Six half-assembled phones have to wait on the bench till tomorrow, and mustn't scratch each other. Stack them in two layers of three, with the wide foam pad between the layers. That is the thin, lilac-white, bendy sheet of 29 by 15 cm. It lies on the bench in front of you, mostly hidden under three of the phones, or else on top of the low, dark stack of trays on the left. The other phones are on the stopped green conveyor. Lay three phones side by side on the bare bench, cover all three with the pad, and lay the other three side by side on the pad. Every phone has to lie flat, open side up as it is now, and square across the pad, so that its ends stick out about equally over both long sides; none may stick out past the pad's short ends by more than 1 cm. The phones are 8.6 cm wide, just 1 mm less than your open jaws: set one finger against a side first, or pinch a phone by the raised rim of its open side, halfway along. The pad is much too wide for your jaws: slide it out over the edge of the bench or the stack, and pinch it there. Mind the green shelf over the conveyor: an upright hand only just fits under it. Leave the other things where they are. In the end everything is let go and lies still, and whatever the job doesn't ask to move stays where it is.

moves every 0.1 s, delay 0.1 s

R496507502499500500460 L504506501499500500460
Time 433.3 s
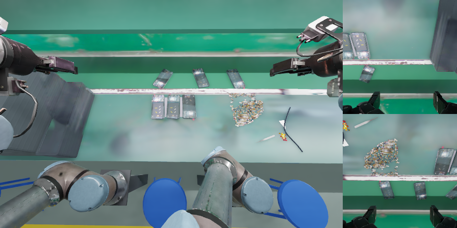C566 R591586330500587549400499502087 L407582331502587550400501503088

R491514503498500500460 L507512503498500500460
R479534508495500500460 L518530506495499500460
R468552512492500500490 L527545510493499500490
R457570516489500500460 L537563513490499500460
R449583519487500500462 L544576516488499500460
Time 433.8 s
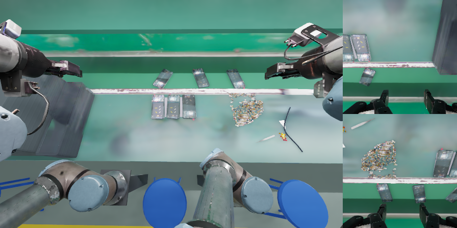C566 R585594332500589545400499501047 L412590333502589546400501503048

R443592521485501500472 L549584517487499500471
R440596521484501500472 L552589518486498500471
R438598521484501500485 L554591518486498500480
R437599521484500500500 L555593518485498500493
R437600521484500500500 L555593517485498500500
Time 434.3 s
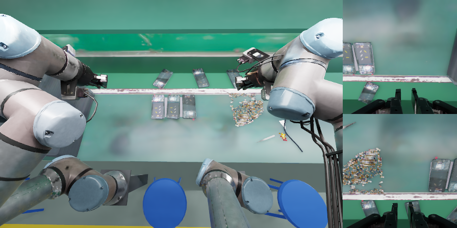C566 R569622338500595530400499502020 L427615338501594533400501501020

R437600521484500500500 L555594517485498500500
R437600521484500500500 L555594517485498500500
R437600521484500500500 L555594517485499500500
R438600520484501500500 L555593518485499501500
R438600520484501500500 L555593518485499501500
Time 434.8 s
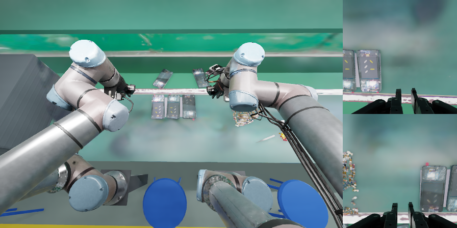C566 R550652345499599513400499502020 L443643344501598518400501499019

R446592518486501499500 L554592517485498500500
R453585516488500499500 L554591517486498500500
R467568511492500499500 L546584515488498500500
R478553507495500500500 L539577513490499500500
R487535504 L527561509493499500500
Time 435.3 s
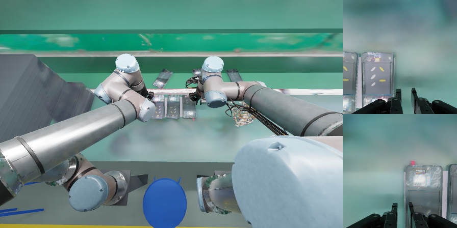C566 R536677350500600501400500503020 L458670349500600503400500497019

R493521503 L518547506495500500500
R496511501 L510530503
R498506500 L506518502
R499503500 L503510501
R499502500 L502505501
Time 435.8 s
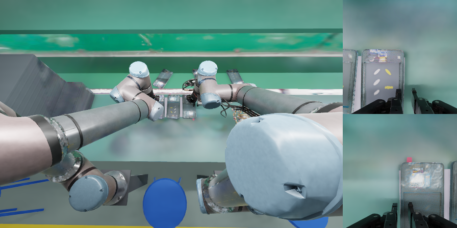C566 R534682350500600500400500503020 L462681350500600499400500497019

L502502501
hold
hold
hold
hold
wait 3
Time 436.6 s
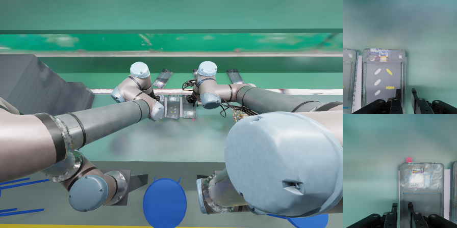C566 R534682350500600500400500503020 L463682350500600499400500497019

R501504500 L500504500
R502508500 L501508500
R502511500 L502511500
R502513499 L502513500
R502512499 L501512499
R502510499 L500510499
R501507500 L500507499
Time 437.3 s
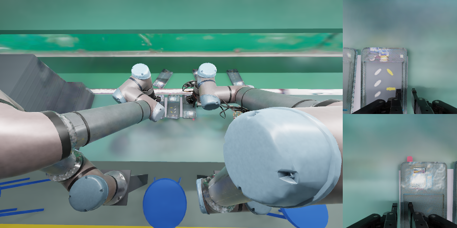C566 R534685350500600500400500503020 L464685351500600499400500497019

R501505500 L499505499
R501503500 L499503499
R501502500 L499502499
hold
L500501500
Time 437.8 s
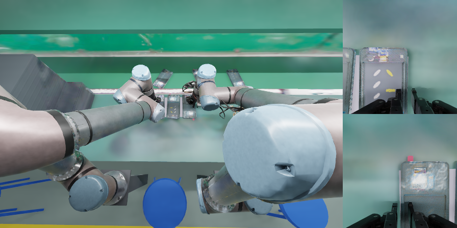C566 R534686350500600500400500503020 L464686350500600499400500497019

hold
hold
hold
hold
hold
R500501500 L500500500
L500501500
hold
hold
hold
hold
R500501500
L500502500
hold
hold
hold
hold
R500501500 L500499500
L500498500
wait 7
R500499500 L500498500
L500498500500500500481
L500498500500500500481
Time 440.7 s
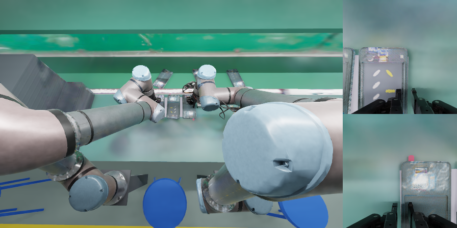C566 R535687350500600500400500503020 L464686350500600499400500497019

L500498500500500500481
L500498500
L500498500501500500492
L499498500501500500495
L500498500501500500495
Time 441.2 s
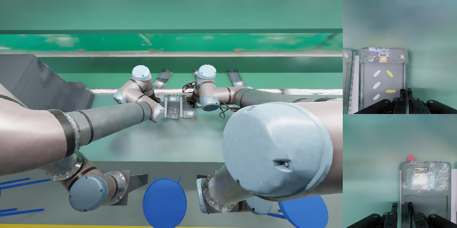C566 R535687350500600500400500503020 L464686350500600499400500497006

L500499501500500500495
hold
hold
hold
hold
hold
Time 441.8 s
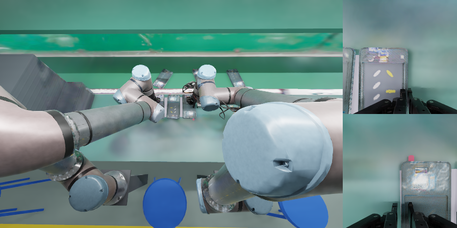C566 R535687350500600500400500503020 L464686350500600499400500497006

hold
hold
hold
hold
hold
hold
hold
hold
R500498500
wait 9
R500498501500500500481
R500498501500500500481
R500499501500500500481
R500499500
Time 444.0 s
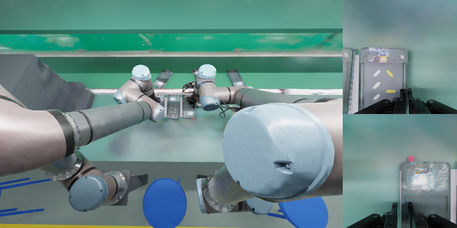C566 R535687350500600500400500503006 L464686350500600499400500497006

R500500500500500500495
R500500500500500500495
R500500500500500500495
hold
L500492500
L499485500
L488477499
L477471499
L451477499
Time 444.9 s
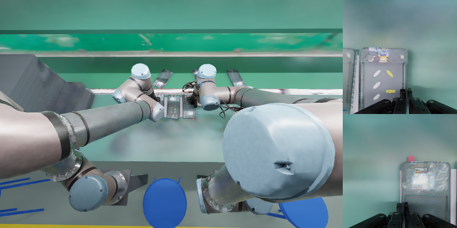C566 R535686350500600500400500503005 L462682350500600499400500497006

L430483498500501500495
L410491497
L397496496500502500495
L389499496
L385500496
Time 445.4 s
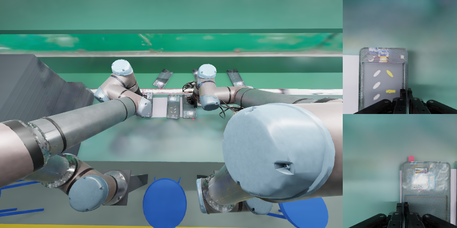C566 R535686350500600500400500503005 L439678350500600499400500498006

R499493500 L383501496500502500495
R499486500 L383501496
R488477499 L389502496
R478471499 L395502496500502500495
R454476498 L416512496
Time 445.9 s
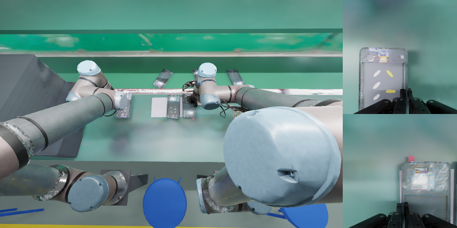C566 R534683350500600499400500503005 L405678349500600499400500500006

R433483498 L434522497
R413490498 L457526497
R400495497 L475528498
R392499496 L487521498
R387500495 L494515499
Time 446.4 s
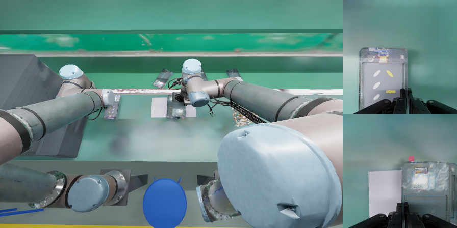C566 R514678350500600500400500503005 L389683349500600500400500501006

R385501495 L497509499500500500514
R384501495500499500495 L498505499500500500514
R384502495 L499500499500500500514
R384502494 L499496499500500500514
R384502494 L500487498500500500507
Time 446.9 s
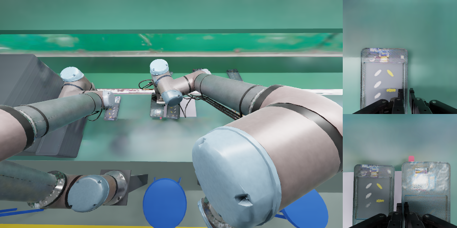C566 R480678349500600500400500503005 L388686349500600500400500501016

R384502494 L500478498
R390503494 L500464484500500498533
R396504494 L500452470500500496533
R415514495 L501446446500500493533
R432523496 L501443425499500490533
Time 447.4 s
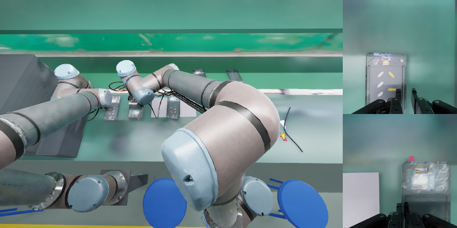C566 R447679348500600500400500502005 L388678346502600500400502501025

R454527497 L501447419499501490522
R471528497 L502452418499501490508
R483522498 L502463432500500492500
R491515499 L502472447500500493500
R495509499500499500515 L501482465500500495500
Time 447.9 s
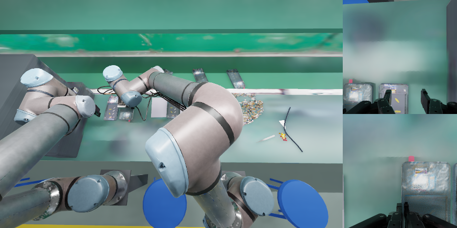C566 R433686348500600500400500502005 L389662322512599499401512501053

R497505499500499500515 L501490479
R498499499500499500515 L501495488
R499495499500499500515 L501498494
R500495499 L501499497
R500495499 L500499498
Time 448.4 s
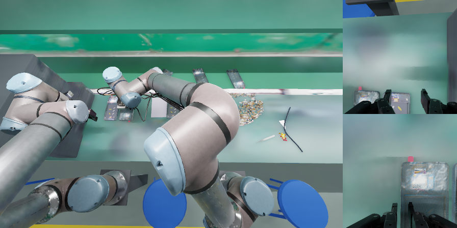C566 R432686348500600500400500501020 L389659317514599499401514501053

R500495500
R500495500
R500496500
R500497500
R500497500
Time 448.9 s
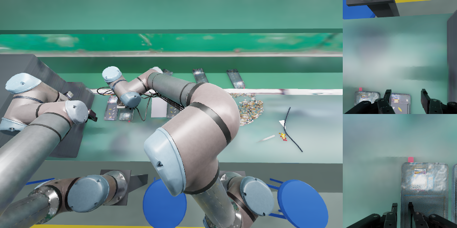C566 R432686347500600500400500501020 L389659317515599499401515501053

R500498500
hold
hold
hold
hold
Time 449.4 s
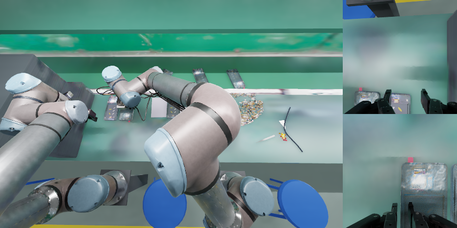C566 R432685347500600500400500501020 L389659317515599499401515501053

hold
R501493500
R501486500
R512477501
R522470501
R546476502
R568484502500501500500
R587492503
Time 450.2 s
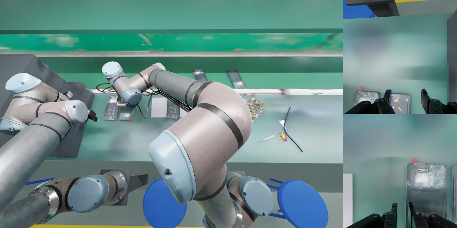C566 R439678348500600500400500501020 L389659317515599499401515501053

R599497504500502500500
R606499504
R610501503
R612502503
R613502502500502500500
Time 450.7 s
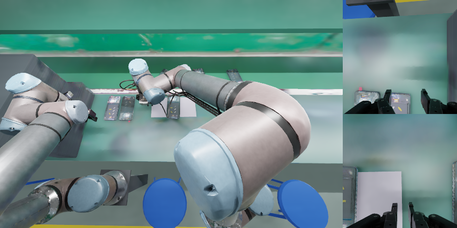C566 R469677349500600500400500502020 L389659317515599499401515501053

R611503502
R608503502
R593512501
R578520501
R554524500
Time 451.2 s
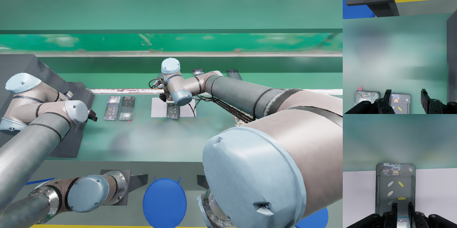C566 R500678350500600500400500504020 L389659317515599499401515501053

R534526500
R519520500
R510515499
R506510499
R503506499
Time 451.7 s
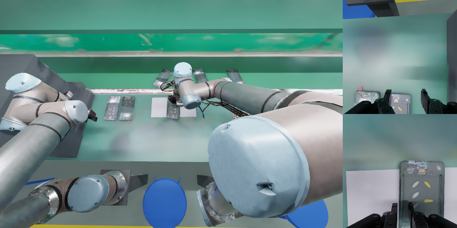C566 R508684351499600501400499504020 L389659317515599499401515501053

R502504499
R502503499
R502503499
R501502499
hold
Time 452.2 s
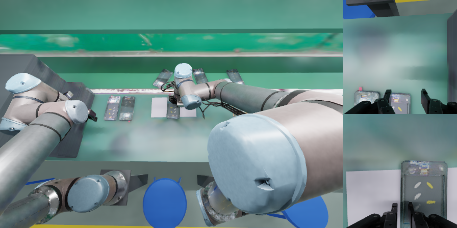C566 R509685350500600500400500504020 L389659317515599499401515501053

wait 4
R500502500
R500504500500501500500
R500505500
R500506500
R500505500
R500505500
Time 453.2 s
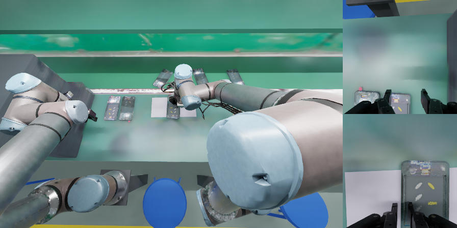C566 R509686350500600500400500505020 L389659317515599499401515501053

R500504500
R500503500
hold
hold
hold
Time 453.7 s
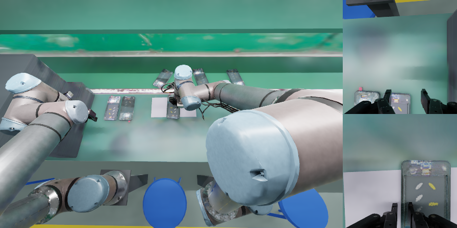C566 R509687350500600500400500505020 L389659317515599499401515501053

hold
R500500500500500500480
R500500500500500500480
R500500500500500500480
hold
R501498499499500500493
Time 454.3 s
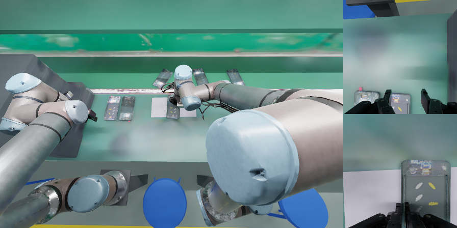C566 R509687351500600500400500505006 L389659317515599499401515501053

R500496498499500500494
R500496499499500500495
R500497499500500500495
R500497500500500500495
R500497501
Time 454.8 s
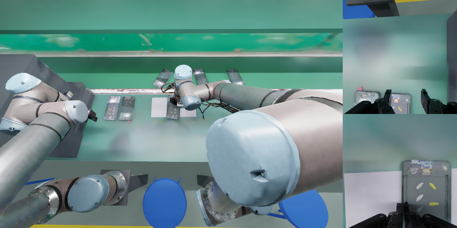C566 R509687350500600499400500505005 L389659317515599499401515501053

R500497501
R499497501
R499497501
R499498501
hold
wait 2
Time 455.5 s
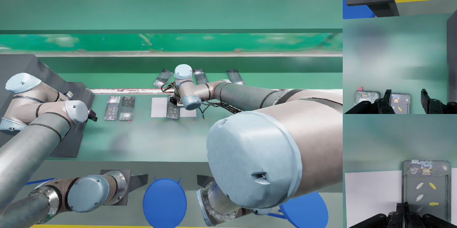C566 R509686350500600500400500505005 L389659317515599499401515501053

hold
R499492500
R499484500
R487477499
R474472499
R448478497500499500495
R425485496
R406492495500498500495
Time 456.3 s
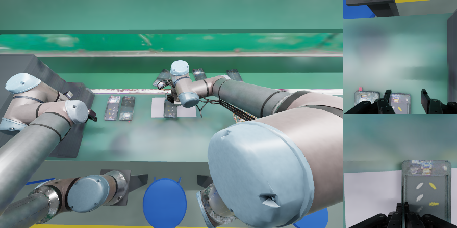C566 R503680350500600500400500505005 L389659317515599499401515501053

R393498494
R390502494500497500495
R391503494
R408514494
R425523495
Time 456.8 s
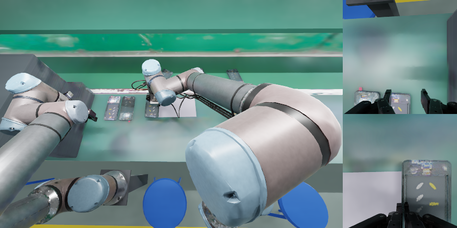C566 R470678349500600500400500502005 L389659317515599499401515501053

R449528496
R467530497
R482523499
R491516499
R496510499499500500514
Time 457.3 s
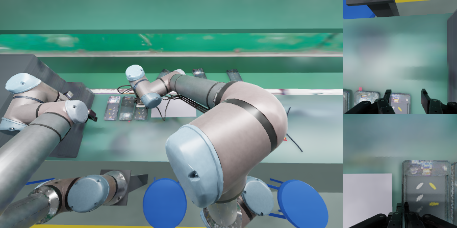C566 R457685348500600500400500502005 L389659317515599499401515501053

R498506500499500500514
R499500500499500500514
R500496500500500500514
R500496499
R500497499
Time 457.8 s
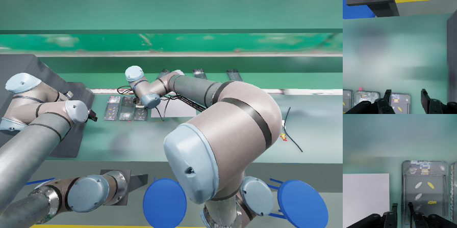C566 R456686348500600500400500502020 L389659317515599499401515501053

R500497500
R500498500
hold
hold
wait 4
R501493500 L508502503500503500535
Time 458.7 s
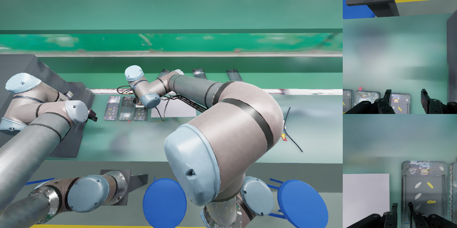C566 R456685348500600500400500502020 L389659317515599499401515501053

R501486500 L516503506500506501535
R511477504 L537507514500514501535
R520471508500499500500 L555511521500521501535
R542477517500498500500 L574514528501528501524
R561484525 L589517533501534501510
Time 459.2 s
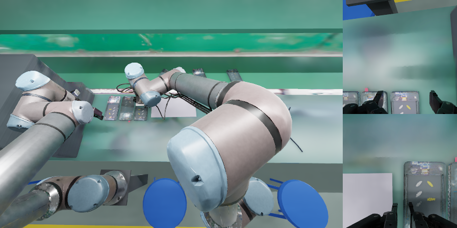C566 R458680349500600500400500501020 L396660320514599498402514511083

R580494531499497500500 L598518536501539501500
R591500535500496500500 L603519538501541501500
R598503538500496500500 L606519540501543501500
R602504539500496500500 L607520540501544501500
R604505539500496500500 L608520540501545501500
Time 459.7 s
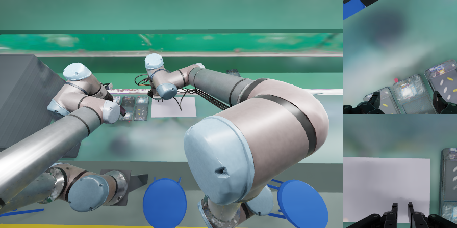C566 R481678358500600500400500498020 L425665331512599494413513548088

R605505540500496500500 L609520540501545502500
R605505540500496500500 L609520540501545502500
R605505540500496500500 L609520541501545502500
R605505539500496500500 L609520541501545501500
R605505539500496500500 L608521541501545501500
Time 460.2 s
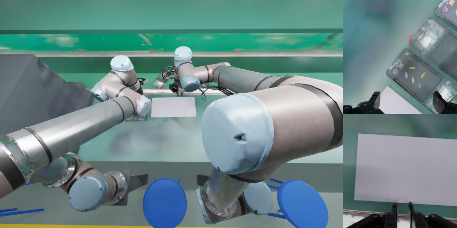C566 R512679370500600500400500494020 L457671343507599491444511582088

R605505539500496500500 L607521540501543501500
R605506539500496500500 L606521539501542501500
R605507540500496500500 L592528534501536501500
R605507540500496500500 L578534529501530501500
R605507540500496500500 L554535520501521501500
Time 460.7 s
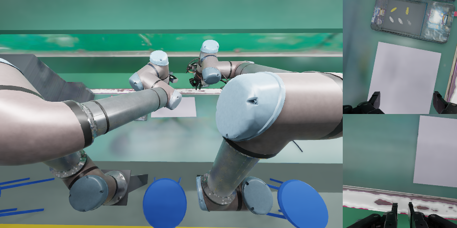C566 R546680383500600500401500489020 L490678356501600491487510599088

R605507540499496500500 L535534512500513501500
R606507540499496500500 L519525507500507501500
R606507540499496500500 L510517503500504501500
R606507540500496500500 L505510502
R606507540500496500500 L502506501
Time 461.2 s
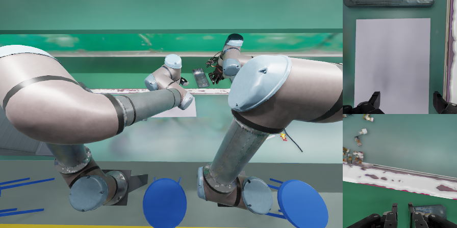C566 R574682394500600500401500486020 L499685359500600491498509600088

R605507540500496500500 L501503500
R605507539500496500500 L500502500
R604507539500496500500
R602508538500496500500
R588516532500497500500
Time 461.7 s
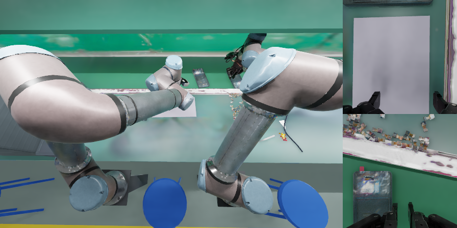C566 R605683407500600500402500481020 L499686359499600491499509600088

R575523527
R552527518
R534528512
R519522506
R510516503
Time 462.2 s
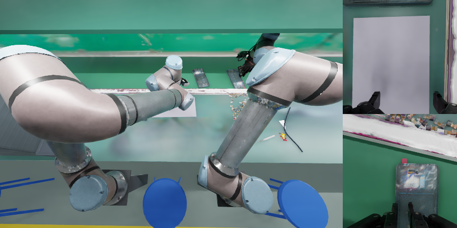C566 R626689414500600500402500479020 L499686359499600491499509600088

R506510501
R503506501
R502504500
R502503500
R501503500
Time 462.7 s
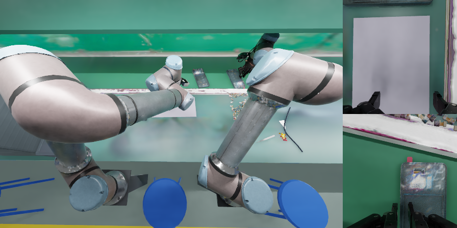C566 R627691415500600500402500479020 L499686359499600491499509600088

R501502500
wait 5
L501505501
L501510503
L501513504
L501517504
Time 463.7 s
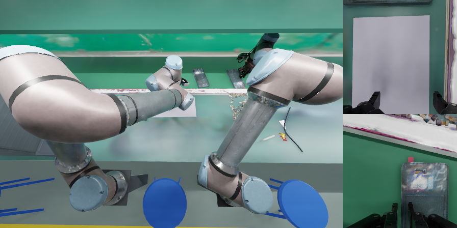C566 R628692415500600500402500479020 L499687360499600491499509600088

L501515503
L501513502
L500510502
L500507501
L500505500
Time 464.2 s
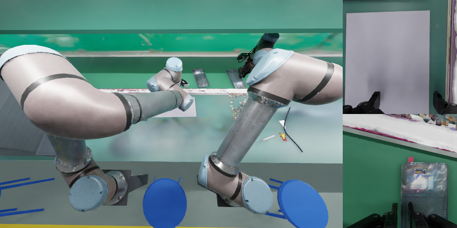C566 R627692415500600500402500479020 L499691361499600491499509600088

L500503500
L500503500
L500502500
hold
hold
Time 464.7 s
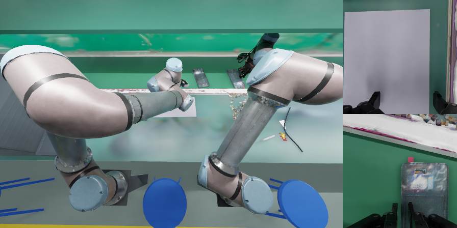C566 R627692415500600500402500479020 L499691361499600491499509600088

hold
L500499500
L500497500
L500497498
L500497496
L500497492
L500497487
L500497480
L500497475
L500497469
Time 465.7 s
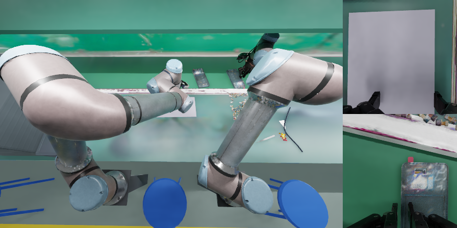C566 R627692415500600500402500479020 L499691358499600491499509600088

L501497465
L501497462
L501497461
L501497460500501499500
L501497460
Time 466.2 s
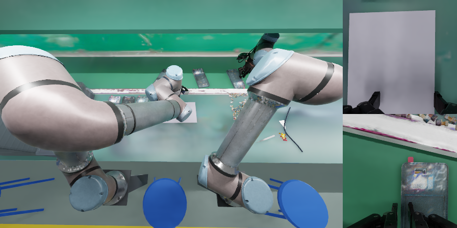C566 R627692415500600500402500479020 L499691347499600491499509600088

L501498460
L501498459
L501498460
L500498461
L500498465
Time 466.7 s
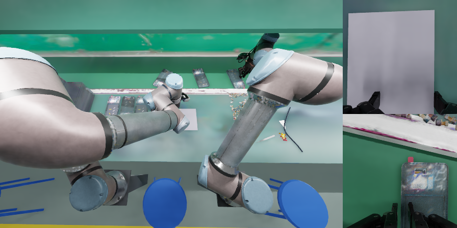C566 R627692415500600500402500479020 L499691334499600490500510600088

L500498468
L500498474
L501498478
L501498484
L501498487
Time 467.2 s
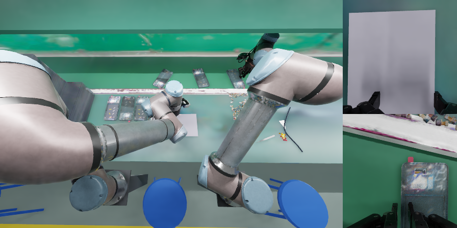C566 R627692415500600500402500479020 L499691326499600490500510600088

L501498492
L500498495
L500498497
L500498498
L501498499
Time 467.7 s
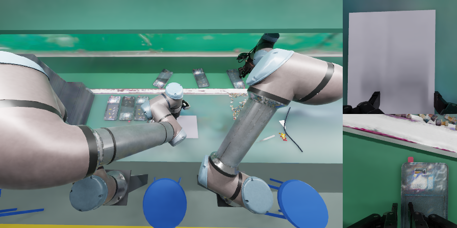C566 R627692415500600500402500479020 L499691324499600491500509600088

L501498499
L501498500
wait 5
L500500498
L500500496
L500500491
L500500487
L500500480
L499500474
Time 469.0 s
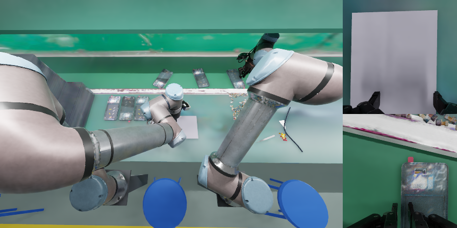C566 R627692415500600500402500479020 L499690322500600491500509600088

L499500468
L499500464
L499500461
L499500459
L499501459
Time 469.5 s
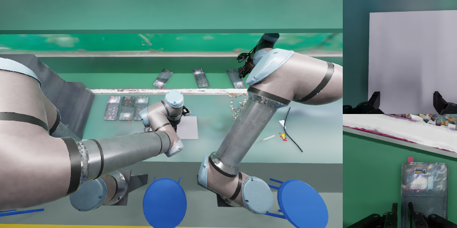C566 R627692415500600500402500479020 L499690313500600491500509600088

L499501458
L499501458
L499501458
L499501458
L499501458
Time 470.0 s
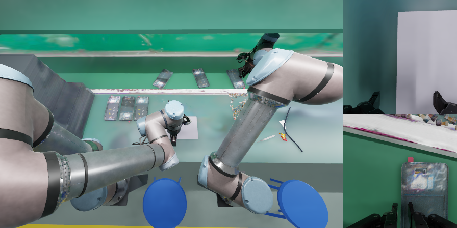C566 R627692415500600500402500479020 L499690299500600491500509600088

L499500459
L499501460
L499501464
L499501467
L499501473
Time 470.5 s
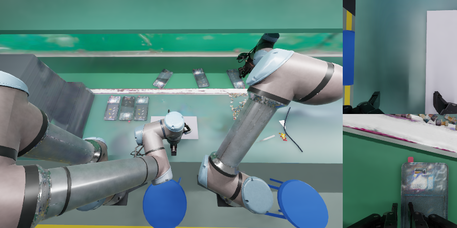C566 R627692415500600500402500479020 L499690287500600491500509600088

L499501477
L499501483
L499501487
L498493492
L497486496
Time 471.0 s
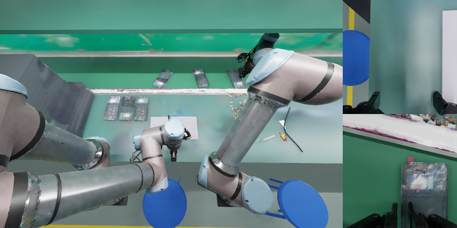C566 R627692415500600500402500479019 L499690282500600491500509600088

L485478495
L474472493501500500500
L471475485509500500460
L471479478516500500460
L478487467529500500460
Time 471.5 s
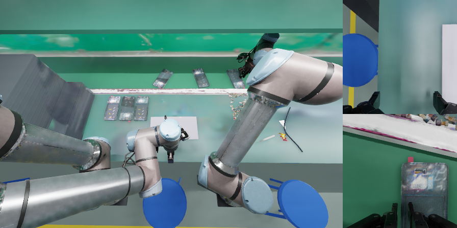C566 R627692415500600500402500479019 L494684280500600493500507600088

L485492458540501500490
L490496450550501499460
L494497445556501498469
L497497443560502497483
L499495441563503496483
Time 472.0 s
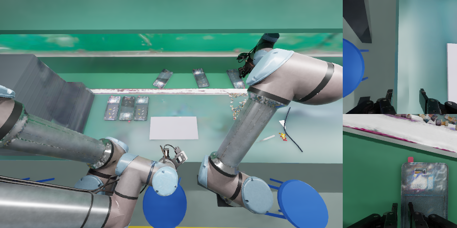C566 R627692415500600500402500479019 L489682265496593537500463593040

L500499448565503496491
L501503454566504496500
L502509469561504496500
L502514482554504496500
L501515492541503497500
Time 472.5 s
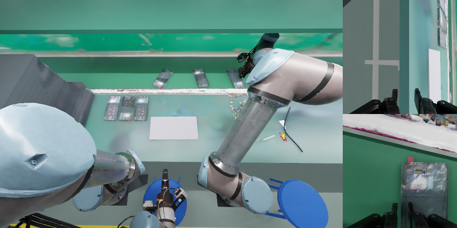C566 R627692415500600500402500479019 L489684251498552585501415552031

L501514498531502498500
L500511501519501499500
L500507501512501499500
L500504501506500500500
L500502501503500500500
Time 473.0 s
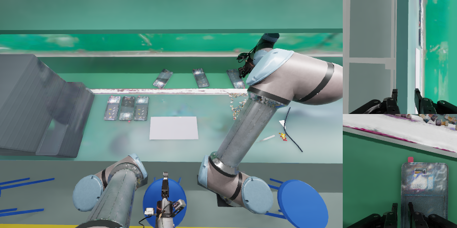C566 R627692415500600500402500479019 L489687251500530596500404530031

hold
hold
hold
hold
hold
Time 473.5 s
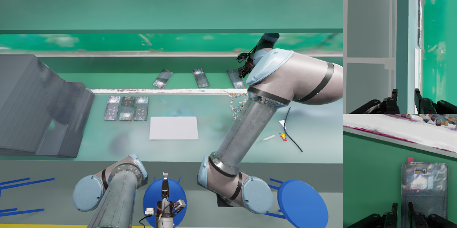C566 R627692415500600500402500479019 L489687251500528596500404528031

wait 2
L500496500495500500500
L500493500491500500500
L500484501478500500500
L500477503466500500500
L501477516454500500540
L501480529445501500540
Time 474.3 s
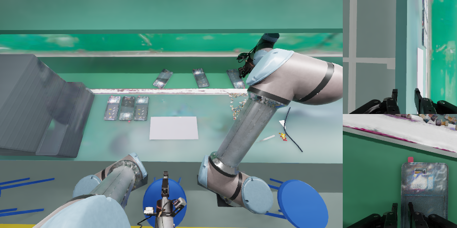C566 R627692415500600500402500479019 L489683252500546589500411546031

L502486544439501500540
L503492555436501499540
L504495563435501499540
L505495569435501497532
L509495582439501497518
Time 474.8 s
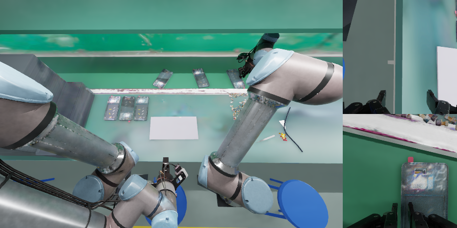C566 R627692415500600500402500479019 L489681264496587550501450587071

L513496595441501496517
L519498609451501495509
L524501622461501494500
L526504630473501494500
L525507631484500494500
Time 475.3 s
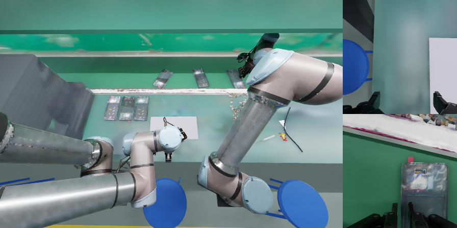C566 R627692415500600500402500479019 L492680287495600501501499600088

L521512616492500496500
L517516600496500497500
L512518574
L508519552
L505515532
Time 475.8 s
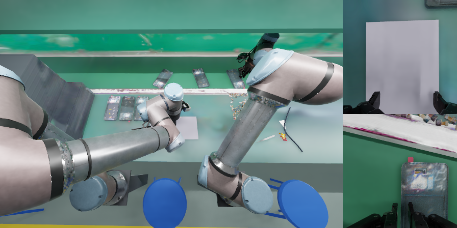C566 R627692415500600500402500479019 L499684321499600491501509600088

L503510518
L502506509
L501503504
L501501502
hold
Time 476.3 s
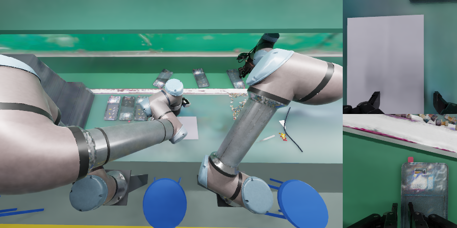C566 R627692415500600500402500479019 L499687326500600491501509600088

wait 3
L500504498
L500508496
L499511495500499501500
L499514494
L499512495
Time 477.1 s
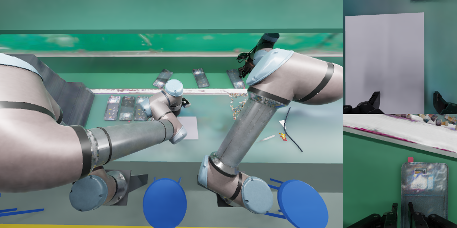C566 R627692415500600500402500479019 L500689325500600491501509600088

L499510496
L499507498
L499505499
L499503499
L499502499
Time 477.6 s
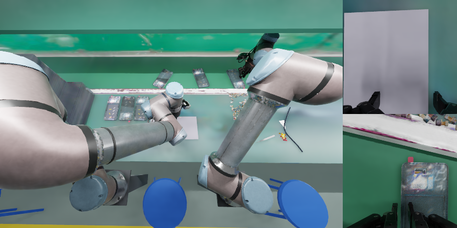C566 R627692415500600500402500479019 L500691325500600491500509600088

hold
hold
hold
L500501500
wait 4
L500498500
L500496500
L500496498
L500497496
L500497491
L500498487
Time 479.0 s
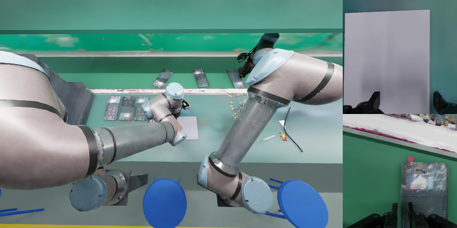C566 R627692415500600500402500479019 L499691324499600490500510600088

L500498480
L501498475
L501498469
L501498464
L501498461
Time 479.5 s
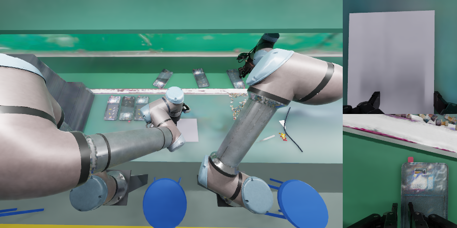C566 R627692415500600500402500479019 L499691318499600491500509600088

L501498459
L500498459
L500498458
L500498458
L500498458
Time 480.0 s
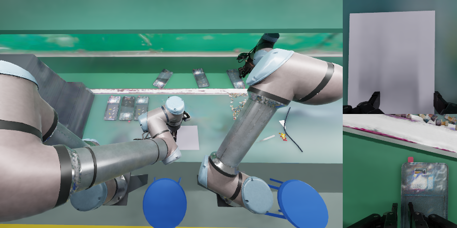C566 R627692415500600500402500479019 L499691304499600491500509600088

L501498458
L501499458
L501499459500501499500
L500499460
L500499464
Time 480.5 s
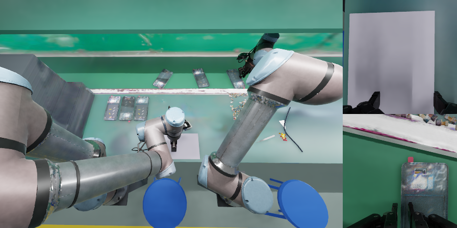C566 R627692415500600500402500479019 L499691293499600491500509600088

L500499467
L500499473
L501498477
L501498483
L501498487
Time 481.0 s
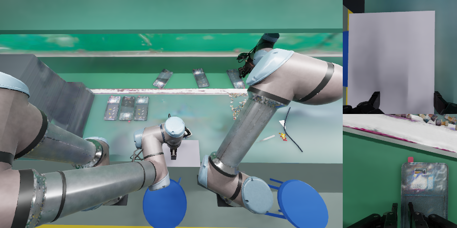C566 R627692415500600500402500479019 L499691284499600491501509600088

L500492492
L499485496
L486477495
L475471493501500500500
L472472485508500499460
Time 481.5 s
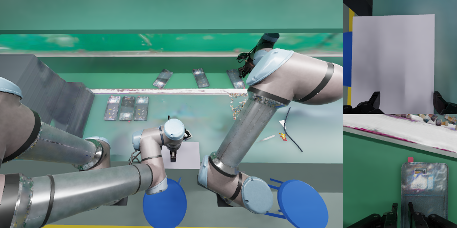C566 R627692415500600500402500479019 L497687281499600491501509600088

L471477478515500500460
L478484467528500499460
L485490457539500499490
L491494449549500499460
L495495444556501498469
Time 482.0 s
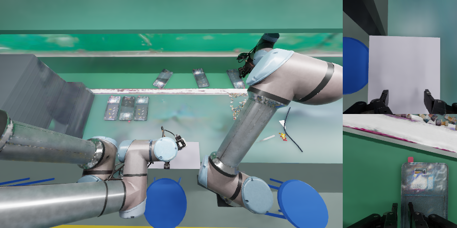C566 R627692415500600500402500479019 L490682273497599511501489599055

L498495442560502496482
L499494440563503496483
L500498446565503495491
L501502453566503495500
L502507467561504495500
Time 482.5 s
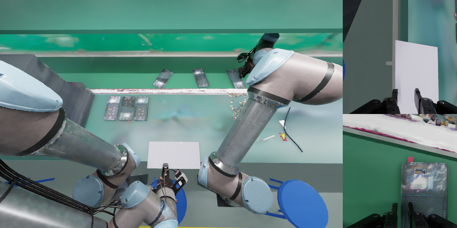C566 R627692415500600500402500479019 L488683255496572569502431572031

L502513481554503496500
L502514491541503497500
L501513497531502498500
L501510499519501499500
L500506500511501499500
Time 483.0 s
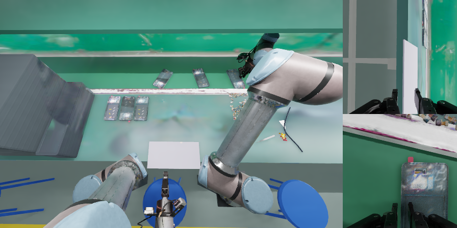C566 R627692415500600500402500479019 L489686251500533595500405533031

L500503500506500500500
hold
hold
hold
hold
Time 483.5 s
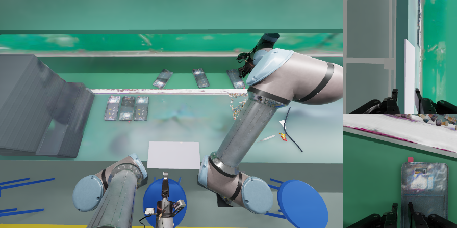C566 R627692415500600500402500479019 L489687251501528596500404528031

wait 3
L500502506
L500503512
L500506522
L501508530501501500500
L501508531
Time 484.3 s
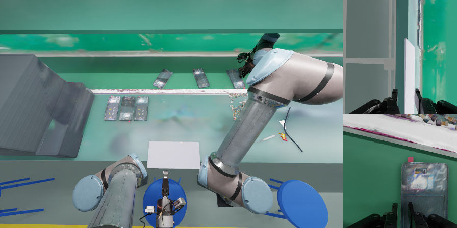C566 R627692415500600500402500479019 L489688254500527596500404527031

L500507528
L500505520501500500470
L500503513501500500470
L500501507501500500470
L500499504
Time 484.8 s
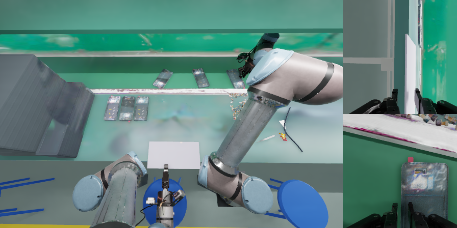C566 R627692415500600500402500479019 L489690261500526596500404526020

L500498502500500500481
L500497501500500500492
L500497501500500500492
L500497500500500500493
hold
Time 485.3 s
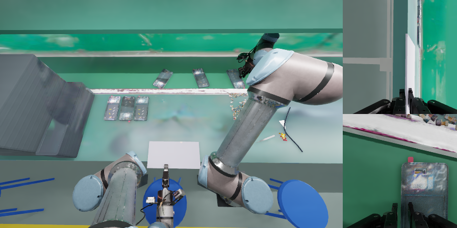C566 R627692415500600500402500479019 L489689261500526597500403526008

hold
hold
hold
L501493501
L501486503
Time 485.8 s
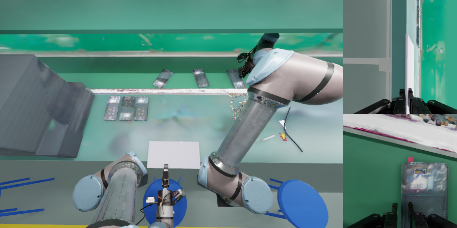C566 R627692415500600500402500479019 L489688261500526597500403526007

L499467511499499499493
L497450520499498500493
L490446539498493500494
L483447556498489500495
L476456572497485499500
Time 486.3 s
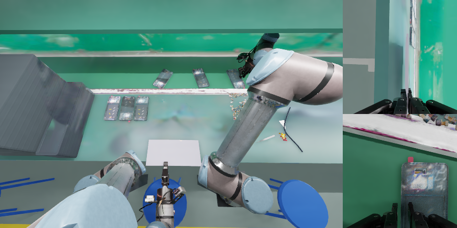C566 R627692415500600500402500479019 L488677267497527596499404527004

L471465583496481499500
L467472589496479499500
L465476592495477499497
L461479592495474499497
L457481591495472499497
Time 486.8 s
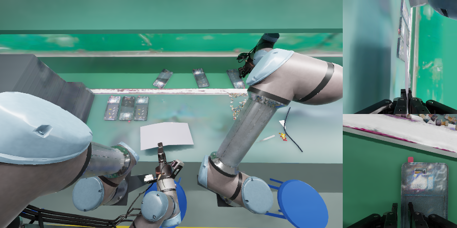C566 R627692415500600500402500479019 L479667293478532592492405531004

L453483588496468498497
L450486585496465498497
L452489574497466498497
L455492564497468498497
L461494551497473498497
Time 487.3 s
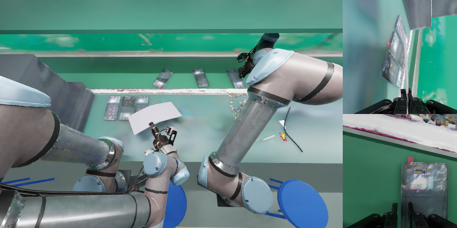C566 R627692415500600500402500479019 L466663317449536578480407530004

L467496542498476498497
L464497544498470498497
L460497549498463498497
L459498551498454498497
L460498552498447498497
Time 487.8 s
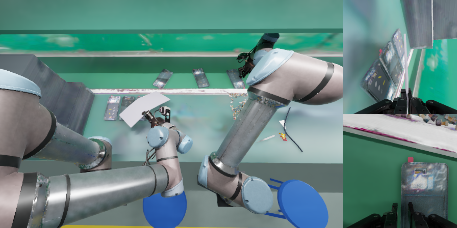C566 R627692415500600500402500479019 L456661330431539560470408525004

L467499548498443499497
L474500543499440499497
L481501536499439500497
L487501531499438500497
L490502527499438501497
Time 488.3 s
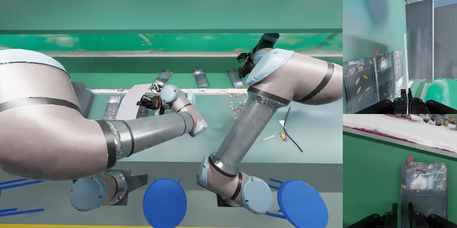C566 R627692415500600500402500479019 L447661345409541505459409502004

L491503524499438501497
L488504523498436502497
L485505523498435502497
L481507523497433503497
L478508523496432503497
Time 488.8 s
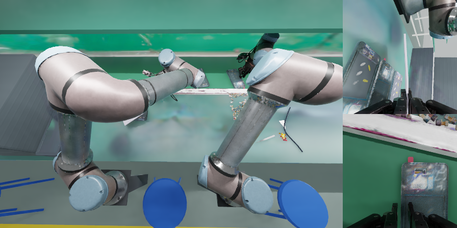C566 R627692415500600500402500479019 L443661352425540448467408478004

L475509522495432503497
L473509522495432503497
L474511520495439503497
L476513519495445503497
L482524515496458502497
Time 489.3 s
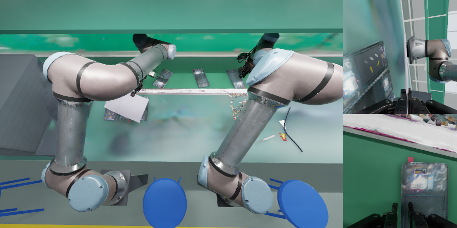C566 R627692415500600500402500479019 L435664358475535410489406466004

L486533512497469502497
L491535508498480501497
L495535505499489501497
L497526503499494500497
L499518501
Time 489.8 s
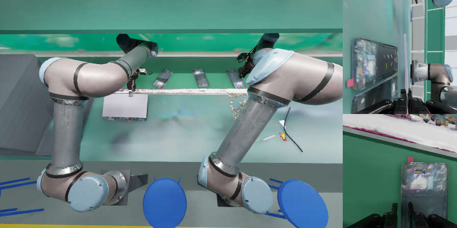C566 R627692415500600500402500479019 L432671361498533406499406467004

L499511500
L500507500
L500505500
L500504500
L500503500
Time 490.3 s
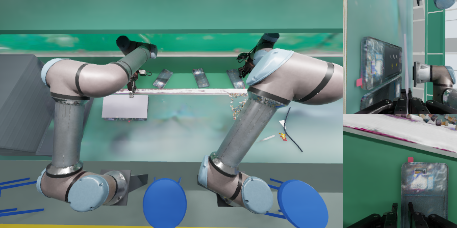C566 R627692415500600500402500479019 L432674361499533405500405467004

hold
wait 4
L500501500
L501503501
L502505502
L502506502
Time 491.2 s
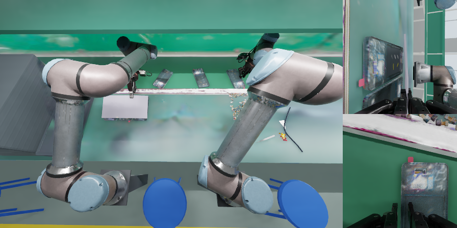C566 R627692415500600500402500479019 L432675361499532405499405468004

L502505502
L502503501
L501501501500500500523
L501500500500500500523
L501500501505500500523
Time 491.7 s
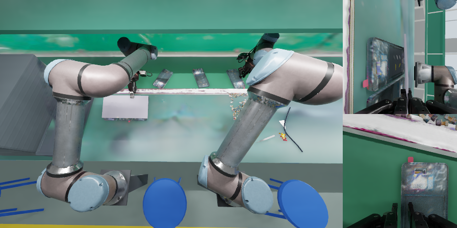C566 R627692415500600500402500479019 L432676361500532405499405468004

L501500502509500500523
L500505505517500500514
L500509509524500500500
L500507521526500500500
L500504533526500500500
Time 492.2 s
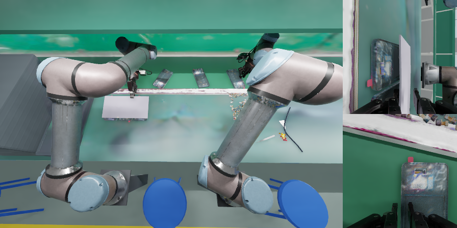C566 R627692415500600500402500479019 L433678363500543410499410457027

L506500541523507496493
L512498546519514492493
L521499549518527485493
L528500550517538480490
L533503550517547476500
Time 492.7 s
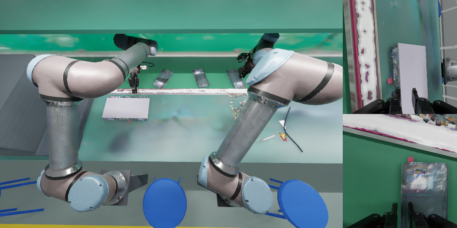C566 R627692415500600500402500479019 L436679376493565424484424437020

L536505550516553474500
L537506549517556473500
L538505549517557473500
L538503548517558472500
L538503547517558472500
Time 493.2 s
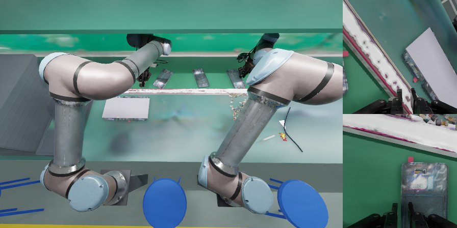C566 R627692415500600500402500479019 L446681389478579443437444446017

L538502547517558472500
L538502547518558472500
L539502548518558472500
L540502548518558472500
L540501548517556474500
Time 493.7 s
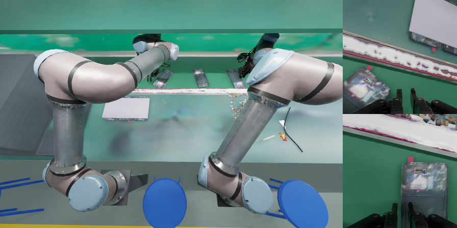C566 R627692415500600500402500479019 L459683405480595475403478494017

L539501547517554475500
L535509541514546479500
L530517535512538482500
L521521525509526487500
L513527515505517492500
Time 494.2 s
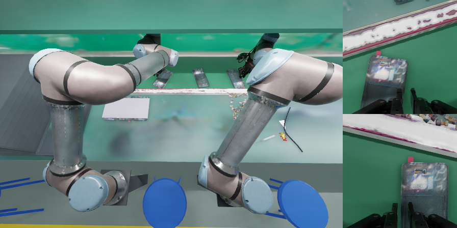C566 R627692415500600500402500479019 L469686417496600497408498540017

L507521508503509496500
L503514504502505498500
L501508501
L500504500
L499502500
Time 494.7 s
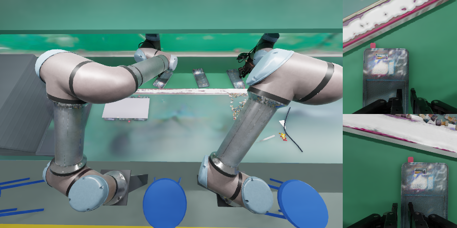C566 R627692415500600500402500479019 L471691419500600500412500547017

hold
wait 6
R500503500 L499503501
R500505500 L499505501
R500507501 L499507501
R500508500 L499507502
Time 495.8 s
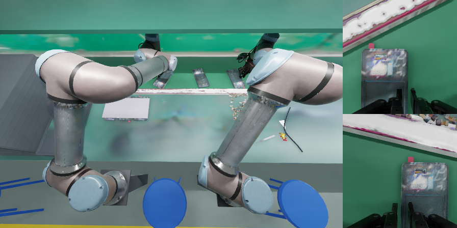C566 R628692415500600500402500479019 L471692419500600500412500547017

R500508500 L499506501
R500507500 L499506501
R500506500 L500504501
R500504500 L500503500
R499503499
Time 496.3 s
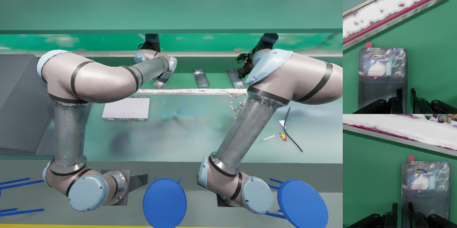C566 R628694415500600500402500479019 L470693420500600500412500547017

R499502499
R499502499
hold
R500500500 L500500500
R500498500 L500498500
hold
L500499500
R500499500499499500481
R500499500499499500481
R500499500499499500481
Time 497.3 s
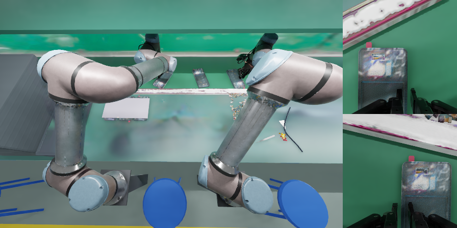C566 R628694415500600500402500479019 L470694420500600500412500547017

hold
R500499500500500500495
R500499500500500500495
R500499500500500500495
hold
L500498500500501500483
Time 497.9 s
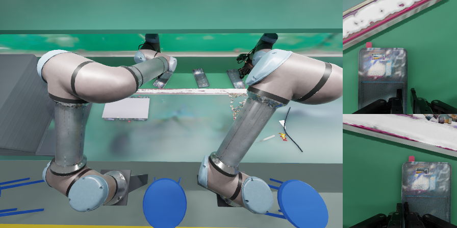C566 R628694415500600499402500479005 L470694420500600500412500547017

L500498501500501500483
L500498500500500500483
hold
L500498501500500500494
L500498501500500500495
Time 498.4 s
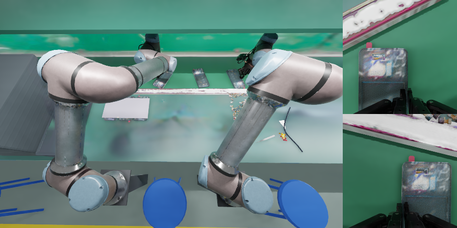C566 R627694415500600499402500478005 L470693419500600499412500547006

L500498501500500500495
L500499501500500500495
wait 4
R500493500 L500493499
R500486500 L500485499
R497470499 L498469497
R494457498 L496454496
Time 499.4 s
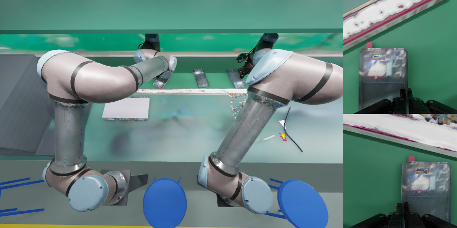C566 R628692415500600499402500478005 L470692419500600499412500547006

R478458492500501500495 L482455485500497500495
R462463487 L469461474500495500495
R439475479500502500495 L450472457500492500495
R420485472500503500495 L434481444500489500495
R407492467500504500495 L424487435501487500495
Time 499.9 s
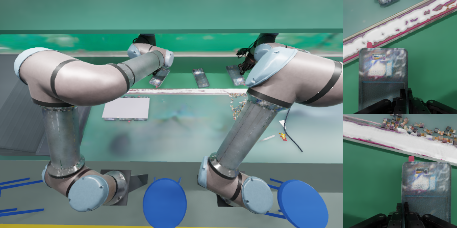C566 R620681412500600500402500479005 L464681414500600499410500544006

R398495464500504500495 L417491429501486500495
R394497462500504500495 L414492426501486500495
R391498461500504500495 L412493424500485500495
R391498461500504501495 L411494424500485500495
R390498460500504501495 L411494423500485500495
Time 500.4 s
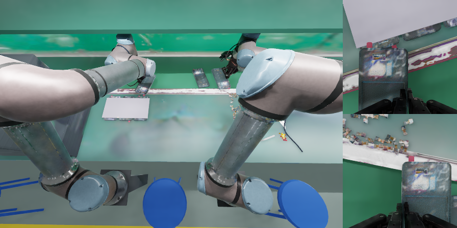C566 R586679401500600500401500484005 L436678391500600499405500530006

R390498460500504501495 L411494423500485500495
R390499460500504500495 L412494423500485500495
R390499460500504500495 L412495423500485500495
R390499460500504500495 L412495423500486500495
R391499460500504500495 L417496428501486500495
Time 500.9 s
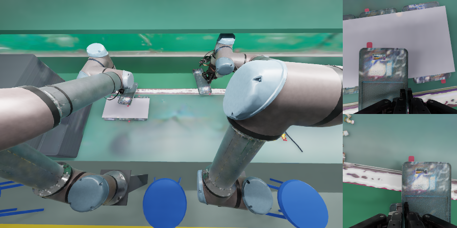C566 R553678390500600500401500488005 L409676368500600499401500514006

R391498460499504500495 L422497432501488500495
R391498460499503500495 L438507444501490500495
R390498460499503500495 L453517455500492500495
R390498460499503500495 L470523470500495499495
R390499460500504500495 L483525482500497499495
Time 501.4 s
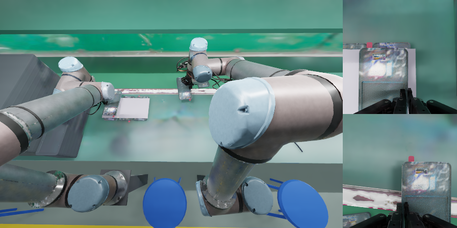C566 R520677379500600500400500491005 L390678351500600499400500503006

R390498460500504500495 L492519490
R390499461500504500495 L497514494
R390500460500504500495 L499508497500499500514
R390500460499504500495 L500504498500500500514
R390500460499504500495 L500499499500500500514
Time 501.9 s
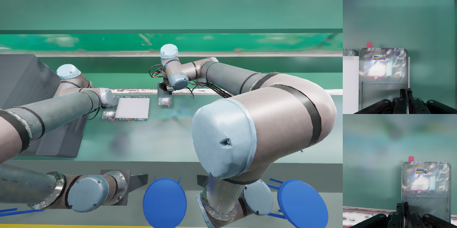C566 R488676367500600500400500495005 L387682349501600499400501502006

R390500460499504500495 L500495499500500500514
R390500460499504500495 L500486498500500500507
R391500460500504500495 L500478497
R396501462500504500495 L501469482500500498533
R401502464500503500495 L502463467500499496533
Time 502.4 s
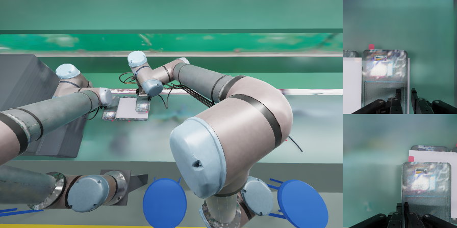C566 R455675356500600500400500500005 L387680348501600499400501502020

R419512471 L503456444500499493533
R435522477 L503451425500499490533
R457527484 L503452420500500490522
R473529490 L503455420500500490508
R485522494 L503464435500500492500
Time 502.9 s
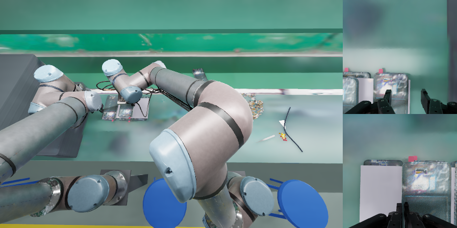C566 R435679349500600500400500501005 L388668332508600499400508501053

R492516497 L503473449500500494500
R496510498499501500515 L502482466500500496500
R498506499499501500515 L502489480
R499501499499501500515 L501494489
R499497499499501500515 L501496494
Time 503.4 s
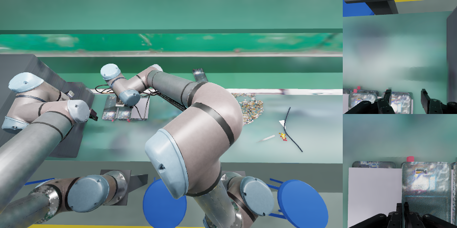C566 R432682348500600500400500502016 L389660318514599499401514501053

R500497499 L501498497
R500497500 L500498498
hold
hold
hold
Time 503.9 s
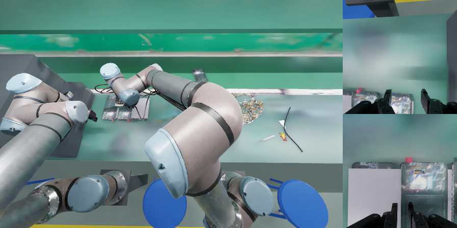C566 R432682348500600500400500502020 L389659317514599499401514501053

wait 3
R501493500
R502486501
R513485507500499500500
R524485513
R545491524500497500500
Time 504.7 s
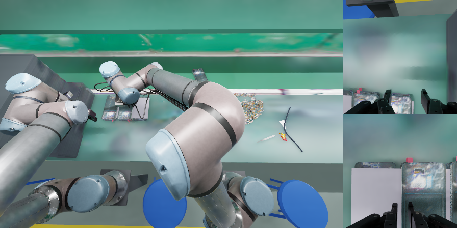C566 R433679349500600500400500502020 L389659317514599499401514501053

R563497533500496500500
R579502541500495500500
R589504547500494500500
R595506550500494500500
R598507552500494500500
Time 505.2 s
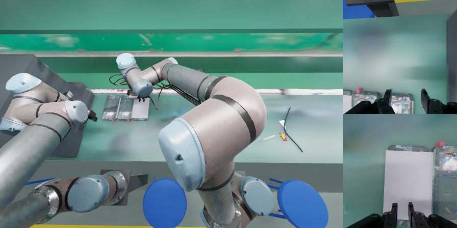C566 R454678360500600499400500498020 L389659317514599499401514501053

R599507552500494500500
R600507553500494499500
R600507553500494499500
R600507553500494499500
R601507552500494500500
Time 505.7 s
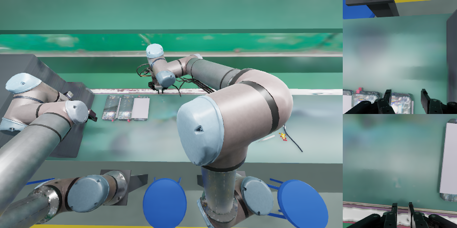C566 R484680377500600499400500492020 L389659317514599499401514501053

R601507552500495500500
R601507552500495500500
R601508552500495500500
R600509553500494500500
R600508553500494500500
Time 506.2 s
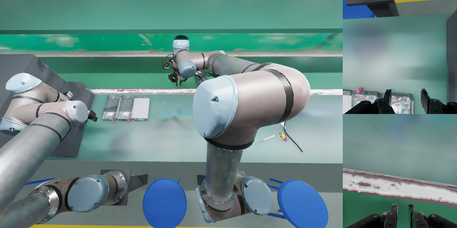C566 R511681391500600500401500487020 L389659317514599499401514501053

R601509553500494500500
R601509553500494500500
R599509552500494500500
R597509551500494500500
R584517543500495499500
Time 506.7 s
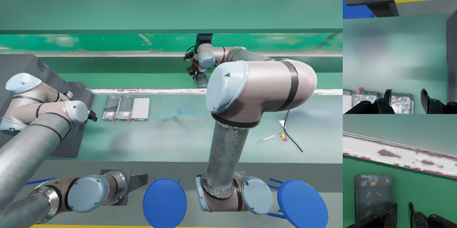C566 R543683409499600500402500480020 L389659317514599499401514501053

R571525536500496499500
R550529525
R532530516
R518523509
R509517504
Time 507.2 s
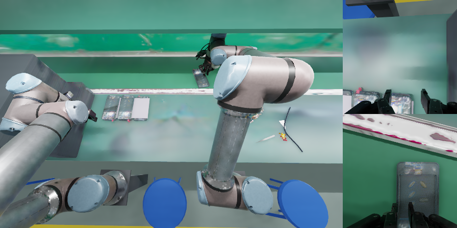C566 R560689418500600500403500477020 L389659317514599499401514501053

R504511502
R502507500
R501505500
R501504500
R500503500
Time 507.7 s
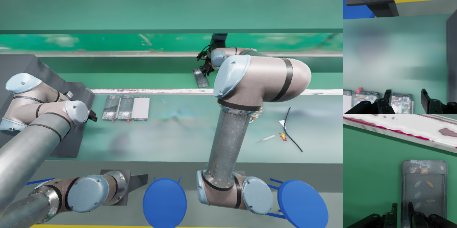C566 R561691418500600500403500477020 L389659317514599499401514501053

R500502499
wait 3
R500502500
R500505500499501501500
R500506500
R501507500
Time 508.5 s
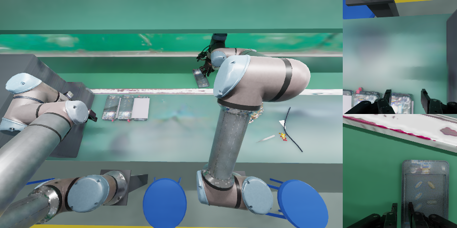C566 R561692418500600500403500477020 L389659317514599499401514501053

R501505501
R501504501
R500503501
hold
hold
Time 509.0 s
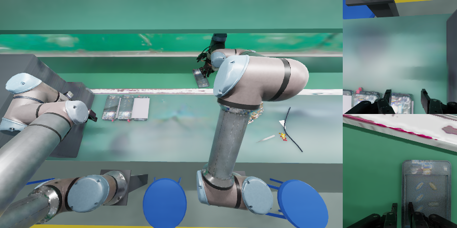C566 R562694418500600499403500478020 L389659317514599499401514501053

hold
R500499501
R500498501
R500498501
hold
R500498501501500500480
R500499501501500500480
R500499501501500500480
hold
R500499500500500500495
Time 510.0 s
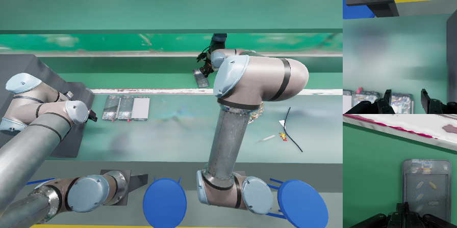C566 R561694418500600500403500478005 L389659317514599499401514501053

R500499500500500500495
R500499500500500500495
hold
R500491500
R500483500
R497468498
R495455497
R479457487500502500495
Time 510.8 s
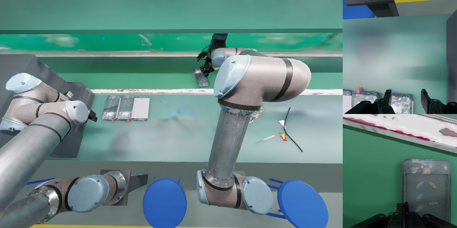C566 R561690418500600500403500478005 L389659317514599499401514501053

R464463477
R443474463500504500495
R427484450500505500495
R415490442500506500495
R408493438500506500495
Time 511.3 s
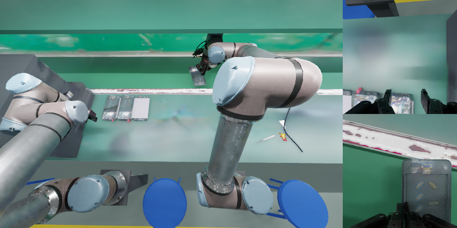C566 R550680410500600500402500481005 L389659317514599499401514501053

R404495435500506500495
R402495434500507500495
R401496433500507500495
R401496433500507500495
R401496432500507500495
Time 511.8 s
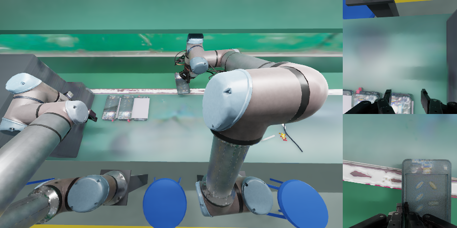C566 R521678392500600500401500488005 L389659317514599499401514501053

R402496432500506500495
R402496432500506500495
R402496432500506500495
R401496433500506500495
R401496433500507500495
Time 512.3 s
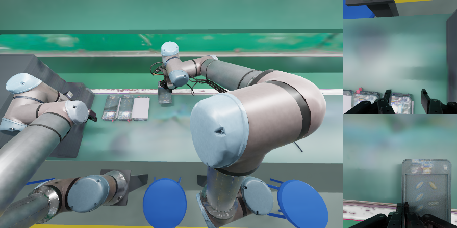C566 R492677372500600500400500494005 L389659317514599499401514501053

R406497435500506500495
R410498438500506500495
R425508450500505500495
R439519460500504500495
R459526473
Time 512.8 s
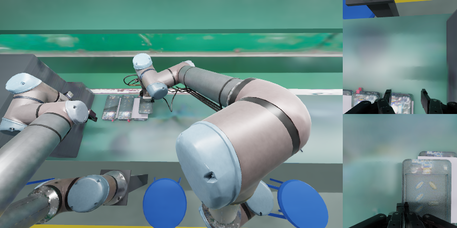C566 R465676353500600500400500501005 L389659317514599499401514501053

R473528484
R484522491
R491515495
R496510497500500500515
R498506498499500500514
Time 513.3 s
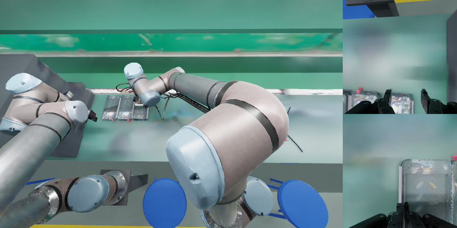C566 R456682349500600500400500503005 L389659317514599499401514501053

R499501498499500500514
R499497499499500500514
R499497499
R499496500
R499497500
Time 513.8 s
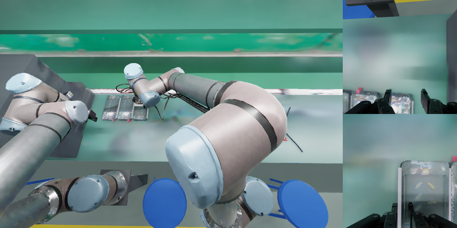C566 R456682348500600499400500503020 L389659317514599499401514501053

R499497500
R499498500
R499498500
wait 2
R500493500
R501487500
R512479496502500499533
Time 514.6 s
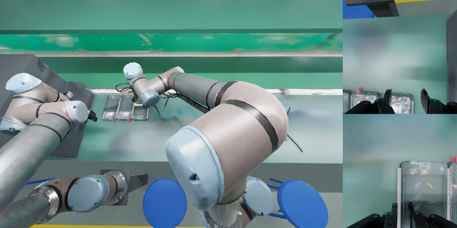C566 R456681348500600499400500503020 L389659317514599499401514501053

R522473493504500499533
R542467486507499499533
R559464479509499499533
R571462475510499500519
R578461472511500500500
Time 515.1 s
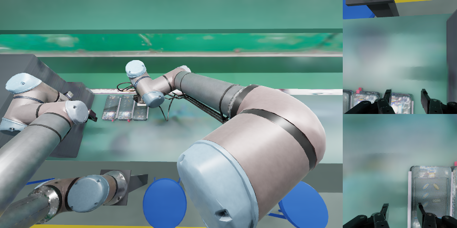C566 R464672345500600504400500502051 L389659317514599499401514501053

R574465473510500500500
R568469475510500500500
R553476480508500499500
R541483485506500499500
R527490490504500499500
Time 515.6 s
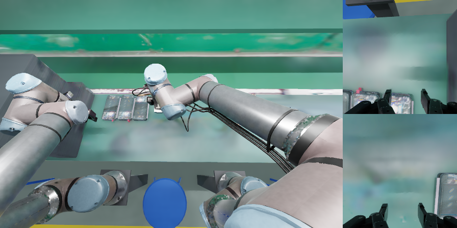C566 R484662338500599515400499502053 L389659317514599499401514501053

R517495495
R510498497
R505500499
R503501499
R502501500
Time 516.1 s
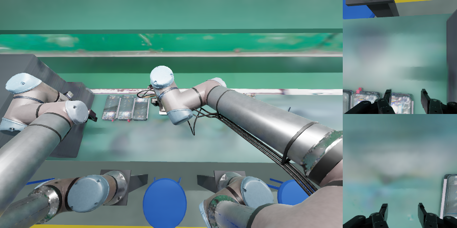C566 R489659336500598518400500502053 L389659317514599499401514501053

R502501500
hold
hold
hold
hold
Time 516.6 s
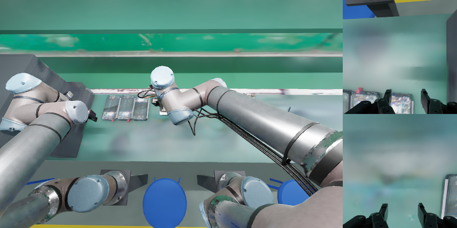C566 R490660336501598518400500502053 L389659317514599499401514501053

hold
hold
hold
hold
hold
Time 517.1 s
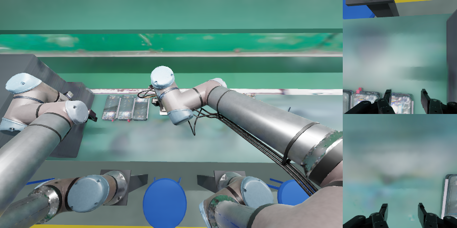C566 R490660336501598518400500502053 L389659317514599499401514501053

hold
hold
hold
hold
hold
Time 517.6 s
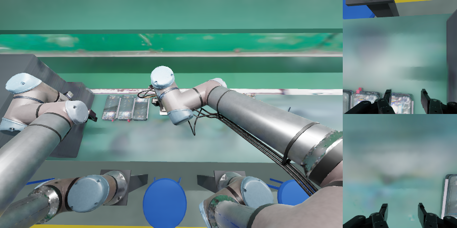C566 R490660336501598518400500502053 L389659317514599499401514501053

done
